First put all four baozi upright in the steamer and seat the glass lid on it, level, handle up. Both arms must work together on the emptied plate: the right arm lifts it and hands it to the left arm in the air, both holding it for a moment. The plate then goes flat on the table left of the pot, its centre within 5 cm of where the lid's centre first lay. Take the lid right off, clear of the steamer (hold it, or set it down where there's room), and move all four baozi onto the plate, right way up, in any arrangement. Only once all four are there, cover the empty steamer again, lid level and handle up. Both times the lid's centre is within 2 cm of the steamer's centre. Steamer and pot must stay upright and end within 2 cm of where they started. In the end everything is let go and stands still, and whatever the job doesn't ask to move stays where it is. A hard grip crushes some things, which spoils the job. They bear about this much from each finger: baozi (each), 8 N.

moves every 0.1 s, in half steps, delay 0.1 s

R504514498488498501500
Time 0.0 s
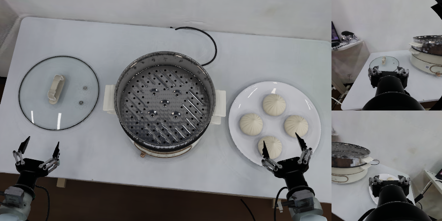C571 R582757321492539592594472520090e580727161 L404775324513535593598511482090e401737164

R510530495478498502500
R518542496466496502500
R521556494454494503500
R524556497452492501500
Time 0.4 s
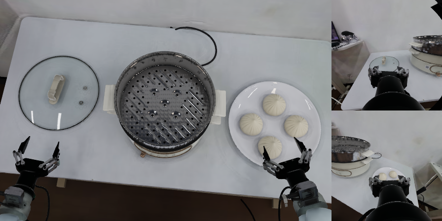C571 R584767319489558581594480527090e587723167 L404775324513535593598511482090e401737164

R528556499450492501500e608408593
R528556499452492501500e633344615
R540554494451490495500
R543540491463494492500
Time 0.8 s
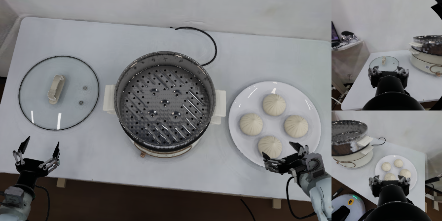C571 R585781317481581555593497537090e606706184 L404775324513535593598511482090e401737164

R542520500475498493500
R529504505489498495500
R517492510
R507494505
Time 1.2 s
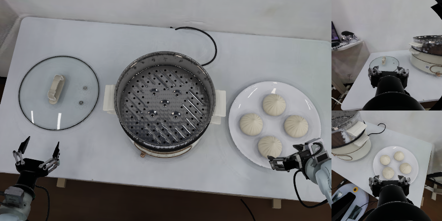C571 R590786317482589542592500539090e614690199 L404775324513535593598511482090e401737164

R502500500
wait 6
R495524507
R491548513
R482564518
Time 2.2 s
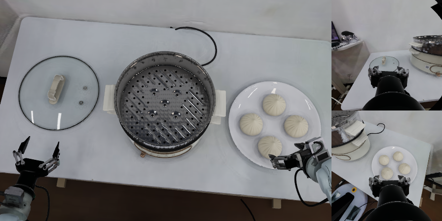C571 R591787318483589542592499539090e614691199 L404775324513535593598511482090e401737164

R478564522
R480554522e487528533
R482544520e491516533
R492532517
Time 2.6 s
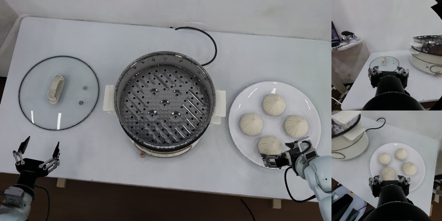C571 R588800321482589542592500539090e611700205 L404775324513535593598511482090e401737164

R492526517
R493516509500500500482
R494504505500500500482e501498508
R496500502500500500487
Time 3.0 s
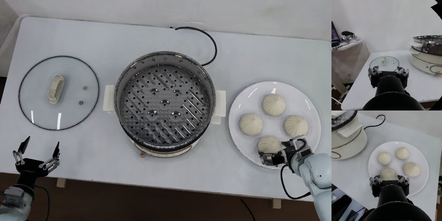C571 R587805324482589542592500539081e609702208 L404775324513535593598511482090e401737164

hold
hold
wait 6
R500500500500500500495
R500500500500500500495
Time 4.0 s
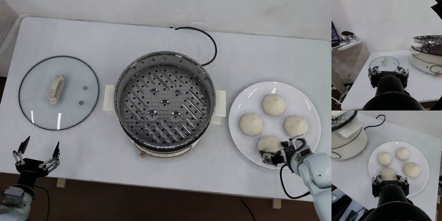C571 R587804324482589542592500539073e609701208 L404775324513535593598511482090e401737164

R500500500500500500495
hold
hold
hold
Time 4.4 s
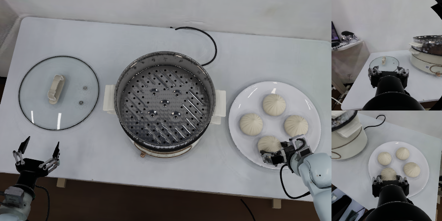C571 R587804324482589542592500539070e609701208 L404775324513535593598511482090e401737164

hold
R500476500
R500454500
R499416508504500502500
R497394510
R488382523e525410511
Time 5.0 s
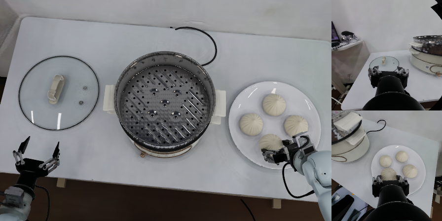C571 R586794324481589542592501539070e612696207 L404775324513535593598511482090e401737164

R477382533504500498500
R469380546506498497500
R461378554506498499500
R452374561506498499500
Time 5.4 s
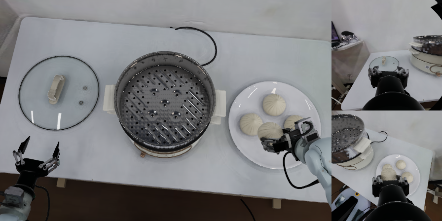C571 R580775328480588542592502539070e615678213 L404775324513535593598511482090e401737164

R447368566508500497500e490388561
R445368566508498497500e484388560
R448374562508498497500e478394555
R465408548508498497500
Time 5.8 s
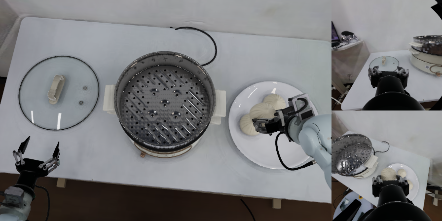C571 R570755338480587544593502538070e614662222 L404775324513535593598511482090e401737164

R475446529
R487478509
R496492504e495484509
Re496488504
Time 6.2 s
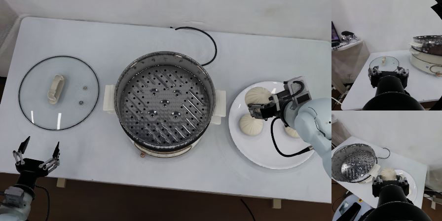C571 R566745343480586546592501539070e611653226 L404775324513535593598511482090e401737164

hold
hold
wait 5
R475500513500506500500
R450498523498514500500
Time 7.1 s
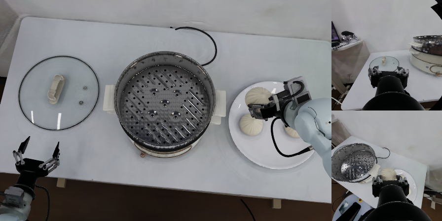C571 R566745344481586547593500537070e610651229 L404775324513535593598511482090e401737164

R405498536496520498500
R378500545498526498500e436462613
R358502547496526498500e415464626
R362504545494526497500
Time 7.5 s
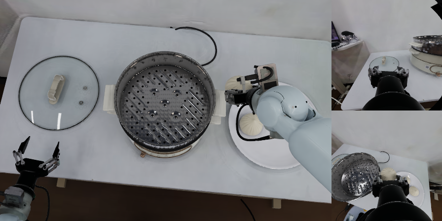C571 R550744352490587549598502517070e601648244 L404775324513535593598511482090e401737164

R359500553496528498500
R359502553498528498500
R374524545498528498500
R393546535496528498500e405576586
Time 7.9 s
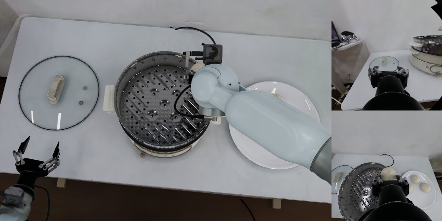C571 R529743361501588548600502496070e584645265 L404775324513535593598511482090e401737164

R435572517494526499500e438602559
R458590502494524503500
R485588494496512500500
R491574493e495574507
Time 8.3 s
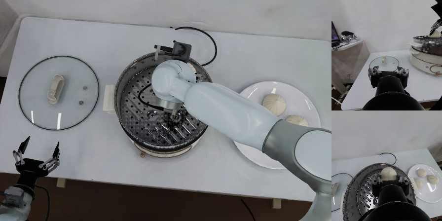C571 R515756365511589545597501475070e569660277 L404775324513535593598511482090e401737164

R502558496e506572499
R501552492
R502538496
R500528498
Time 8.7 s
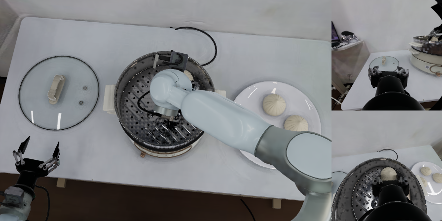C571 R514767365511589544597501475070e568671278 L404775324513535593598511482090e401737164

R500518498
R502510498e502518498
R502504498e504516498
R502504496
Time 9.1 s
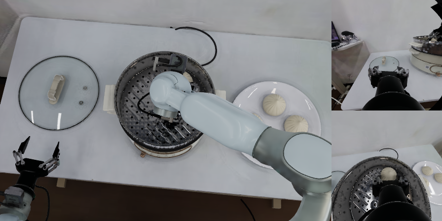C571 R514769365511589545597501475070e568673278 L404775324513535593598511482090e401737164

R504502498
hold
hold
hold
hold
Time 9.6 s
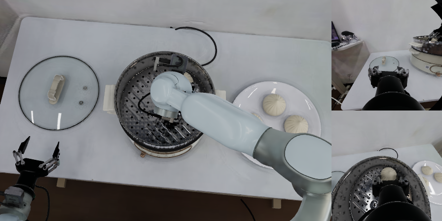C571 R514770365511589544597501475070e568674278 L404775324513535593598511482090e401737164

hold
R498500500500500500521
R498500500500500500521
R500500500500500500516
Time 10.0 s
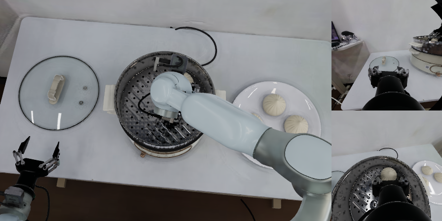C571 R514770365511589544597501475080e568674278 L404775324513535593598511482090e401737164

R500500500500500500505
hold
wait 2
R500476500
R500452500
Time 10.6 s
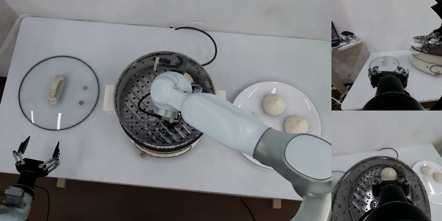C571 R514769364511589544597500475089e569673278 L404775324513535593598511482090e401737164

R498410504
R502384504e521472490
R533388492502492502500e557476468
R564410477502484502500
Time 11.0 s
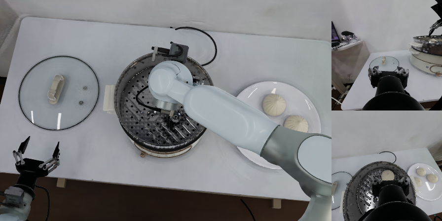C571 R515753363511589543597500477089e573668275 L404775324513535593598511482090e401737164

R607450465502480500500
R620476457502476502500
R633496448500478502500
R635498448500478500500
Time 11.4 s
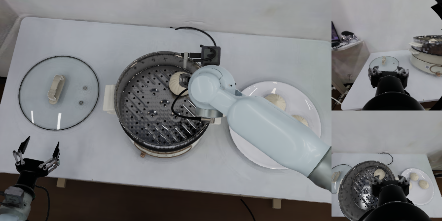C571 R532744357502589545600500496089e591664261 L404775324513535593598511482090e401737164

R633502448500476500500
R631506448500476500500
R627528448500476500500
R626540451502472498500
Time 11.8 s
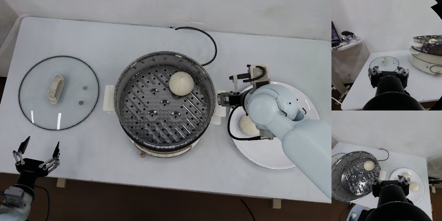C571 R554746347491589545599501517089e607661240 L404775324513535593598511482090e401737164

R606570457500470498500
R589592465498472500500e513502468
R561616471498474500500e500510502
R550624475498474498500
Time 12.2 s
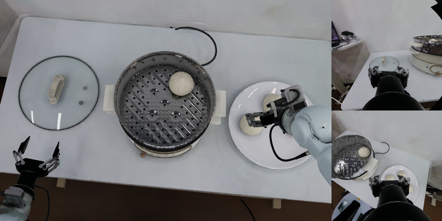C571 R569758341482588543593501538089e611656229 L404775324513535593598511482090e401737164

R534624476496476498500
R532620477496478498500
R520588484496482498500
R517562486496490498500
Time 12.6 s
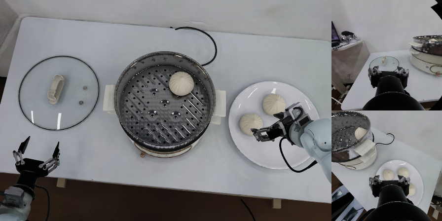C571 R576782338474588539583500555089e609661236 L404775324513535593598511482090e401737164

R508528495
R505514493
hold
hold
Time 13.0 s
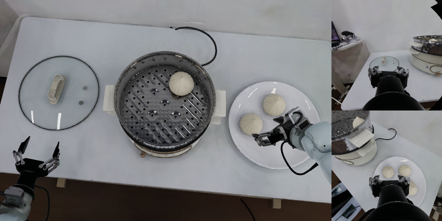C571 R578788337473589537582500558089e607664239 L404775324513535593598511482090e401737164

hold
R493522511500496500500
R486542522500492500500
R480554522498492498500
R478554524
R478548522
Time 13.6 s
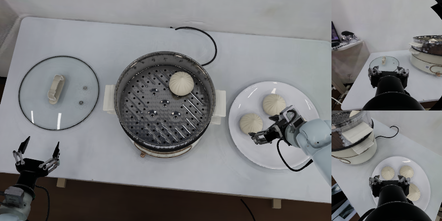C571 R576796341472589536579500561089e604667245 L404775324513535593598511482090e401737164

R482542518
R487532513e488532515
R489526511e491528509
R495514507500500502483
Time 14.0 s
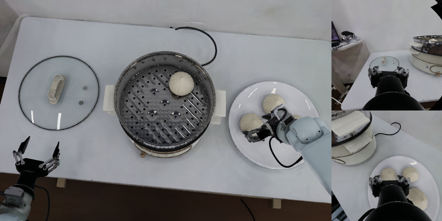C571 R573803344472589536579500561089e600673251 L404775324513535593598511482090e401737164

R496504502500500502483
R500498504500500500487
hold
hold
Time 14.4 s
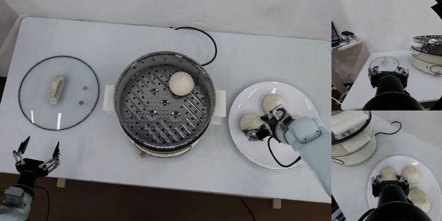C571 R572805344472589535579501562075e600674251 L404775324513535593598511482090e401737164

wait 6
R498474500
R498450500502500502500
R498410502
R502386500
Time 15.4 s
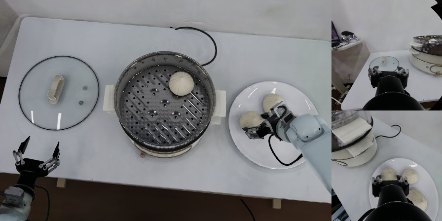C571 R572800345471589535579501562074e601672250 L404775324513535593598511482090e401737164

R495368507506500503500e537454436
R493364507506500503500e533462434
R488364503506502503500
R485362508506500503500
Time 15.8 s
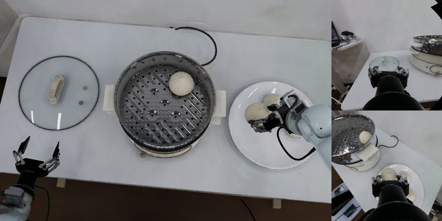C571 R571774344471589536579501562074e608662238 L404775324513535593598511482090e401737164

R483370508506500503500
R485374510506500503500
R486406505
R490432505
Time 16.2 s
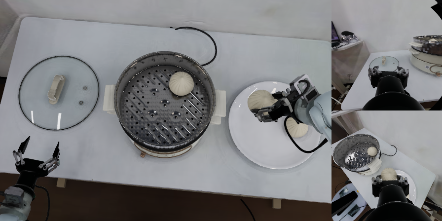C571 R568750345469587538579501562074e610655231 L404775324513535593598511482090e401737164

R496470500
R496488500e498484498
Re498486500
hold
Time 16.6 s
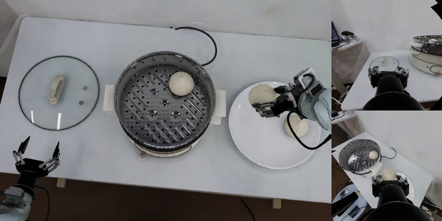C571 R567744345469587539579501562074e610653229 L404775324513535593598511482090e401737164

hold
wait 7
R475500509
R449500515500498500500
R408502524498492500500
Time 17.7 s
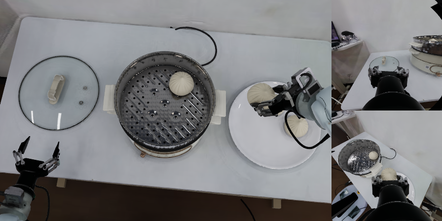C571 R566744346469587540579500561074e610652230 L404775324513535593598511482090e401737164

R383502532498492498500e456472579
R367502538498490498500e443468590
R365502536498488496500
R365502538498490496500
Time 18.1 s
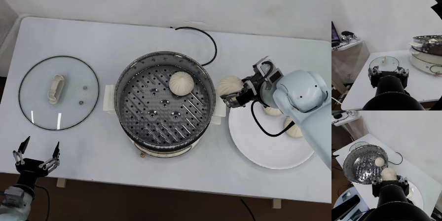C571 R545744352468587538577501564074e603648243 L404775324513535593598511482090e401737164

R363502539498490498500
R363502539500490498500
R365504538500492498500e408486582
R361504537498490498500e396486581
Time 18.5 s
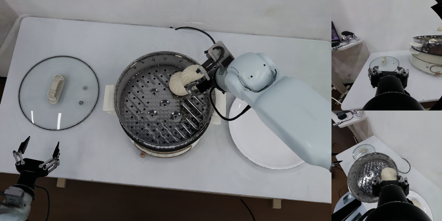C571 R516743361467588535573501568074e587646262 L404775324513535593598511482090e401737164

R367504540497490494500
R387526534498492496500
R404550524500490498500
R447574512498492498500e436522537
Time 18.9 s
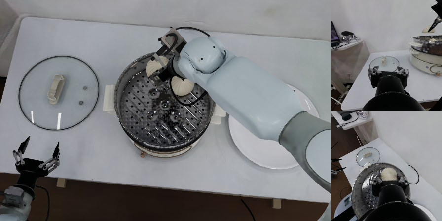C571 R495745368467588532570500572074e570645274 L404775324513535593598511482090e401737164

R474582503498494500500e451522527
R500580498
R502574496
R502556498
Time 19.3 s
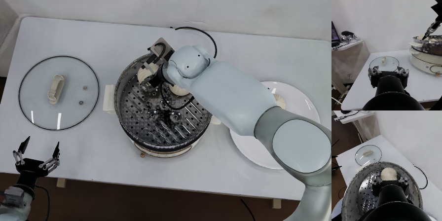C571 R488760369465589531567500574074e561651280 L404775324513535593598511482090e401737164

R502544498
R502532500e481506508
R502528502e481502508
R502516500
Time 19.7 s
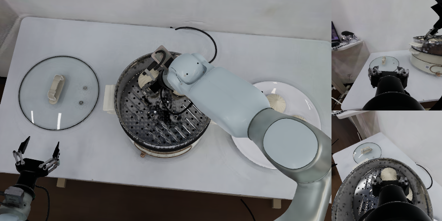C571 R488769369465589530567501574074e559655281 L404775324513535593598511482090e401737164

R500504502
hold
hold
R500502500500500500516
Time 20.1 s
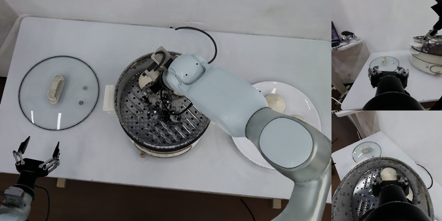C571 R488769369466589531567500574074e558655282 L404775324513535593598511482090e401737164

R500502500500500500516
R500502500498500500512
hold
hold
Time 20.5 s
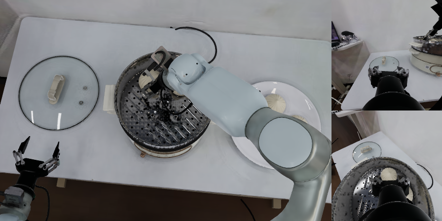C571 R488769369465589530567501574089e557655282 L404775324513535593598511482090e401737164

hold
hold
R500474498
R500448498
R502400504
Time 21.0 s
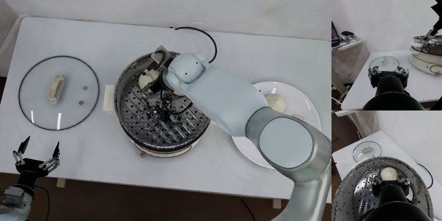C571 R488768368466589529567501574089e558653281 L404775324513535593598511482090e401737164

R505368506
R548382497504502502500
R589412483504506502500
R628460470502508500500e576446440
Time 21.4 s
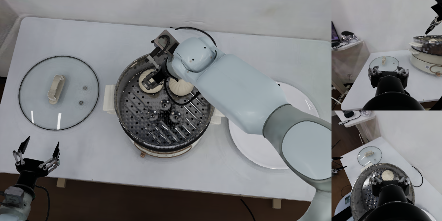C571 R493748367466589530567501574089e564641275 L404775324513535593598511482090e401737164

R637482467502508500500e574458438
R647496462500508498500
R641494463500508500500
R639492467500508502500
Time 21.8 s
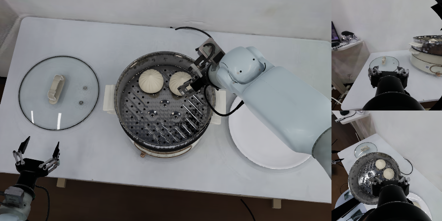C571 R519745360468589532570500571089e579634263 L404775324513535593598511482090e401737164

R639492465500508502500
R641494465500510500500
R639494463500510500500e553494430
R637494465502510502500
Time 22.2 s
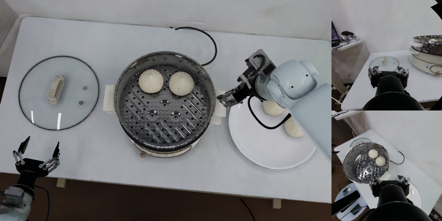C571 R547745352469589532573501568089e592634250 L404775324513535593598511482090e401737164

R639494465502508502500
R639498465502508502500
R642500469502510500500
R635520468500510500500
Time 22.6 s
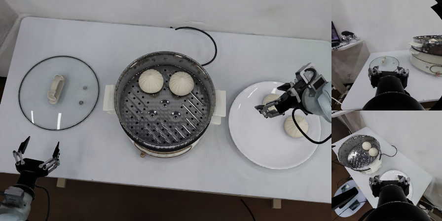C571 R573745345470589534576501565089e601635238 L404775324513535593598511482090e401737164

R632536470502510500500
R618570472500512500500
R604596473498512500500
R582618475498508500500e517574512
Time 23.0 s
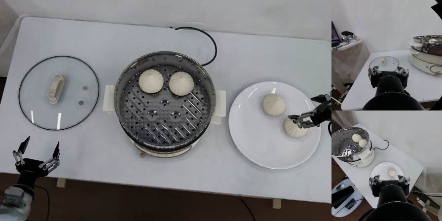C571 R598754340473589537580499560089e606641233 L404775324513535593598511482090e401737164

R570628479498508500500e512582519
R558626480498508502500
R556622482498508500500
R541590488
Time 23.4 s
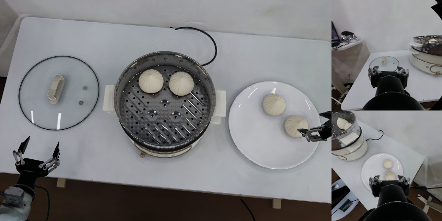C571 R610775337474588538583500556089e608654236 L404775324513535593598511482090e401737164

R525562489
R510526499
R502508500e502512498
R498498504e503506494
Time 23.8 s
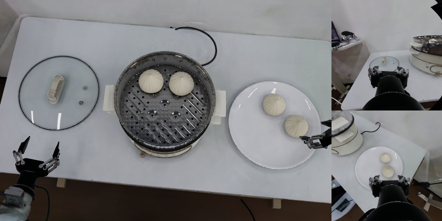C571 R616788335475589538584500555089e606662241 L404775324513535593598511482090e401737164

hold
hold
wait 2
R493518511
R486540520
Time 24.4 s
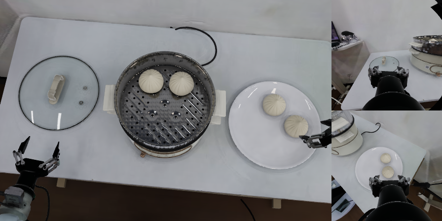C571 R616788335475589538584500555089e606664241 L404775324513535593598511482090e401737164

R478556524
R478560524
R482552520
R484544516
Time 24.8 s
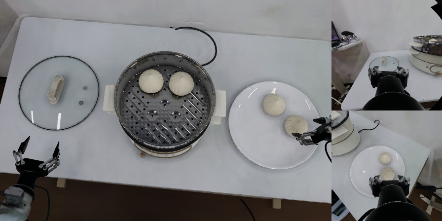C571 R613798340475589538584500555089e603670247 L404775324513535593598511482090e401737164

R488534515
R489528513
R493516507498500500483
R494508503498500500483
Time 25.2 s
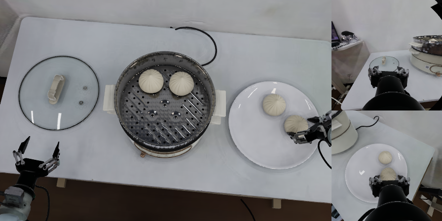C571 R611803342475589538584500555089e600675251 L404775324513535593598511482090e401737164

R496502504500500500488e503506494
R496500502e505506491
hold
hold
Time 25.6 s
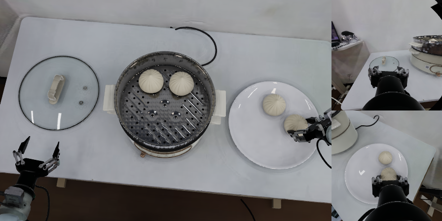C571 R611804343475589538584500555074e600677251 L404775324513535593598511482090e401737164

hold
hold
hold
hold
hold
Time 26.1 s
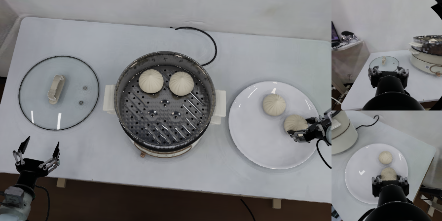C571 R611804343475589538584500555074e600677251 L404775324513535593598511482090e401737164

hold
R500502500500500500495
R500502498500500500495
R500500500500500500495
R500500500
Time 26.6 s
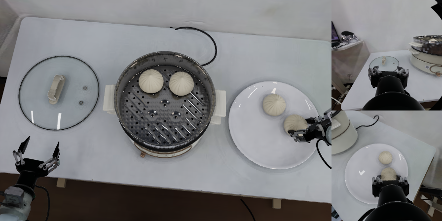C571 R611804343475589538584500555071e600677251 L404775324513535593598511482090e401737164

hold
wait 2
R500474500
R500446500
R493402507504502502500
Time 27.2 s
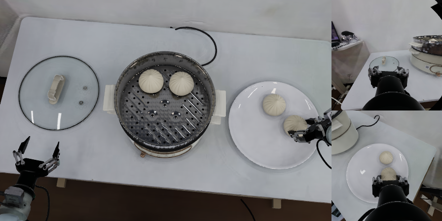C571 R610802342475590537584501555070e601674249 L404775324513535593598511482090e401737164

R485376508506502501500
R455370511506500503500
R431376515506500503500e533448432
R407388516506500503500e526464437
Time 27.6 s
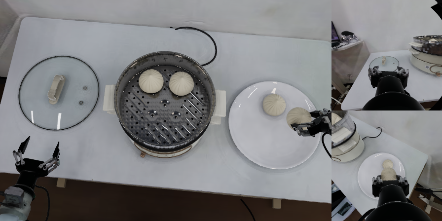C571 R607784342475589538584500554070e606661242 L404775324513535593598511482090e401737164

R397390519509500505500
R395394515506498503500
R395394517504498504500
R397398517504498504500
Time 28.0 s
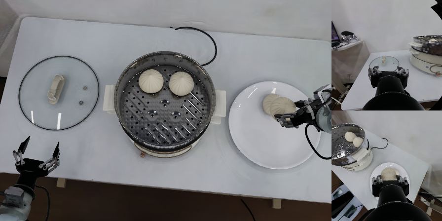C571 R586762343474588540584500554070e610654232 L404775324513535593598511482090e401737164

R403402516506498503500
R425426512
R447446508
R474474505e492474505
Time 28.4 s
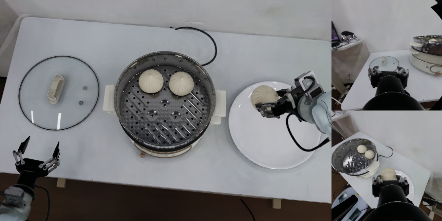C571 R570746345473587541584501554070e609649230 L404775324513535593598511482090e401737164

R488486505e492480505
hold
hold
hold
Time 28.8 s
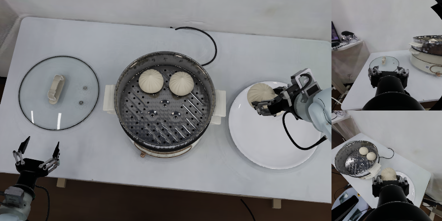C571 R567744346472587542584501555070e608647231 L404775324513535593598511482090e401737164

hold
R474498501500498500500
R448500499500496500500
R403500498500488500500
R377502497498486498500e464468556
R359502497498484498500e453462567
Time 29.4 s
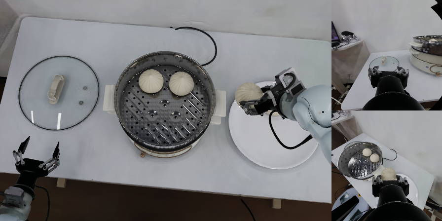C571 R559744346472587541582500557070e607646234 L404775324513535593598511482090e401737164

R359500497498482496500
R359500497498482498500
R357502495498482498500
R359504495498482498500
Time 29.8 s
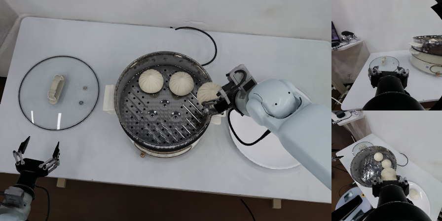C571 R528743347469587537576500565070e596639249 L404775324513535593598511482090e401737164

R357502495498482498500e419474573
R359504495498484498500e411474574
R363506498500484496500
R385528500500484498500
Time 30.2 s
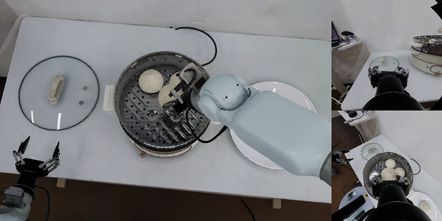C571 R501744346466588532569500573070e582636262 L404775324513535593598511482090e401737164

R409552497498484498500
R453574495496488498500e440516544
R476578497498490500500e453518535
R500578498498494496500
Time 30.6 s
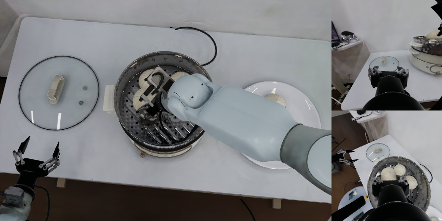C571 R485753346463588528562500579070e570639272 L404775324513535593598511482090e401737164

R500572496
R500554496
R502542496
R500530500
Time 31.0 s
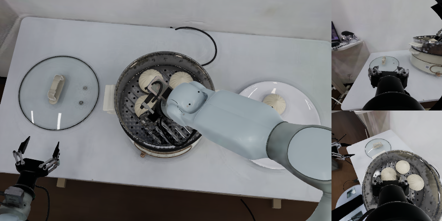C571 R485766346464589527560500580070e566644276 L404775324513535593598511482090e401737164

R500528500
R500516500
R502508500
hold
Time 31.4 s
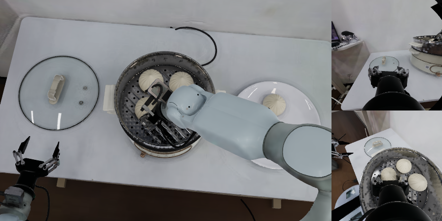C571 R485769346464589527560500580070e565646277 L404775324513535593598511482090e401737164

hold
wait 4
R500500500500500500521
R500500500500500500521
R500500500500500500515
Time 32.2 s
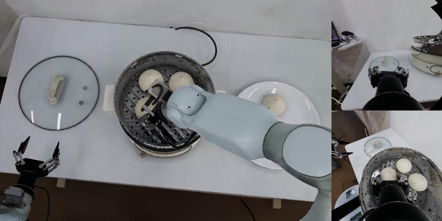C571 R485770346464589527560500580074e565647277 L404775324513535593598511482090e401737164

R500500500500500502505
hold
hold
hold
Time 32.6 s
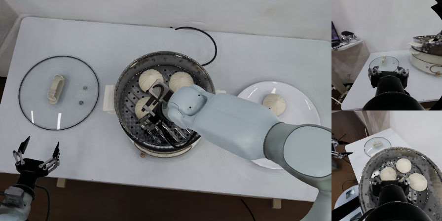C571 R486770346463589527560501580089e566646277 L404775324513535593598511482090e401737164

R498474500
R498448500
R498404504
R500376504
R541386512504504502500
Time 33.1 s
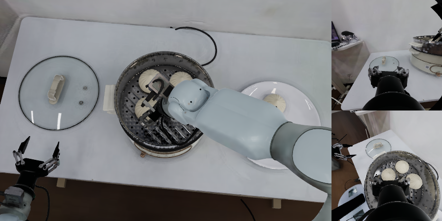C571 R486759345464590526560501580089e568640273 L404775324513535593598511482090e401737164

R582410514504510502500
R620454514502514500500e552458442
R632480514502514500500e551472446
R642496513500514498500
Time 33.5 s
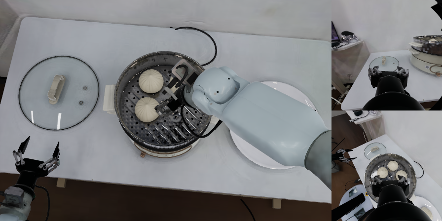C571 R503744347465589529565501576089e577631263 L404775324513535593598511482090e401737164

R638496514500514500500
R640496515502516500500
R640494515502516502500
R638494514502516502500
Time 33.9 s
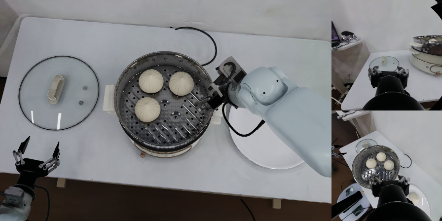C571 R530745349468589532571500570089e587630254 L404775324513535593598511482090e401737164

R640496515502516500500e534502460
R638500514500516500500e527506467
R642504515500516500500
R634524514502516500500
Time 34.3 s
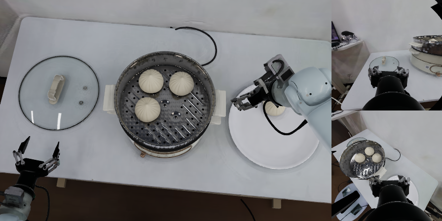C571 R557745351471589534577501563089e594632247 L404775324513535593598511482090e401737164

R628548511502516500500
R611580502498516500500
R599600502498516500500
R576618496498516500500
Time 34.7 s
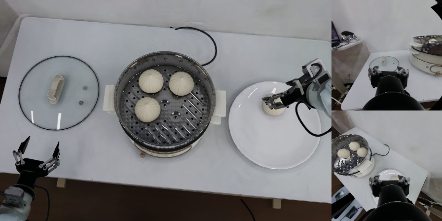C571 R581755354475589539584500555089e598640246 L404775324513535593598511482090e401737164

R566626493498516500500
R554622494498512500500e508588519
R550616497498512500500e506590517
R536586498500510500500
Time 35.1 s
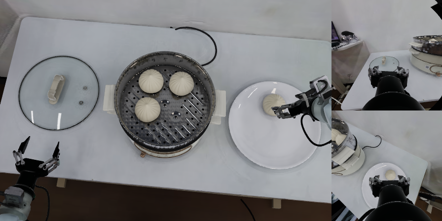C571 R593775353478589540588500548089e599652251 L404775324513535593598511482090e401737164

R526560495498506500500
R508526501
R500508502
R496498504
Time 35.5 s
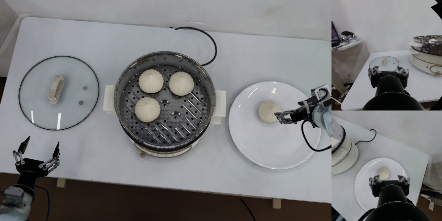C571 R599788352480589540590500543089e598662253 L404775324513535593598511482090e401737164

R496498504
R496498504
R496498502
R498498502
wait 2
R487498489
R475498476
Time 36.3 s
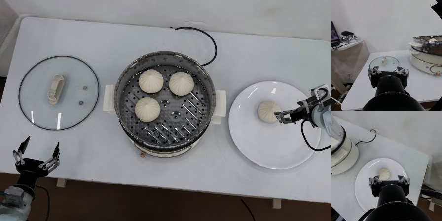C571 R599788353480589541590501543089e598662253 L404775324513535593598511482090e401737164

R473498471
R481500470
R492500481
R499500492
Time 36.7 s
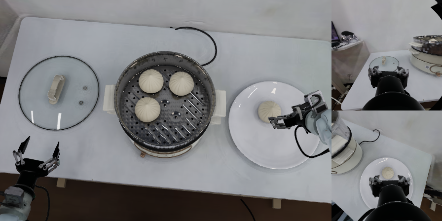C571 R593788348479589541590501543089e601660250 L404775324513535593598511482090e401737164

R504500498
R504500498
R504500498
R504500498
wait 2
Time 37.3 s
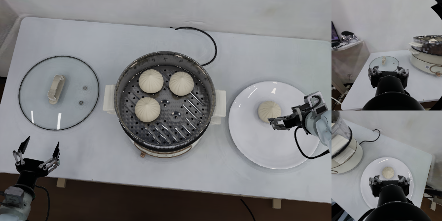C571 R593788348480589541590501543089e601660250 L404775324513535593598511482090e401737164

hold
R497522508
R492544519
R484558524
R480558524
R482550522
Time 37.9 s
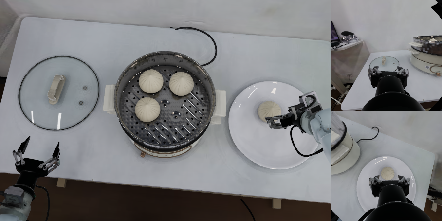C571 R593795351480589541590500543089e598665254 L404775324513535593598511482090e401737164

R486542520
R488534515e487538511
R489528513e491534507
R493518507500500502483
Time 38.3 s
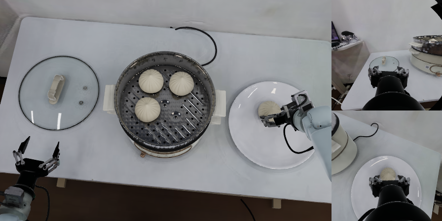C571 R591802354480589541590500543089e594672259 L404775324513535593598511482090e401737164

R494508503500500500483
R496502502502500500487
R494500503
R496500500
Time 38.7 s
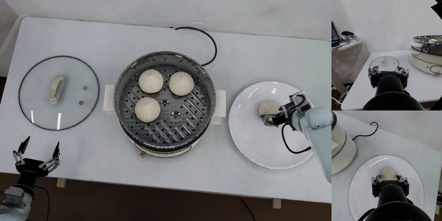C571 R590804355481589541590500543075e593674259 L404775324513535593598511482090e401737164

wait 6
R500472500
R500444500
R497400506
R493372507504502502500
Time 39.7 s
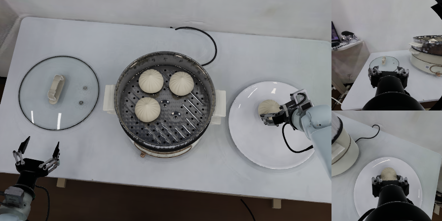C571 R589798354480589540590501543074e596669256 L404775324513535593598511482090e401737164

R475360511506502503500e542434437
R463362508506502501500e539444436
R443362508508500503500
R436364507508500503500
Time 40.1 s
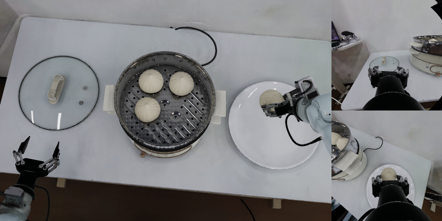C571 R583773354480589542590501543074e602656246 L404775324513535593598511482090e401737164

R438372504506500501500
R438376504506500501500
R452404507
R467430508
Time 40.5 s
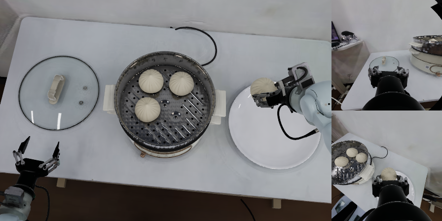C571 R571750354479587544590500543074e605647239 L404775324513535593598511482090e401737164

R488466503e490468499
R496484504e490474503
R504498500
hold
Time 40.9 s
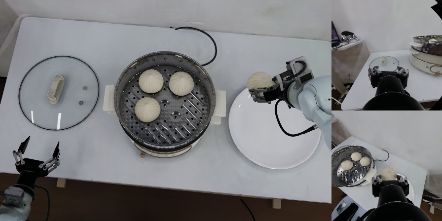C571 R568744354479587545590500543074e604643239 L404775324513535593598511482090e400738165

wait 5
R476500497500494500500 L498500522492500501495
R453500491500490500500 L495500547486500499495
R416500485498484500500 L495486587480502498486e441532605
R392498483500480498500e467466534 L493490607472502499489e431534646
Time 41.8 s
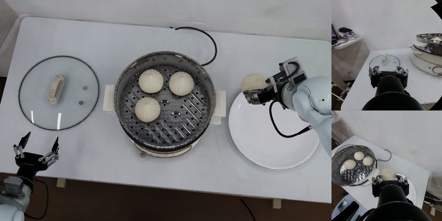C571 R562744353477587544588500547074e602642240 L403777330513543589598508482085e396739173

R373498479500476498500e458460543 L491490626470502501481
R374500473498474496500 L493500627468502499487
R375500477498474496500 L484520614466504506482
R373500479498476498500 L479542605463504508488e364354715
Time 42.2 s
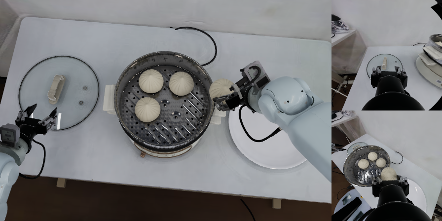C571 R538744349471588539580500560074e595636248 L403777353516561578598500480064e370735206

R373508477498476498500 L471538586471502509488e429388666
R377514477498474498500e434476557 L468524562483500508494
R407540480498474498500e435486555 L493516527492500503500
R440562484498476496500 L495504509
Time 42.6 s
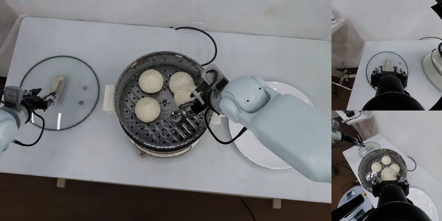C571 R513745345465588532569501573074e586634257 L400783368515574566598499478051e355716235

R477576492498484496500 Le481468514
R492578497498490498500 Le478460516
R504572498 L494500501
R504566498
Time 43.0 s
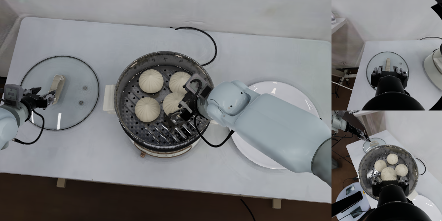C571 R507758344463588528561500580074e580637265 L400783368515574565598500478051e353711238

R502550500 Le487470513
R502538500 Le482460516
R502528500 L490498501
R504526500
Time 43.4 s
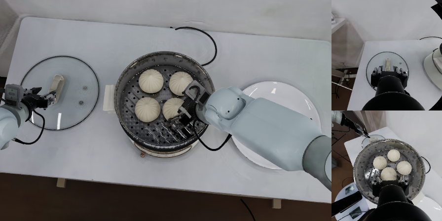C571 R507767344463589527560501580074e578642268 L400783368515574565598500478051e351708239

R504518502
R504510502 Le491478509
R504504502 Le493480509
R502504502
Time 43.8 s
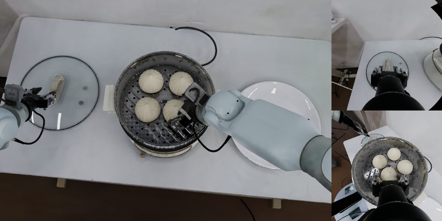C571 R507769344463589527560501580074e578644269 L400784368515574565598499478051e351707240

R502504502e492496503
R504504502
R504502502
hold
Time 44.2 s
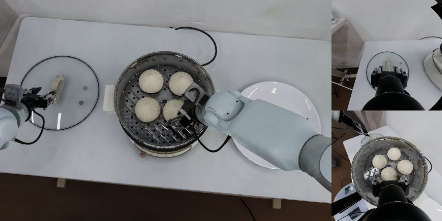C571 R507770344463589528560501580074e577643269 L400783368515574565598500478051e350706240

hold
hold
hold
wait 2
R500500500500500500516 L503518514500504500500
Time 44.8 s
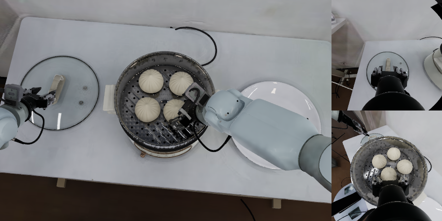C571 R507770344463589528561500580074e577643269 L400783368515574565598500478051e351706241

R500500500500500500516 L509534527500510500500
R498474500500498500512 L511544531498508500500
R498448500 L508544533e524506538
R498408502 L509536529e520502536
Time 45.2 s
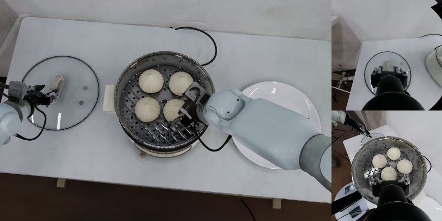C571 R508768344464589527560501580089e578641268 L401790373518574565597500474051e354708245

R500382502 L508530523
R530386503511502513500 L508524519
R562406499520502522500 L508522517
R609456487525506532500 L505512510500500498460
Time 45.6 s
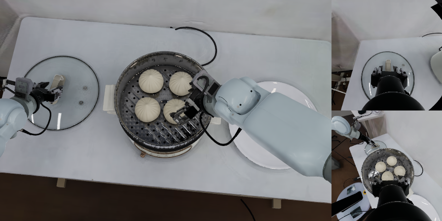C571 R511747344459586531559500581089e585634257 L402795378517575564597500474051e357709250

R627482487530506539500 L504506504500502498460e497486510
R644504477528508541500e622606356 L504502500500502500460e495482511
R643506479528508541500e596614365 L498500498500500502479
R645512481529510543500 L500500500500500500481
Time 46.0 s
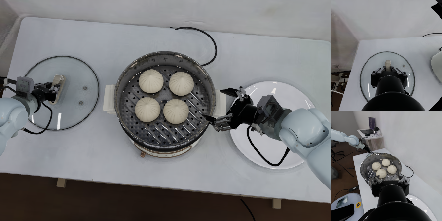C571 R533742341438563547559498581089e606645234 L403796379518574564596499474020e358707252

R647520479528510541500 L500500500500500500481
R640538471527508527500 L499476492500500500481
R632550470528506517500e511568475 L498452482e471464491
R609556468527502489500e511550469 L498408480e458444480
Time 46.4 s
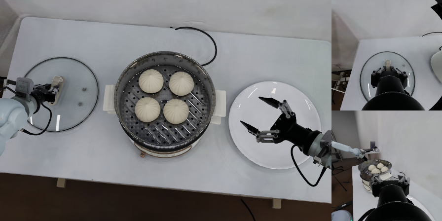C571 R559743337427533560562494578089e614660220 L402795376518575563597499474020e356706251

R601568465522502461500 L500374482
R585556467525500455500 L507356491506502499490
R581554467527498455500 L510350499506502497490
R576566462525498455460e506520461 L513346507506502497490
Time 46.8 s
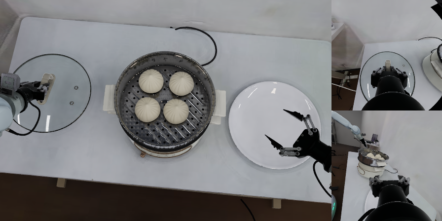C571 R578754330435538566556464575089e616666214 L400774371517576563597500474020e348694247

R576572460525498455460e504524463 L507344511506502499490
R574572456526500457460 L513346513506502497490e479394510
R571574452523500455468 L515350508
R560572443523498455480 L554384500
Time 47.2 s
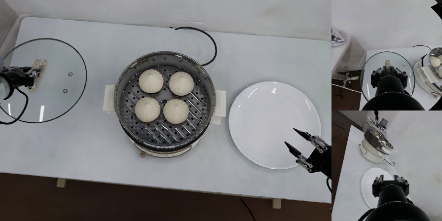C571 R592767323448543574537434565044e616670209 L402747371519576563596498473020e344681247

R554574436523498455490 L594418492
R542576423523496455500 L637462480502506500490
R531574416521496456500 L642484477502506500490
R523572415520496460500 L640492477e541496566
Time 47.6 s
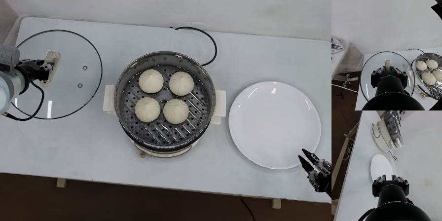C571 R602780311462543582509414550030e616673208 L419735369517575563596500474020e347673254

R514568418518496464500 L640494477e550494569
R508554439511496475500e497530506 L638496475
R500538458506496483500e498524500 L636496476
R502516482503500492500 L636498476
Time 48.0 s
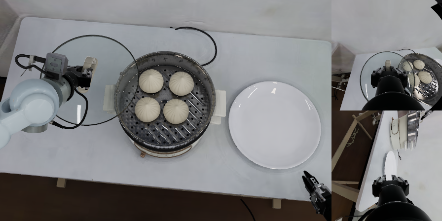C571 R605790298470541586488409539030e616677209 L443735365518575564596500473020e356674267

R497508490 L636500474
L626500477
L619500479
L585500487
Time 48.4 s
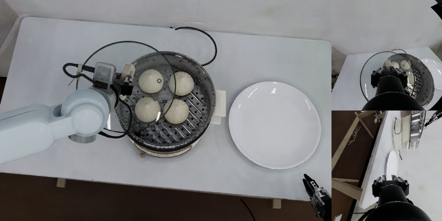C571 R606792296472541587485409538030e616679209 L472736359518575564596500473020e374677282

L559500490
L522498500
L508496499
L500496502
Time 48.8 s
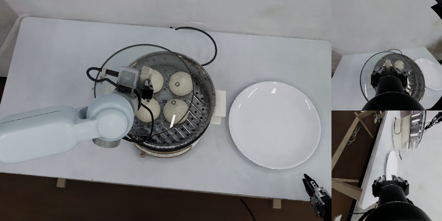C571 R606792296471541587485409538030e616679209 L482736357519575564596500472020e383678287

L500496502
L500496502
L500496502
L500496502
hold
L522498496
L543498487
L568502479
L572506480
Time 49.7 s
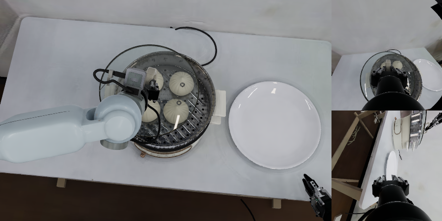C571 R606792296471541587485409538030e616679209 L488736356518575564596500473020e387678289

L553522484
L529534491
L508532497e506500501
L504524498e500492502
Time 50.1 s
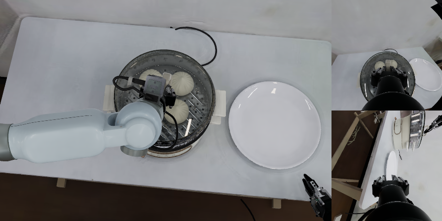C571 R606792296471541587485409538030e616679209 L497740353518575564596500473020e395680292

L502516500
L502514502
L502510500
L502506498
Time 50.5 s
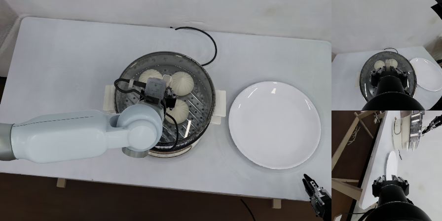C571 R606792296471541587485409538030e616679209 L497743354518575564596500473020e396680292

L502504498
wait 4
R494512519 L502500498500502500531
R488526535 L502500498500502500531
R481534550 L494482483500500500526
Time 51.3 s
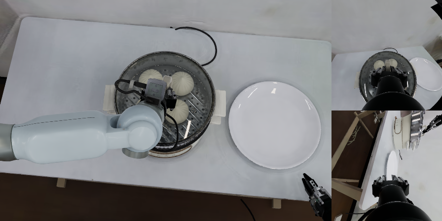C571 R605794298472541587485409538030e615680211 L497743353519574564596500472032e395680292

R479536552 L488462467500500500509
R481528546 L482442460506510503500
R484520540 L471434457513520509500e453446489
R488514535 L462442468524530516500e440442480
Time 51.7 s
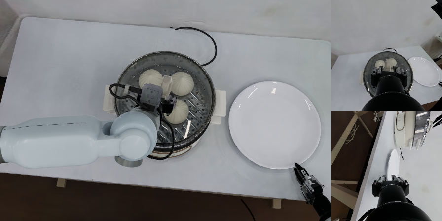C571 R602799307471541587485409538030e613686219 L494735347520573565595502468050e391676291

R487510533 L461454478528538521500
R487506533 L455470477529540523500
R489504533 L454468479529540523500
R492502535 L453474475527540523500
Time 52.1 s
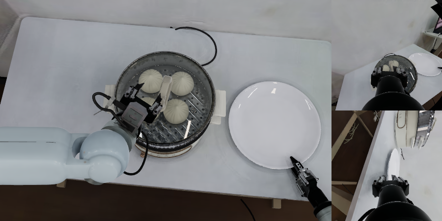C571 R599802312471541586485409538030e611688222 L487724344530561573581524447050e377667285

R492502535 L453474477529540523500
R494500523502500500471e496512502 L449482475529538523500e422448432
R497500510502500500471e500508496 L449486471526538521500e426442425
R502496504502500500482 L447488471527538523500
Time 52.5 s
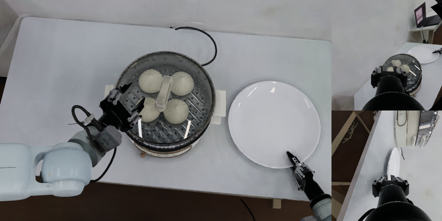C571 R598802317471541586485409538019e610690224 L481718340541551575561546436050e363661274

R504496504502500500493 L443494472527538523500
R504498504500500500493 L445500470527536523500
R504498504500500500493 L443502470526536521500
R504498504 L444506466526536521500
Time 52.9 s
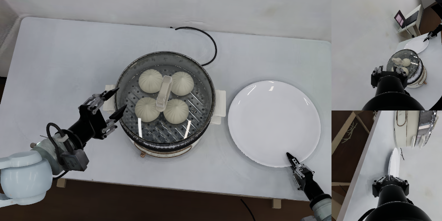C571 R598802317471540587485409538009e610690224 L472714334556542572531569435050e348655255

R504498504 L441508470526534521500
L444508468526536521500
L439506474526534521500
L439504476528534519500
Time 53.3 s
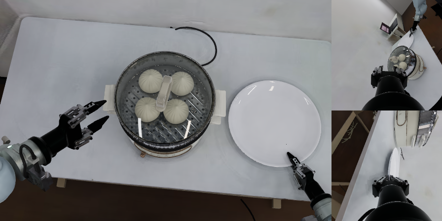C571 R598802317471541587485409538009e610690224 L462714324571538560497586449050e337662230

L441502476528534519500
L443506478526532519500
L446500484526530517500
L459500490517522512500
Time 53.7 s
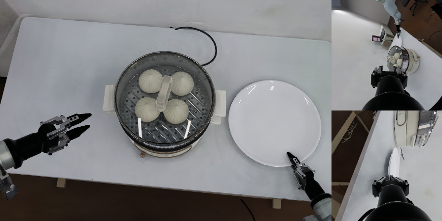C571 R598802317471541587485409538009e610690224 L453715317579538548475592469050e335670214

L470498497511512509500
L486498499506504503500
L492500503
L498502502
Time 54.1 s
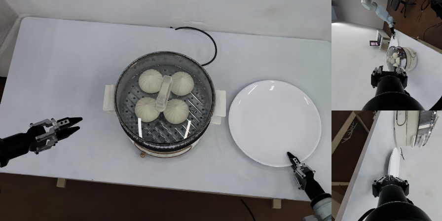C571 R598802318471541587485409538009e610690224 L448715315582539542466592482050e335673209

hold
hold
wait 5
R500480498
R500460496502500500493
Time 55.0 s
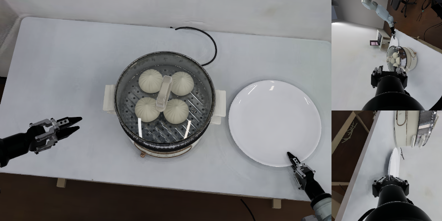C571 R598802318471541587485409538008e611689223 L447715315582538543466592482050e335673209

R501434494
R506412499506502501493
R509390513508504503493
R508384519506502501493
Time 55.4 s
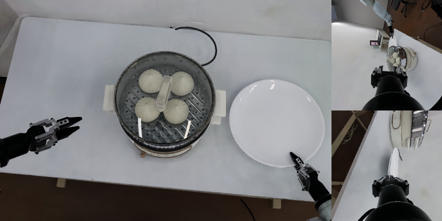C571 R598791315471542586484409539008e614681215 L447715315582538543466592482050e335673209

R503372530506502501493
R504364538508502503493
R504358540510502503493
R504360540510502501493
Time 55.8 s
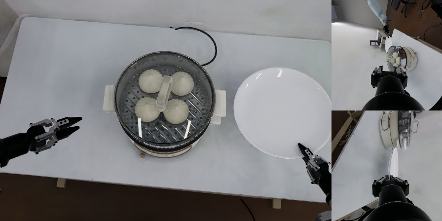C571 R598771319470542586485409540008e617671201 L447715315582538543466592482050e335673209

R500360538508502501493
R496360539508502501493
R484360536510500501493
R471362531508500501493
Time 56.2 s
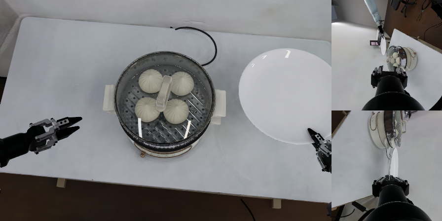C571 R598749324471542586485409540008e616668187 L447715315582538543466592482050e335673209

R450374525508496501493e492486467
R436384521508492501493e496484478
R419420511504484502493
R412448501504480502493
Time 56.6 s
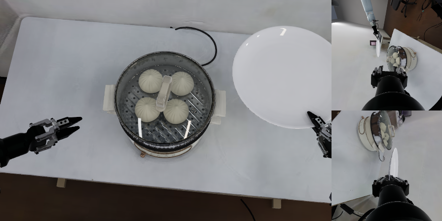C571 R588729328468541586484409537008e615666181 L447715315582538543466592482050e335673209

R405462500504480502493
R399468499504480502493
R393476497504480502493
R395480497506482499493
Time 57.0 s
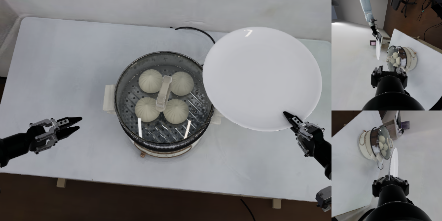C571 R570725326457541580480409536008e615666182 L447715315582538543466592482050e335673209

R395482495506482499493
R391484493504482502493
R391486493502482502493
R391488493502480502493
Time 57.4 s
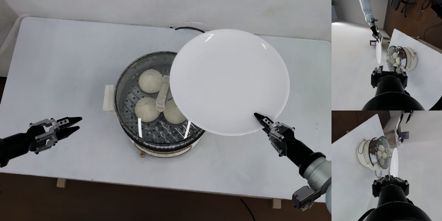C571 R551724325449540576475409532008e616667187 L447715315582538543466592482050e335673209

R389488494504480502493
R391486493504482502493
R389488492502480502493
R386490490502480502493
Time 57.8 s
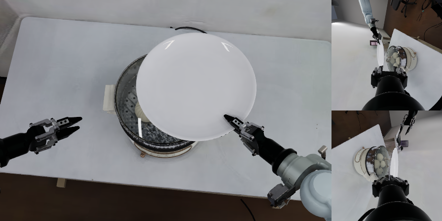C571 R532724323440540569472408529008e617669195 L447715315582538543466592482050e335673209

R399488493502482502493
R409486493502484502493
R433486497504490502493e497524532
R450484499504492504493e498524520
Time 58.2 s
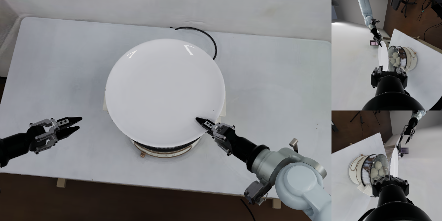C571 R515725322434541563469409526008e617671204 L447715315582538543466592482050e335673209

R472490497502496504493
R486494497
R494486501
R492484501
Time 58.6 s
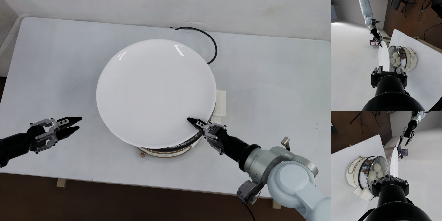C571 R511725321432540561469409526008e616674207 L447715315582538543466592482050e335673209

R492486501
R492486501
R494490501
R496494500
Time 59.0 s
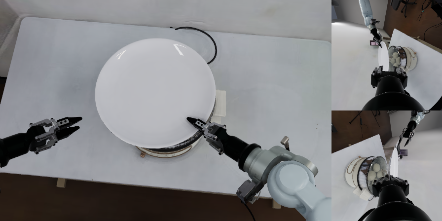C571 R510724321432540561469408525008e616674207 L447715315582538543466592482050e335673209

hold
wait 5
L515508508
L532518519
L544528521
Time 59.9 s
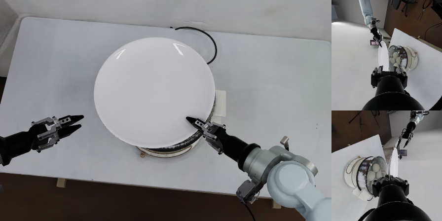C571 R510723321431539562469408524008e616674207 L450716317582538543467593482050e335671213

L549532523
L546530521
L542528518
L532522515
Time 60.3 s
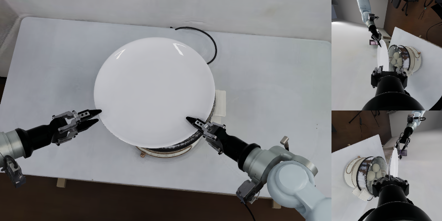C571 R510723321431539562469408524008e616674207 L459721322582538543467593482050e337662229

L525518511
L521514510
L519512510
L511506505500502500460
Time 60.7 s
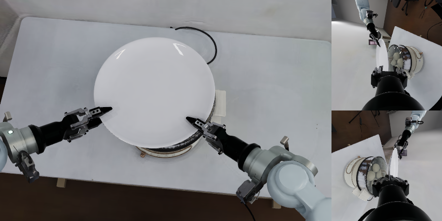C571 R510723321431539562469408524008e616674207 L464724325582538543467592482050e340659238

L502502502500502500460e500508502
L500498502500500500461e498510496
L498498502500498500480
L500498500500500500493
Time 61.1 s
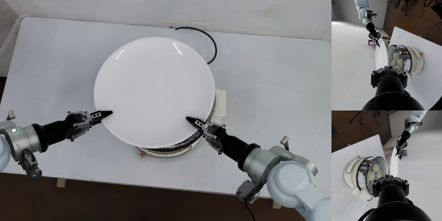C571 R510723321431539562469408524008e616674207 L465725325582539542466592481009e340659240

L500498500500500500493
L500498500500500500493
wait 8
R502500500500500500540
R500500500500500500540
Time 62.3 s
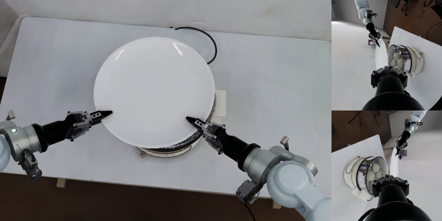C571 R510722322431538562470408524011e616674207 L465725325582539542466592481008e340659240

R502504498498500498540
R502508498498500498527 L500496502
R502506500500500498514 L500496502
R502506500500500500506 L502494502
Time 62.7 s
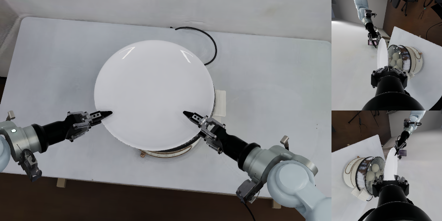C571 R510722322431538562470408524056e616674207 L465725325582539542466592481010e340659240

R502504498 L502494502
R502506498 L502496502
R502504498 L502496502
R502504500
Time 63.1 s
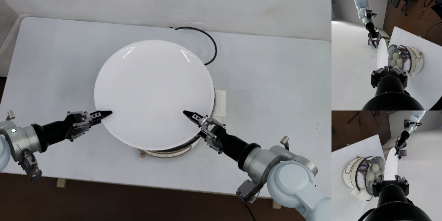C571 R510722322431538562470408523060e616674207 L465725325582539542466592481010e340659240

R519494486
R535484470
R548472463 L482498504502498500492
R552464460 L465498510500496500492
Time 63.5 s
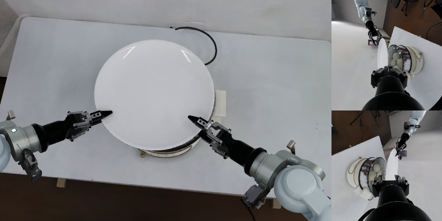C571 R514721317431539561470408524060e617672201 L465725325582539542466592481010e340659239

R532468479497514508500 L437502517500492500492
R510476495490528517500 L420504521500490502492
R480486502484534524500 L406506524498488500492
R466494506481538528500 L402502526500488500492
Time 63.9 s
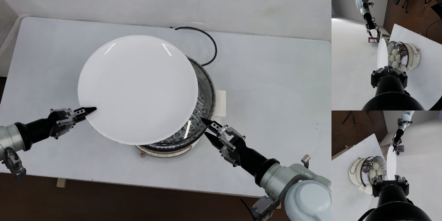C571 R520716315437537569481407533060e616668192 L453724328580538546467592480010e337662230

R453496509481536530500 L400504529500488502491
R445496512481536532500 L400502529500488500491
R441496512481536532500 L400498529500488500491
R437496511481536530500 L399500531500488500491
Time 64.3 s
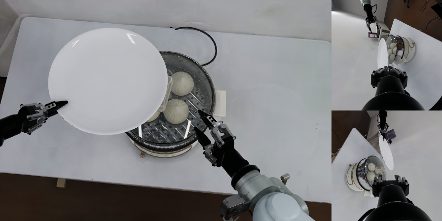C571 R517715320452535580510411545060e617671198 L436725332577539550468592478010e335667220

R435494513483536530500 L399500531500488502491
R431490515483534532500e469520648 L398500529500486502491
R431494515483534532500e452466676 L398500529500486500491
R438488521485536528500 L400500529500488500491e499490488
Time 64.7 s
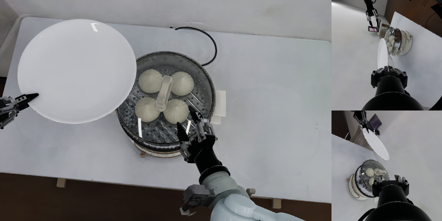C571 R509717325471539587548427549060e612678224 L414725338572539557470592475010e335670212

R444490524483540528500e421496663 L402510528502488500491e500486496
R442496524481540530500e411518644 L406522526500486500491
R444498524483538530500 L417554517496486500491
R448502524483536530500 L425568514498484500491
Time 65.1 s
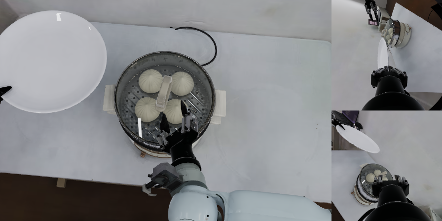C571 R503717329490547588575445538060e598676252 L396727344567538564473593474010e335669211

R460510522481538530500 L448592505498486502491
R466512526483540530500e414384585 L466606500496486502491
R477504533487538526500 L489616491496488500491
R486498538488538521500 L499620488496490500491
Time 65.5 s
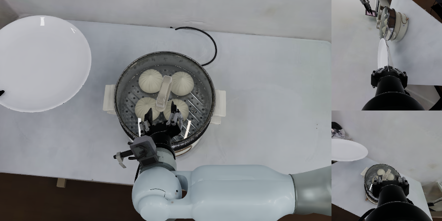C571 R498723333503560580594470518060e583670269 L387743346560537571476593472010e335668218

R491512533485540526500e445444532 L506622483494492501491
R493514533485540526500 L508624483494490501491
R499520530483538526500 L508622483496490500491e519532570
R499526528483538526500e475496513 L508624481496492502491e523548564
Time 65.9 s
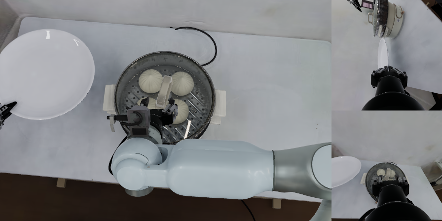C571 R498726338513569571599487495060e573660275 L387762346555537575479593470010e337667231

R502520520488528519500e481478508 L506610483496492500491
R502506518495516511500 L505596487496494500491
R501500508498508504500 L501580492
Re488462501 L497574490
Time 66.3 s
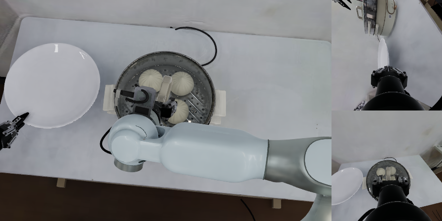C571 R499731341516577561597500475060e570658277 L390784344551538578481593468010e343677245

Re488448499 L493570493
R503490506 L495570492
R502494504 L495558492
Re492468497 L495546494e513536505
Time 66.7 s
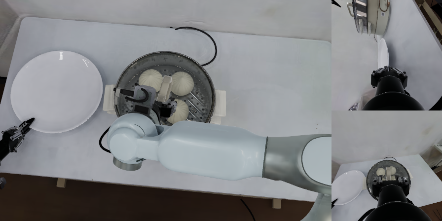C571 R499731341516578561597500475060e568653277 L390797344551538577480592467010e348685252

Re490460497 L494532499e508528499
R502492504 L496526498
L498526496
L497528494
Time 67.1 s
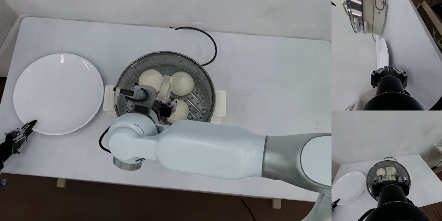C571 R499731342516578561597500475060e567649277 L390802344550538578481593468010e350691253

L497522492
Re494480499 L497514492
Re494482499 L497510492
L497510492
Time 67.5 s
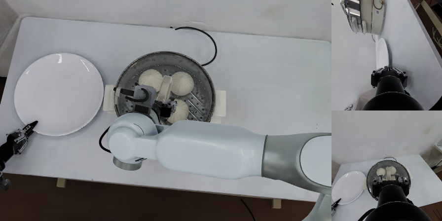C571 R499731342516578561597500475060e567648276 L390804344550538578480593468009e351692254

L497510492
L497508494
L497508494
L497508494
L497506494
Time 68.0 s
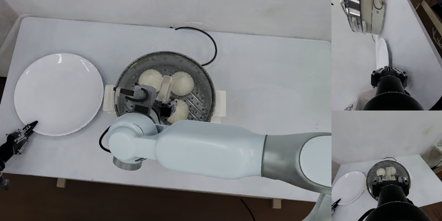C571 R499731342516578561597500475060e567647276 L390804344550538578481593468009e351693254

L497506494
L497506494
L498506496
L498504496
L500504496
L500504496
L500502496
R503518512 L500496500500500502517
R507536525 L502488502500500502517
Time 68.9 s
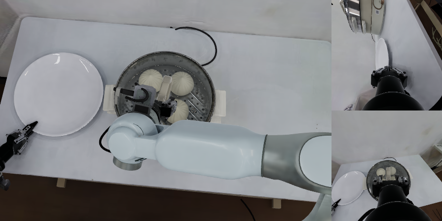C571 R499731342516577561597500475060e566647276 L389804344550538578480592467009e351692253

R513548531 L492486485500500500514
R513550531 L483484468502500498505
R511542527 L474482459
R508536521 L473480455
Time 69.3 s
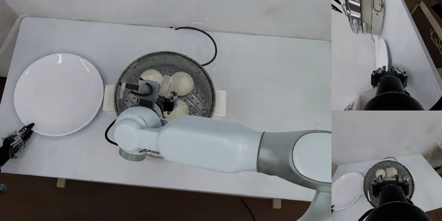C571 R500738348516577561597501475060e566650278 L387803341550539577479592467024e349690251

R506528517 L475454452
R506526515 L474432448
R503516508500498498460 L499416474487490489500
R502508502500498498460 L528414497472482479500e458426406
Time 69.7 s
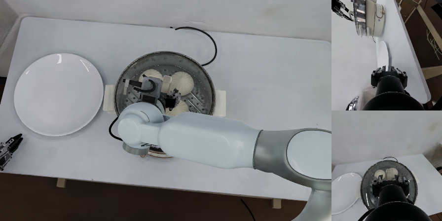C571 R502744352516577561597500475055e565654279 L380795328549542577480591463024e342681241

R500502498500500500460 L563402530469478471500
R500502498500500500470 L575404546467474471500
R498502498498500500481 L586406551467476469500
R498502498498500500481 L586406549467476469500
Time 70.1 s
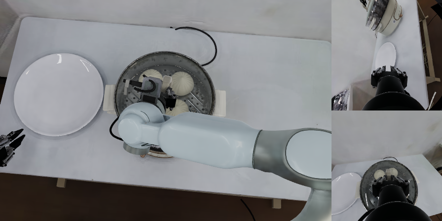C571 R502744352516577561597500475020e565654279 L388782331543556571503578437024e336670226

R500502498500500500481 L580410550467476471500
L580410550465478472500
L576412550465478474540
L576410552467478473540
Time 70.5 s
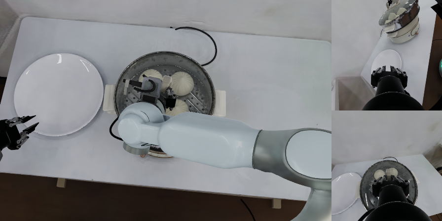C571 R502744352516577561597500475020e565654279 L402769339543568560531552420029e336668226

L576414550465476474540
L572416551465476474537
L568418551467478475525
L559424548467478477513
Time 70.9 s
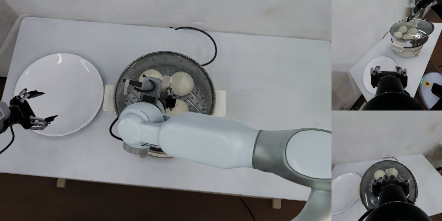C571 R502744352516577561597500475020e565654279 L416755347547575547553519417082e339668236

L542440540478484484500
L526454534489488489500e514502533
L510476519495494494500
L505488512
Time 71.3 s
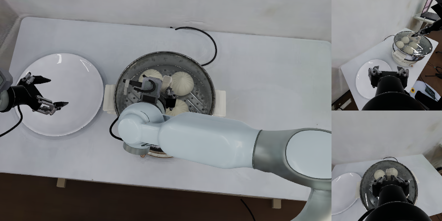C571 R502744352516577561597500475020e565654279 L423746352550577539562499422089e342668245

L501496506
L503494506
L503492506
L501492506
L501494506
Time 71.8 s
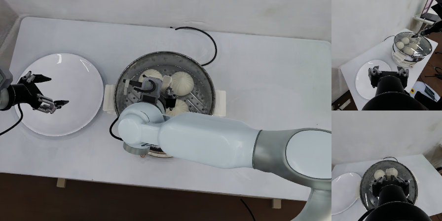C571 R502744352516577561597500475020e565654279 L423746353551577539562499422089e342668245

L502496504
L502496504
hold
hold
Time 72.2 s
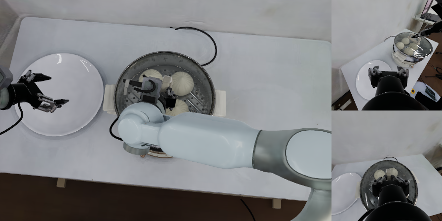C571 R502744352516577561597500475020e565654279 L423745353551577540562500422089e342668245

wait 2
R500478500
R500454500
R524440497502496500490
R546432499504490502490
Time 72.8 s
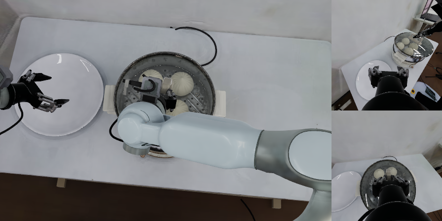C571 R502743350516579559597499475020e566653278 L423745353551576540562500422089e342668245

R590450491504484502490e611488428
R619466483506482501490e638504401 Le500484504
R640480475504482504490 Le502480504
R642480473504482504490 L496502498
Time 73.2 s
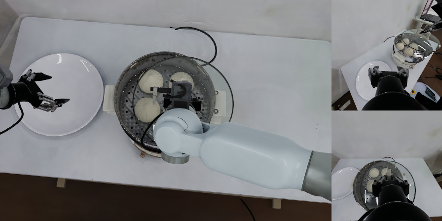C571 R517737345506579561600499492020e587651263 L424745354551576540562500422089e342667246

R644476475504484502490
R644478475504484502490e602538338
R644476477506484501490e585548332 L523502492498502502500
R646478475506484503490 L547498489496504504500
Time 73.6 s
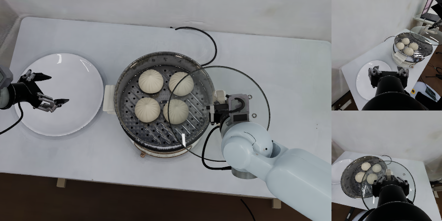C571 R542736338494579561599499511020e608655235 L424745353550577540562500422089e343666247

R644480473504484504490 L588494481496510504500
R650478474504486502490 L610490476497512506500e535476561
R647478479506488499490 L626490471495514509500e546460574
R639478479506488501490 L624492471495516511500
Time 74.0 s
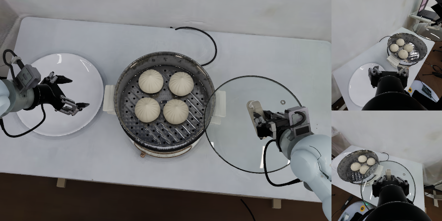C571 R566736330483579558596501528020e616663207 L442745349549580534558499419089e348663256

R605474489506488501490 L620496471495516511500
R590468495508488501490e497484450 L616500474495514511500
R569468503508492499490e496476466 L604524477497512510500
R549470507508496499490e496468482 L590546480497512510500
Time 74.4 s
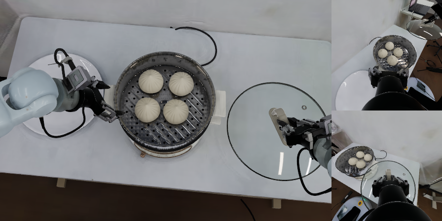C571 R579737326478580556594502534020e616660197 L468744343548584526549499413089e362654272

R532468515508500497490 L559550484495508507500e570480551
R516472516506502497490 L536538494496506504500e556470534
R507478513e497468506 L503520508501502506500
R509482513e496472504 L494506505
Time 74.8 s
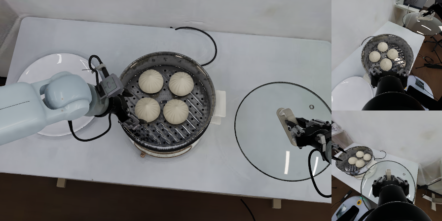C571 R583736326477579557593501536020e616657195 L481752340546586521544498410089e374652282

R513484511 L493500507
R509482513 L493500507
R507484511 L492500505
R505490508 L492500505
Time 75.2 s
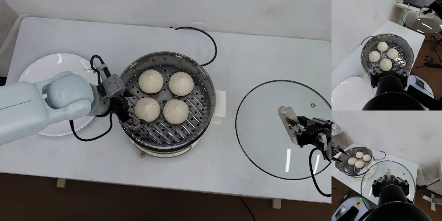C571 R583734327478578558594501535020e616654196 L481753340546587521544499410089e375651282

R502494504 L494500505
hold
hold
hold
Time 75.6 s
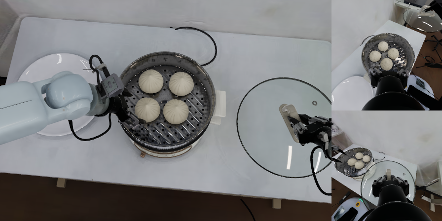C571 R584733328478578559594500535020e615653195 L480753341545587521544499410089e376651282

hold
L505522508500510500500
L512542515500520500500
L510560517498516500500
L512560519500512502500e551500529
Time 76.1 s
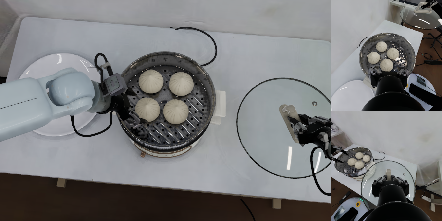C571 R584733327478578559594500535020e615653196 L482758343547586518536499407089e379651285

L513552513e551492525
L511542509
L507532509
L508530503
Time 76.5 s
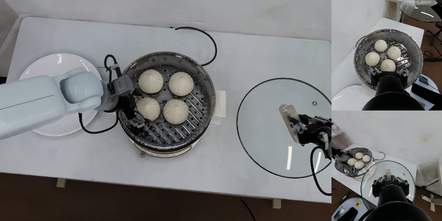C571 R584733327478578559594500535020e615653196 L486767345547587516532500405089e387652289

L504518502498498500483e519498506
L502508498498498500483e513492505
L496502502500500500487
hold
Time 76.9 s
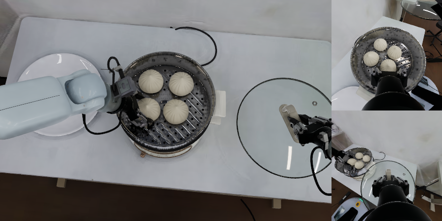C571 R584733327478578559594500535020e615653196 L487770345547587515532499405075e390653290

hold
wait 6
L500500500500500500495
L500500500500500500495
hold
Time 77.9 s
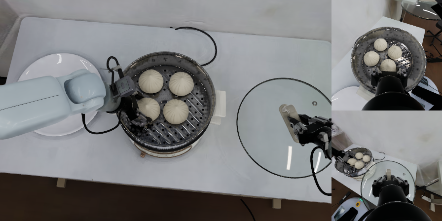C571 R584733327478578559594500535020e615653196 L486770346548587515532499405072e390653290

hold
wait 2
L502476500
L502450500
L504408502
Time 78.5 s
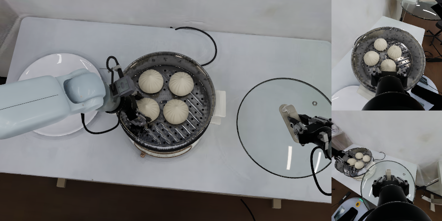C571 R584733327478578559594500535020e615653196 L486768345547587515532499405070e389651289

L504384504
L481388514e483420470
L456404521e480424464
L440448522
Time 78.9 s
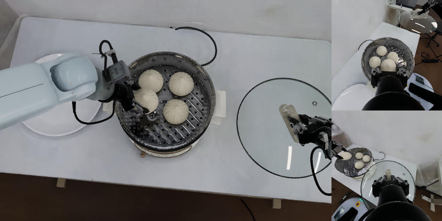C571 R584733327478578559594500535020e615653196 L485750345548586514532498405070e386641286

L450478519
L475498509
L493496507e506486497
L502496502e510486499
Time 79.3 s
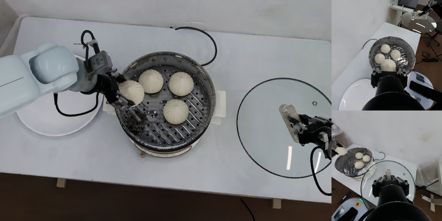C571 R584733327478578559594500535020e615653196 L476744349548587515532499405070e382635281

hold
hold
L502496500
L502496500
hold
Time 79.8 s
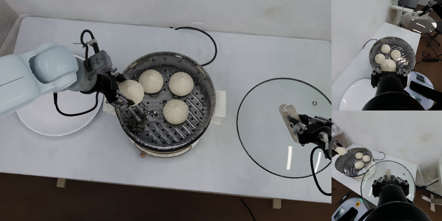C571 R584733327478578559594500535020e615653196 L475744349548587515532499405070e383634281

hold
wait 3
L479500514500496500500
L459502528500490500500
L423500554502482502500
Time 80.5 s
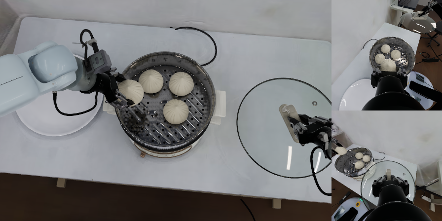C571 R584733327478578559594500535020e615653196 L474743350548587516534499406070e382634281

L403500569502476502500e478496486
L389500576500472500500e478498486
L385500576500474500500
L384508579502472500500
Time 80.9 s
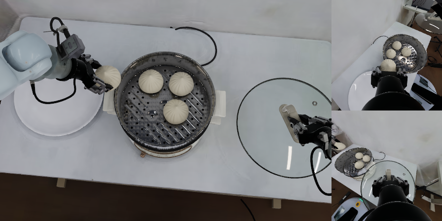C571 R584733327478578559594500535020e615653196 L455743362544587523548499412070e378634279

L388518578502470502500
L394546567500468502500
L400566563500466500500
L414596545498468500500
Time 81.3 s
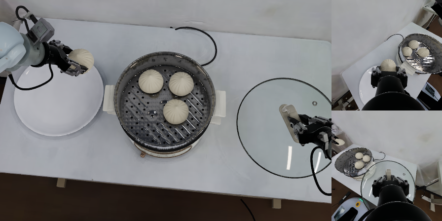C571 R584733327478578559594500535020e615653196 L435748377539586533565499424070e375640279

L429612536498468502500
L452622521498472500500
L465626514500474500500
L473616507500478500500
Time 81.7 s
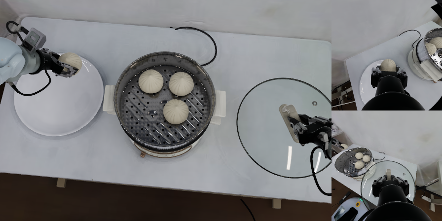C571 R584733327478578559594500535020e615653196 L421770384531586540580499440070e376652283

L480604502498482500500
L486584505498490502500
L492572503
L496564502e513554505
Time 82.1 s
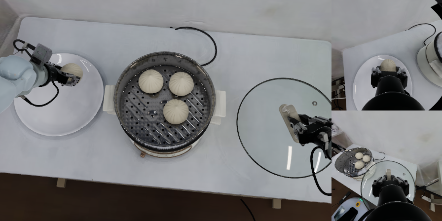C571 R584733327478578559594500535020e615653196 L418788385526587542585499448070e379664286

L494566501e510558503
L498552498
L498538500
L498526502
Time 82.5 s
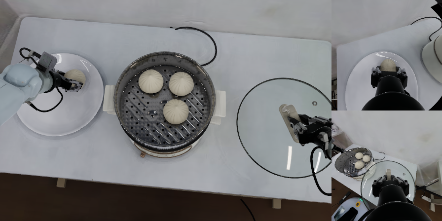C571 R584733327478578559594500535020e615653196 L418800385526587542585499448070e382674287

L498524500
L496514500
L498506500
hold
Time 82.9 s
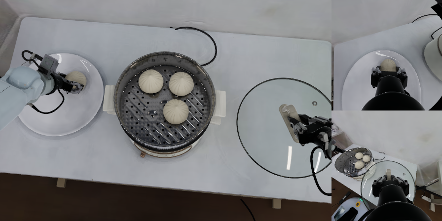C571 R584733327478578559594500535020e615653196 L418804385526587542585499448070e384677287

hold
hold
L500502500502500500521
L498500500500500500521
L498502498500500500515
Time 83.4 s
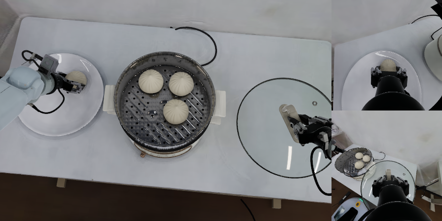C571 R584733327478578559594500535020e615653196 L418804385526587542585499448080e384677287

hold
hold
hold
hold
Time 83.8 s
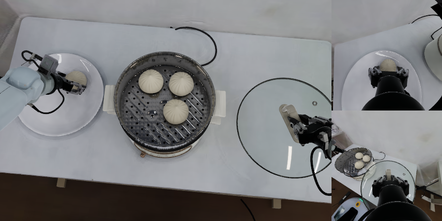C571 R584733327478578559594500535020e615653196 L418804385526587543585500448089e383676287

L498476500
L500450500
L506406503
L514382499500504500500
L526368495500510498500
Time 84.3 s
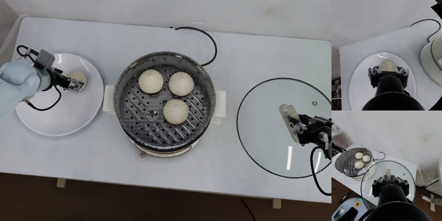C571 R584733327478578559594500535020e615653196 L418792384526587542585500448089e379669285

L531368491502512498500e461428472
L535368488502512500500e465434470
L539366488502510498500
L555370484502512498500
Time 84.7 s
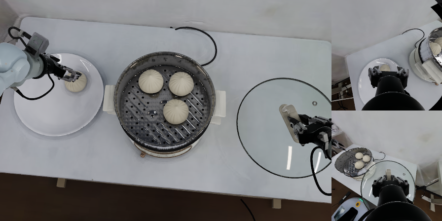C571 R584733327478578559594500535020e615653196 L423767382529587540582500442089e372654280

L560380476502514498500
L586410459502514498500
L601436447500514500500e517444494
L617470431498514500500e533452507
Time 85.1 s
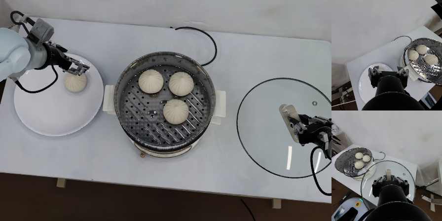C571 R584733327478578559594500535020e615653196 L437746376533586538577499436089e370643277

L616486434500514502500
L613502428500514500500
L617500429500514500500
L619498427500514500500e557470522
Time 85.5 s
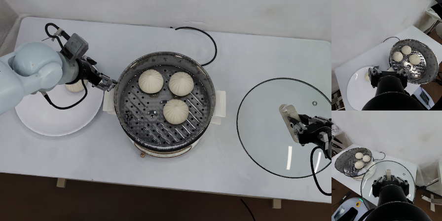C571 R584733327478578559594500535020e615653196 L459744363535587535571500430089e377637279

L621498427500514500500e565466523
L611504430500512502500
L611508432500512500500
L606530437498514500500
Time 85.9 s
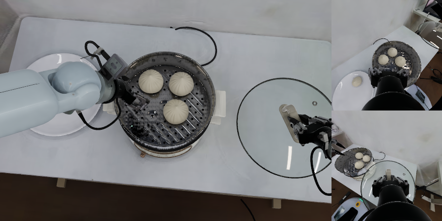C571 R584733327478578559594500535020e615653196 L483744350538586533565500424089e389633284

L594548442498512500500e576512532
L562548461498508500500e559510524
L534538476
L511522493
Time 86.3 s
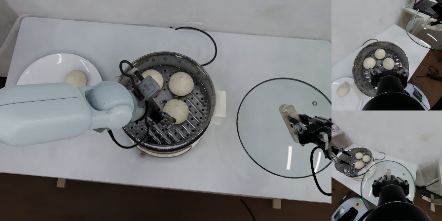C571 R584733327478578559594500535020e615653196 L500751340541586529560499420089e400635289

L504510496
hold
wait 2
L507522507500508500500
L516544514500514500500
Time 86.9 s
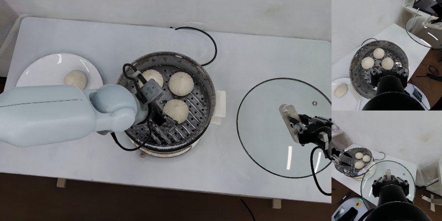C571 R584733327478578559594500535020e615653196 L501753339541587529559499420089e402636289

L516558516500512500500
L520558518500508500500
L518548514
L515540512
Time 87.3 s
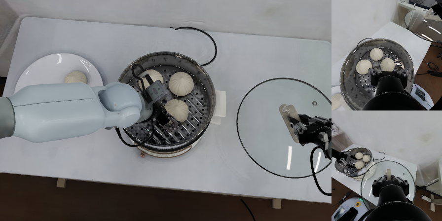C571 R584733327478578559594500535020e615653196 L505764342543586525552499415089e407643293

L511530511
L511528507
L507514505500500500483e502522504
L502506502500500500483e496514502
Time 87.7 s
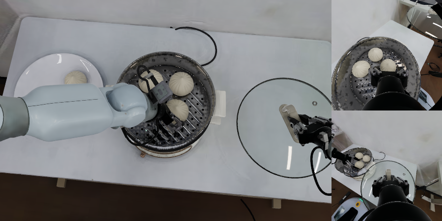C571 R584733327478578559594500535020e615653196 L507770344543587525552499415087e411647295

L502498502500500500488
hold
hold
hold
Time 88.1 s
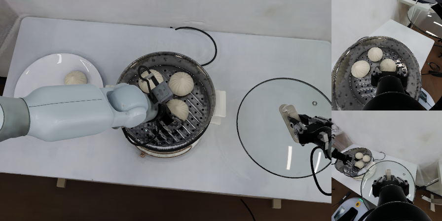C571 R584733327478578559594500535020e615653196 L507770344543587525552499415075e410648295

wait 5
L500474500
L500450500
L500412502
L498390500
L477394510
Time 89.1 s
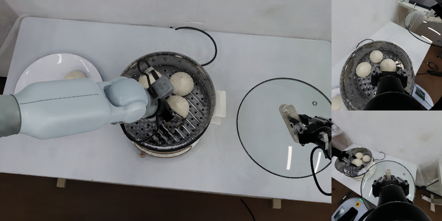C571 R584733327478578559594500535020e615653196 L507758344542587525552499414075e408642293

L452410517
L442452518
L449482515
L470502503e495480490
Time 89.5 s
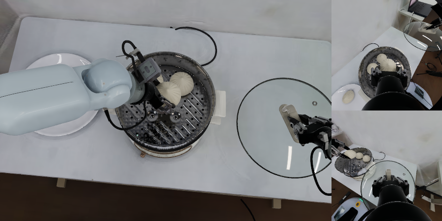C571 R584733327478578559594500535020e615653196 L500743347543586526551499414075e400633288

L486502501e507482493
L496502498
L496504498
L498502498
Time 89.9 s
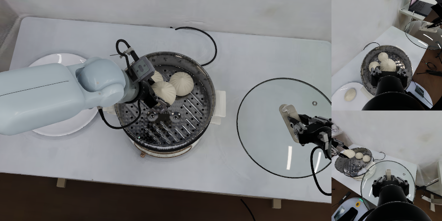C571 R584733327478578559594500535020e615653196 L497743348543587525552499414075e399630287

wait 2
L475502509500496500500
L452500519
L413500535500490500500
L390500546500486500500e453484475
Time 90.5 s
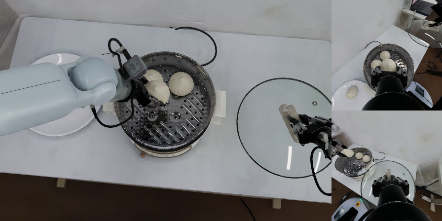C571 R584733327478578559594500535020e615653196 L493744349543587526553499415075e397630286

L375500551500484500500e451484471
L371498554502486502500
L371498554502484502500
L373500554500484500500
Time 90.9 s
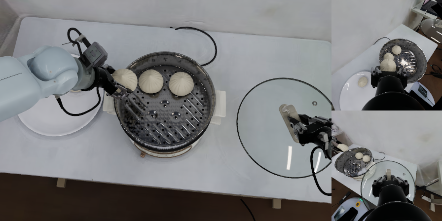C571 R584733327478578559594500535020e615653196 L469744358541587529560499420075e387628281

L373500554500486500500
L369498556500484502500
L373498554500484500500
L371498554502484500500
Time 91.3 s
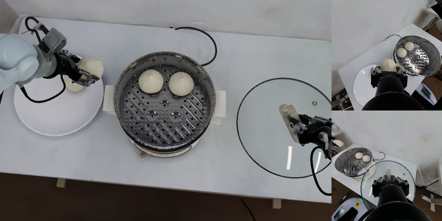C571 R584733327478578559594500535020e615653196 L444744367537587533568499426075e377630276

L367506554502482502500
L371512552500484502500e486518497
L378536549500484500500
L378556549500480502500
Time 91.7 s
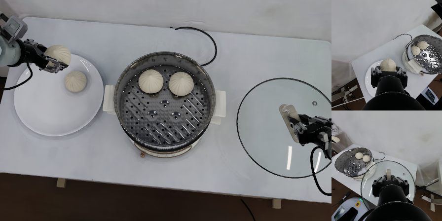C571 R584733327478578559594500535020e615653196 L417745379534586537576499434075e372635274

L397590533498480502500
L419608529500482500500
L439626516500484500500
L453630513500484502500
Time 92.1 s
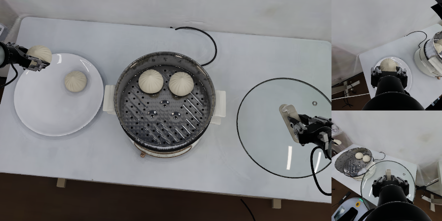C571 R584733327478578559594500535020e615653196 L399762386529586541583499444075e372646279

L471620507498488502500
L481608506498490500500e510588515
L485588506500494500500e507580509
L490576503
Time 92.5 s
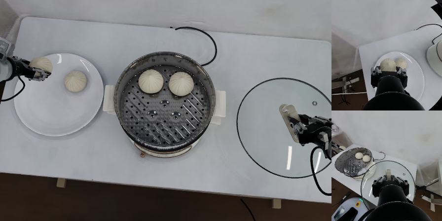C571 R584733327478578559594500535020e615653196 L393785387525587543587499451075e375663283

L494568503
L500566502
L498552500
L498538500
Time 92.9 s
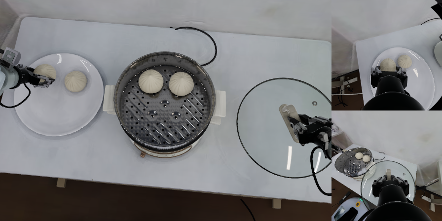C571 R584733327478578559594500535020e615653196 L392798387525587543587499451075e378674285

L498526502
L500524500
L500514500
L500506502
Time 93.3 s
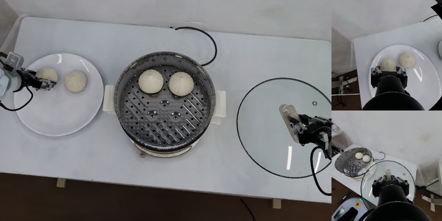C571 R584733327478578559594500535020e615653196 L392804387525587543588499452075e380679286

L500500504
hold
hold
hold
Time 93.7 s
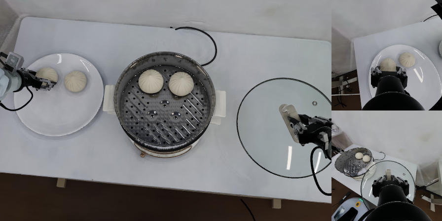C571 R584733327478578559594500535020e615653196 L392804388525587543588499452075e381679286

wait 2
L500500500500500500516
L500500498500500500516
L500500498500500500512
hold
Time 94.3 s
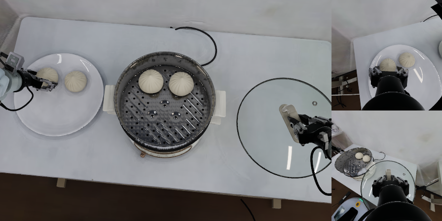C571 R584733327478578559594500535020e615653196 L392804387525587543588499452088e381679286

hold
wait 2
L500472500
L500446500
L506404501
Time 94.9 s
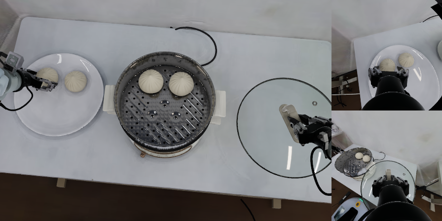C571 R584733327478578559594500535020e615653196 L392801387525587543588499452089e379676285

L514382495500504500500
L529366493500510500500
L537366488500512500500e456420462
L541366488500512498500e457430458
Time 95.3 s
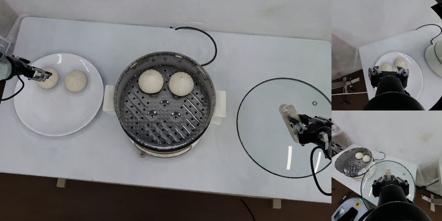C571 R584733327478578559594500535020e615653196 L395778386525587542586500448089e372658281

L543362491502510496500
L565372487502512498500
L579384482502514500500
L604426475500514500500
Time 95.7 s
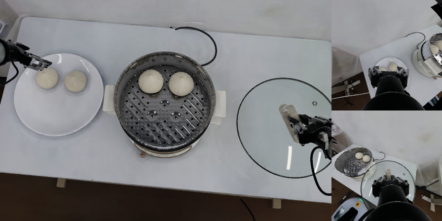C571 R584733327478578559594500535020e615653196 L405752383529587540582499442089e367645274

L626454473500514500500
L643484465500516500500
L641494467500514500500e547472525
L639502465498514498500e558474532
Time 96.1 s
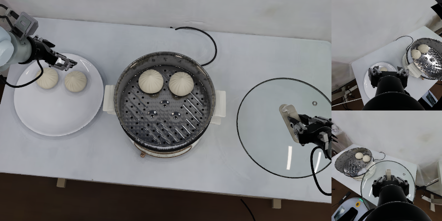C571 R584733327478578559594500535020e615653196 L429743379533586538576500436089e371639275

L635502468498514500500
L629504468500512502500
L639504465500512500500
L639504463498514500500
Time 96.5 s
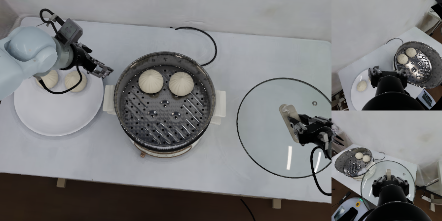C571 R584733327478578559594500535020e615653196 L456743373536586536571500430089e383635282

L637504465498514500500e586486531
L637506467500512500500e592488531
L630508472500512502500
L618530474500512502500
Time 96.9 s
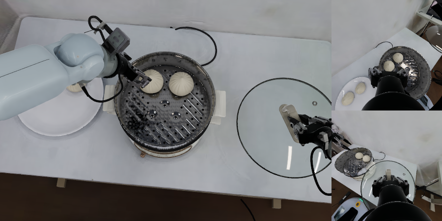C571 R584733327478578559594500535020e615653196 L481743367539586532565499424089e397633287

L608552477500510500500
L572554480498506500500
L545542487498504500500
L518520500
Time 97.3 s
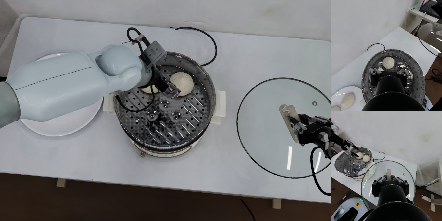C571 R584733327478578559594500535020e615653196 L503752362540587529560499420089e411639292

L506508499
hold
hold
hold
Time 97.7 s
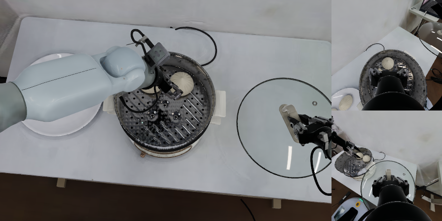C571 R584733327478578559594500535020e615653196 L504753362540587529560499420089e414641293

L511522505
L521542512
L526558513
L522558516
L516550516
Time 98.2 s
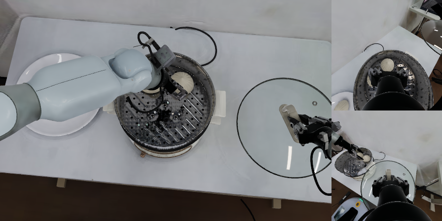C571 R584733327478578559594500535020e615653196 L509761365541587529559499419089e418646295

L513544513
L511534511e509540507
L509530507e505536506
L506516503500500500483
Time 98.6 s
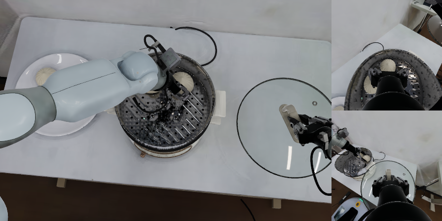C571 R584733327478578559594500535020e615653196 L511768367540587529559499419089e422653296

L500506502500500500483
L502502500500500500487
hold
hold
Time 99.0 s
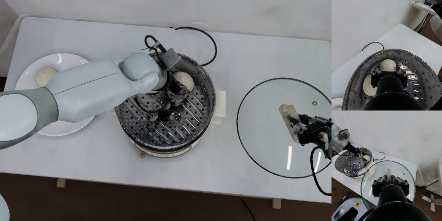C571 R584733327478578559594500535020e615653196 L512769368540587529559499419074e422655297

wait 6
L500500498500500500495
L500500498500500500495
hold
hold
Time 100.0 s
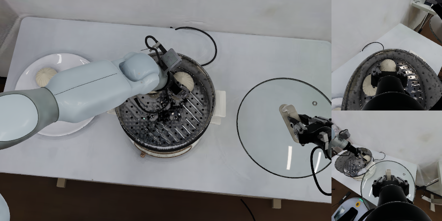C571 R584733327478578559594500535020e615653196 L512770368540587529559500420070e422655297

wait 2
L500474500
L500450502
L501410508
L499386506
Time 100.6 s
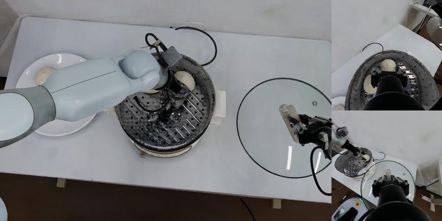C571 R584733327478578559594500535020e615653196 L512764367540587528559499419070e421651296

L475388509
L449406509e442442480
L439450508
L452478505
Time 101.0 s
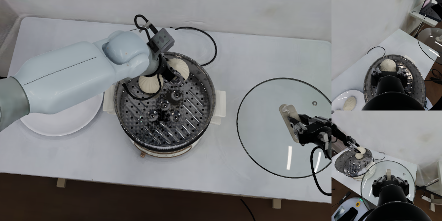C571 R584733327478578559594500535020e615653196 L505745368540587529559499420070e414640293

L474496499
L488498501e500488496
Le508488497
hold
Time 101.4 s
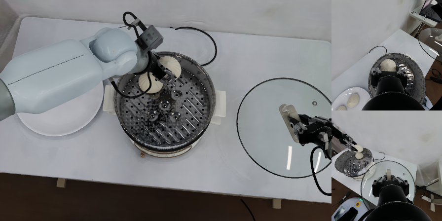C571 R584733327478578559594500535020e615653196 L501743368541587529559499420070e409638292

hold
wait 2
L474500499500498500500
L449500495500496500500
L405500492500490500500
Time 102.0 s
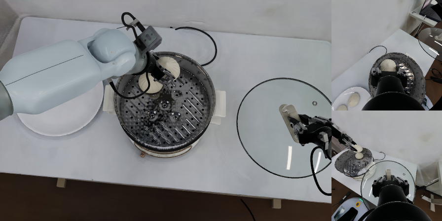C571 R584733327478578559594500535020e615653196 L500743367541587529559499420070e409637291

L382500486500488500500e422466466
L367502482500488500500e417464458
L367502478500488502500
L365502478498488502500
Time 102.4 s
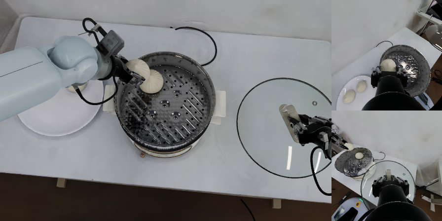C571 R584733327478578559594500535020e615653196 L478743366539586532565499424070e394632286

L369502478500488500500
L369504480500486498500
L367510478498486500500
L376532483498486500500e441504454
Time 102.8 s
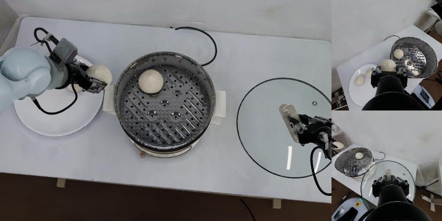C571 R584733327478578559594500535020e615653196 L451744362535586536572500430070e376630275

L382552484500484500500e450516465
L400586486498484500500
L417606491498484500500
L439626492498484500500
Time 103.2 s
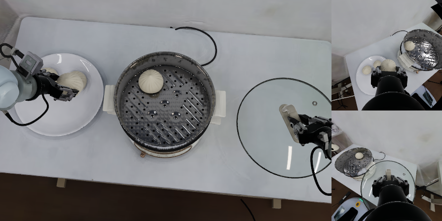C571 R584733327478578559594500535020e615653196 L428753360532586539578499438070e365633268

L451634495498484502500
L467626495498488502500
L478614498498490500500e501582524
L486592499498494500500e498576516
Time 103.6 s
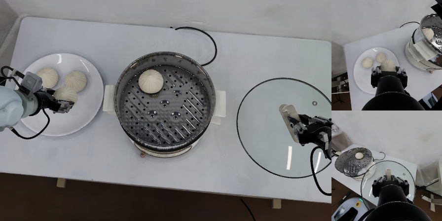C571 R584733327478578559594500535020e615653196 L418780359527586542584500446070e366647274

L490578499
L494568503
L498568500
L498554498
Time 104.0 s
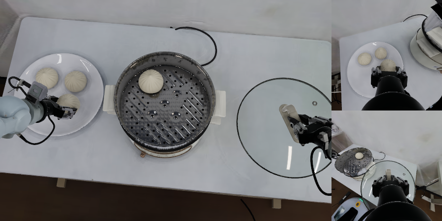C571 R584733327478578559594500535020e615653196 L416795359527587542585499448070e367659278

L498538498e504534504
L500528502e500528500
L498526500
L496516500
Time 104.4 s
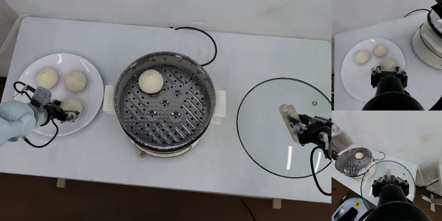C571 R584733327478578559594500535020e615653196 L416803359526587542585499448070e369665279

L500504502
hold
hold
hold
L500502500500500500520
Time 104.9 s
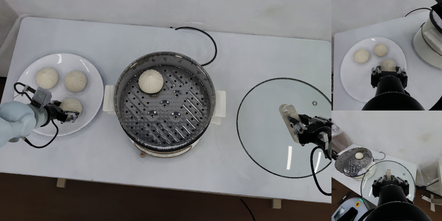C571 R584733327478578559594500535020e615653196 L416804359526587542586499448070e369666280

L500502498500500500520
L500502498500500500515
L500500500500500500505
hold
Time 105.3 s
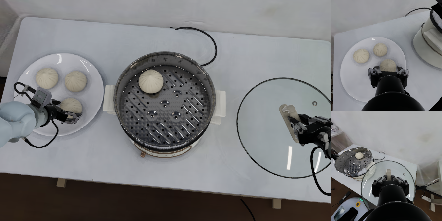C571 R584733327478578559594500535020e615653196 L416804359526587542586499448089e369666280

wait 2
L500474500
L500446500
L504404504502496500500
L510378501502492500500
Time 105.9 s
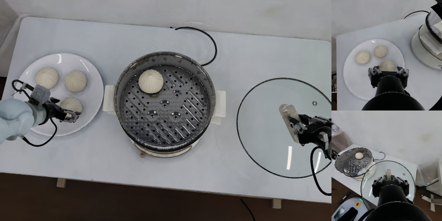C571 R584733327478578559594500535020e615653196 L416799359526587542585499448089e368663278

L526364499502486498500e450450447
L534362498502482498500e457462450
L546360499502480496500
L546360501502482498500
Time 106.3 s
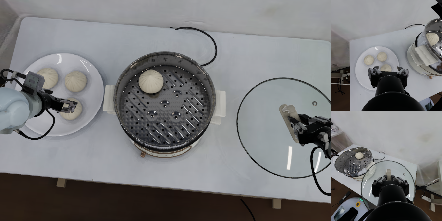C571 R584733327478578559594500535020e615653196 L418775358521587544591500458089e359653269

L561372502502482500500
L577382502502478500500
L609416503502480500500
L628446509504480500500
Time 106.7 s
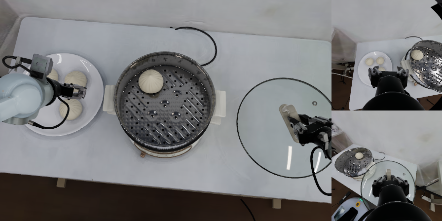C571 R584733327478578559594500535020e615653196 L431748358513587547597499476089e363643270

L635480506502482500500e590510575
L635494506500482500500e594534575
L637506506498480498500
L642506507500482498500
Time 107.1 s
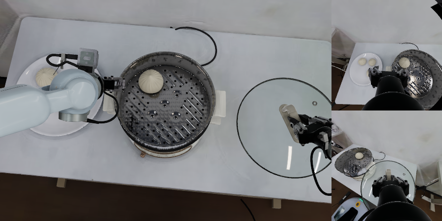C571 R584733327478578559594500535020e615653196 L457743359505587550600500491089e381644283

L624526509500482500500e605578557
L609548509500480500500e596606548
L578556498498484496500
L550542499498492498500
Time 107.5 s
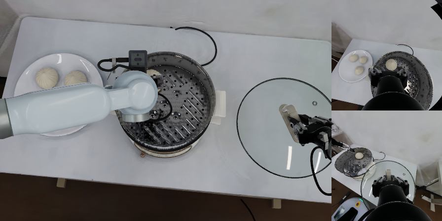C571 R584733327478578559594500535020e615653196 L481749360499586550600499503089e402656294

L513520507e517540504
L502508504e500530502
hold
hold
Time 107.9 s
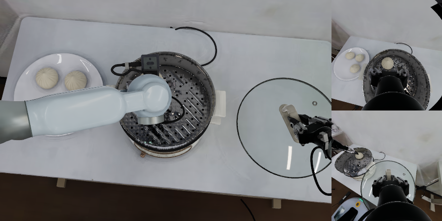C571 R584733327478578559594500535020e615653196 L486753360498587550600499506089e407663296

L496498500
L496498500
hold
hold
hold
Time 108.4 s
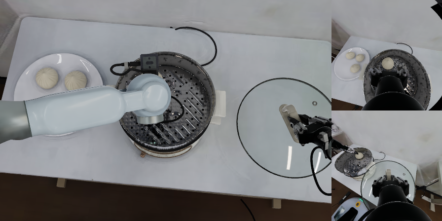C571 R584733327478578559594500535020e615653196 L485753360498587550600499506089e407664296

hold
L499520512
L499542524
L495558527e508558501
L495560525e508566499
L498554518
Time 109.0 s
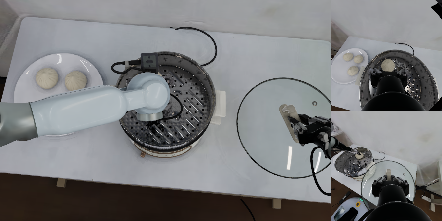C571 R584733327478578559594500535020e615653196 L485759365498586551600500505089e408668296

L500544518
L501532514
L499530512
L501518506500500500483e506526497
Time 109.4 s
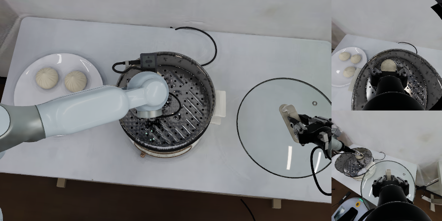C571 R584733327478578559594500535020e615653196 L484768369498587550600499506089e409675296

L502510500500500500483e502520498
L502506496498498500487
hold
hold
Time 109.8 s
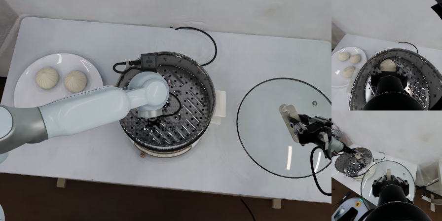C571 R584733327478578559594500535020e615653196 L484769369497587550600499507075e410678296

L502502500
L502502500
hold
hold
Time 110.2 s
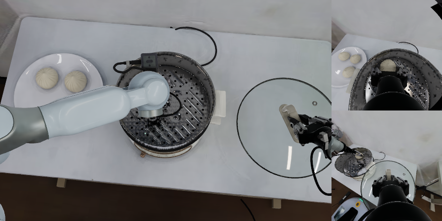C571 R584733327478578559594500535020e615653196 L484769369497587550600500507075e410677296

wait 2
L502476498
L502452498
L500410504
L497384508e476464499
L473386511e455468495
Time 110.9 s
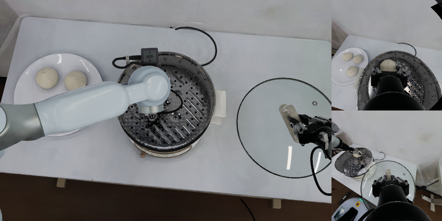C571 R584733327478578559594500535020e615653196 L484759368496587549600500507075e408673296

L450406507
L439446508
L452474507
L474494501
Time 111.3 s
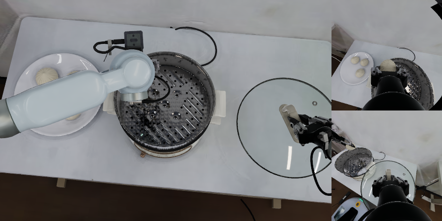C571 R584733327478578559594500535020e615653196 L476744369497587549600500507075e400668294

L490494503
L498494502
L498494502
L498496504
L496496504
L496496502
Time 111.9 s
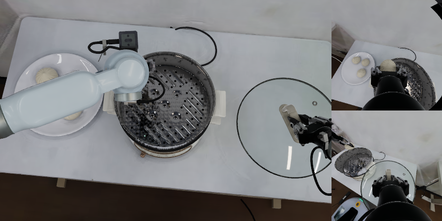C571 R584733327478578559594500535020e615653196 L473744369497587549600499507075e397668293

L496498502
hold
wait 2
L476500497500504500500
L449500493500510500500
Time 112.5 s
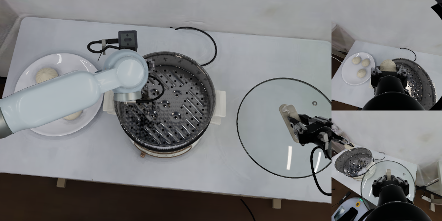C571 R584733327478578559594500535020e615653196 L472743369497587550600499506075e394667293

L408500490500514500500
L387500482500518500500
L371500479500518500500
L373500477500520500500
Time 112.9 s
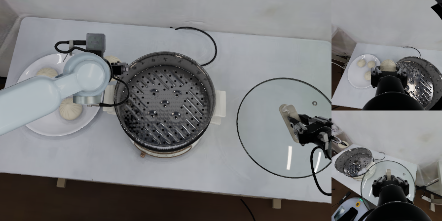C571 R584733327478578559594500535020e615653196 L457743368502587550600499497075e379666286

L371500479500520500500
L371500479500520500500
L371506479500518500500
L371510479498518500500
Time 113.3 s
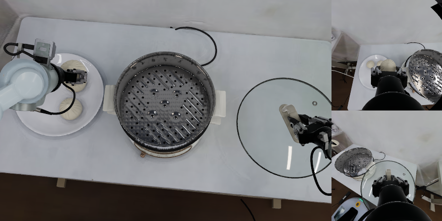C571 R584733327478578559594500535020e615653196 L427743364511586549598500480075e356664267

L375532481498522500500e459416432
L368546488500524502500e467448439
L380584488498520502500
L407604494498520502500
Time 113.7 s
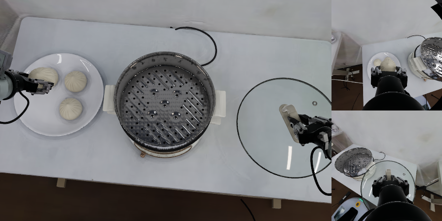C571 R584733327478578559594500535020e615653196 L405751362520586547593499462075e347655254

L435624495498520500500
L447632497498516500500
L463628496496516502500
L472618497496516502500
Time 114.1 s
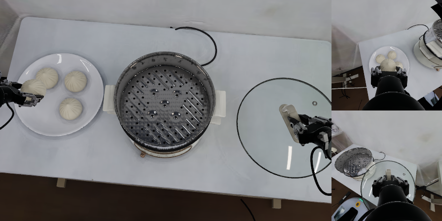C571 R584733327478578559594500535020e615653196 L394774362527586544586499449074e348660256

L480596498498508502500
L481582496
L494572497
L498570498
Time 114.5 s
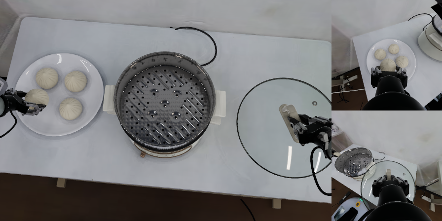C571 R584733327478578559594500535020e615653196 L390792362529586542583499444074e353667263

L500556498
L500540500
L500526502
L502524502e504524502
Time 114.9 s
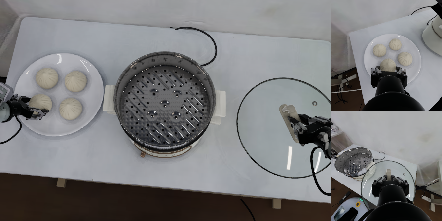C571 R584733327478578559594500535020e615653196 L390802361528587541583499444074e356672267

L502514502e500518498
L504506500
hold
hold
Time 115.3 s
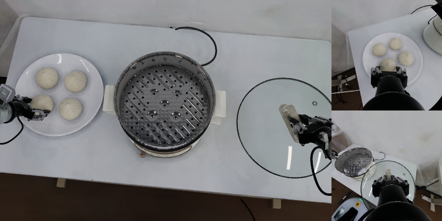C571 R584733327478578559594500535020e615653196 L390804362528586541583499444074e357674267

hold
L500502500500500500516
L500500500500500500516
L500500500500500500512
hold
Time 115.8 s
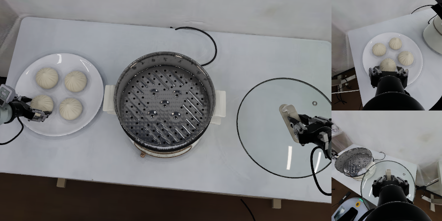C571 R584733327478578559594500535020e615653196 L390804361528587541583499444088e356674267

hold
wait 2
L500476500
L500454500
Re491454513 L500418496
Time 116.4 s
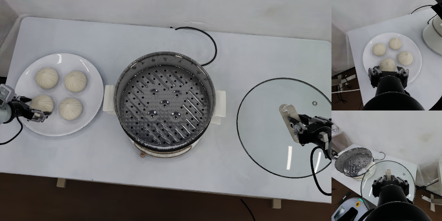C571 R584733327478578559594500535020e615652196 L390801361528587541583499444089e355672265

Re488440515 L503396486
R480504502 L502390462508498495500
R447504514 L504398439515498490500e429482375
R404500526e481440570 L501412415515498488500e430500351
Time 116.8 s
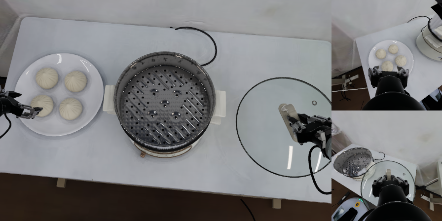C571 R582733329479578559594499534020e614646200 L388782356529585544584500445089e346665252

R385502532e470424596 L507410413515498486500
R375508531 L512414418515498488500
R373510531 L508420423515498490500
R371510532 L508440445511498491500
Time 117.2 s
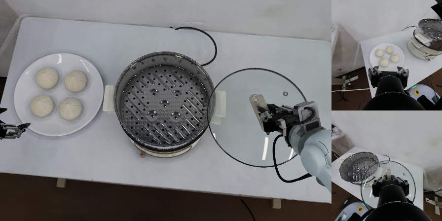C571 R561732335479577560594500534020e609636215 L386766338533578553585500447089e336666223

R369510532 L508456463507498493500
R369512532e447482608 L508476485
R369510532e445496606 L508490495
R369510534 L504496502
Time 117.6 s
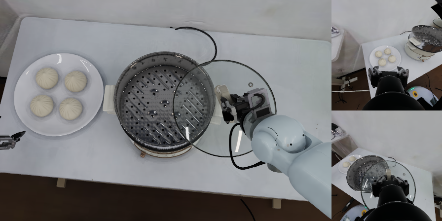C571 R537732342479578559594499534020e600630235 L387759331534575557586500449089e335669208

R371510538
R371510536
R369510536e423514595
R390518530e436526579
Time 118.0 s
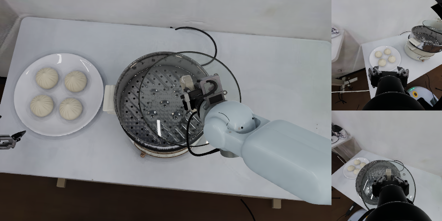C571 R514732349479578559594499535020e588629253 L387759332535575557586500448089e335669208

R412530519
R449544509
R470550503
R488548501
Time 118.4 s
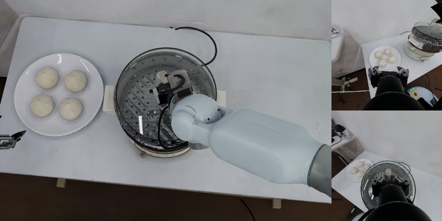C571 R500736353478577559593500536020e579634263 L387758332535574557586500448089e335669208

R494544499e492526519 Le500490504
R496536500e495524515 Le501490506
R494530499
R494518501
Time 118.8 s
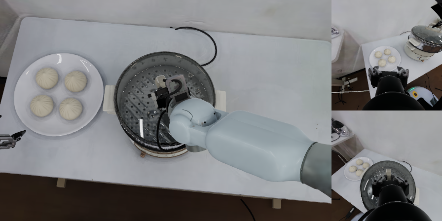C571 R499742353478578559593499536020e578638266 L387758332535574557586500448089e334668209

R496512500
R496508500
R494508501
R494508501
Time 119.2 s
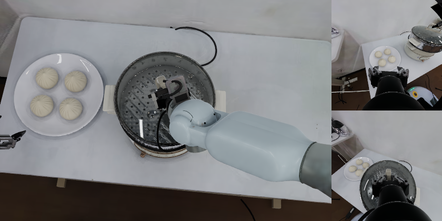C571 R499743353478578559593500536020e579639266 L387758332535574557586500448089e334668209

R494508501
R498508498
R500506498
hold
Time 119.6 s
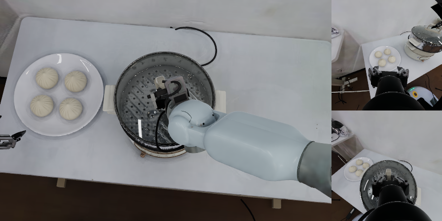C571 R499744353478578559594500535020e578639267 L387758332535574557586500448089e334668209

hold
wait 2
R500500500500500500540
R500500500500500500540
R500502500500500500535
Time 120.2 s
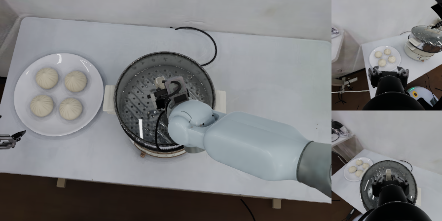C571 R499744354478577559594500535034e577639267 L387758332535574557586500448089e334668209

R500502498500500500516
hold
hold
hold
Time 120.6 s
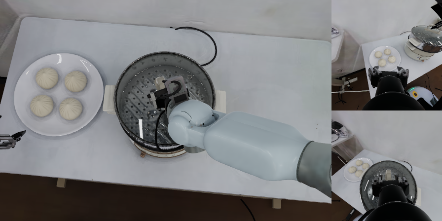C571 R499744354478577559594500535059e577639267 L387758332535574557586500448089e334668209

hold
R506482481
R513462467502500500500
R537440448506500503500
R559432431509500505500
R593452428508502503500e610512384
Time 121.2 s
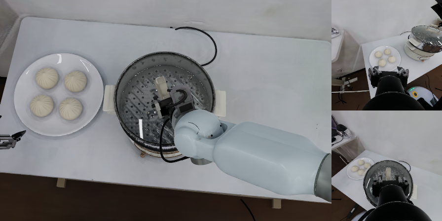C571 R501737347477576560593500536059e583635261 L387758332535574557586500448089e334668209

R611472432508502503500e617540367
R616486438507504507500
R610488440507504507500
R586490455507506505500
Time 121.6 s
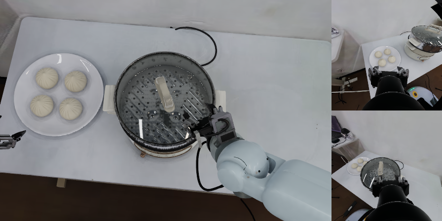C571 R523731332475572565593498537059e605641235 L387758332535574557586500448089e334668209

R561492467505506506500e544558403
R529496485e523538447
R510496497
hold
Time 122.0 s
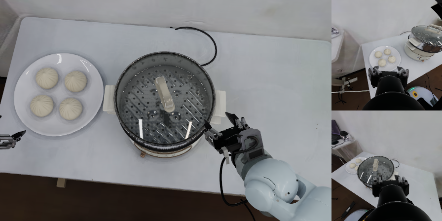C571 R533730326476570568594499535059e613649218 L387758332535574557586500448089e334668209

hold
hold
hold
hold
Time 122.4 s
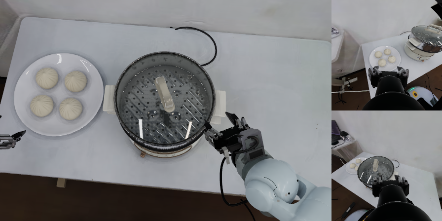C571 R533729327475569568594500535059e613649218 L387758332535574557586500448089e334668209

hold
hold
hold
hold
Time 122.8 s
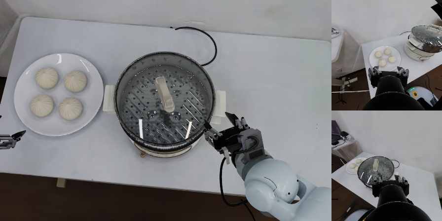C571 R533729326475569568594500535059e613649218 L387758332535574557586500448089e334668209

hold
hold
hold
hold
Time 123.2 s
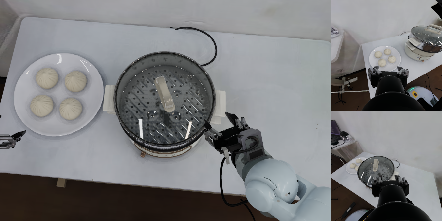C571 R533729326475569568594500535059e613650218 L387758332535574557586500448089e334668209

done
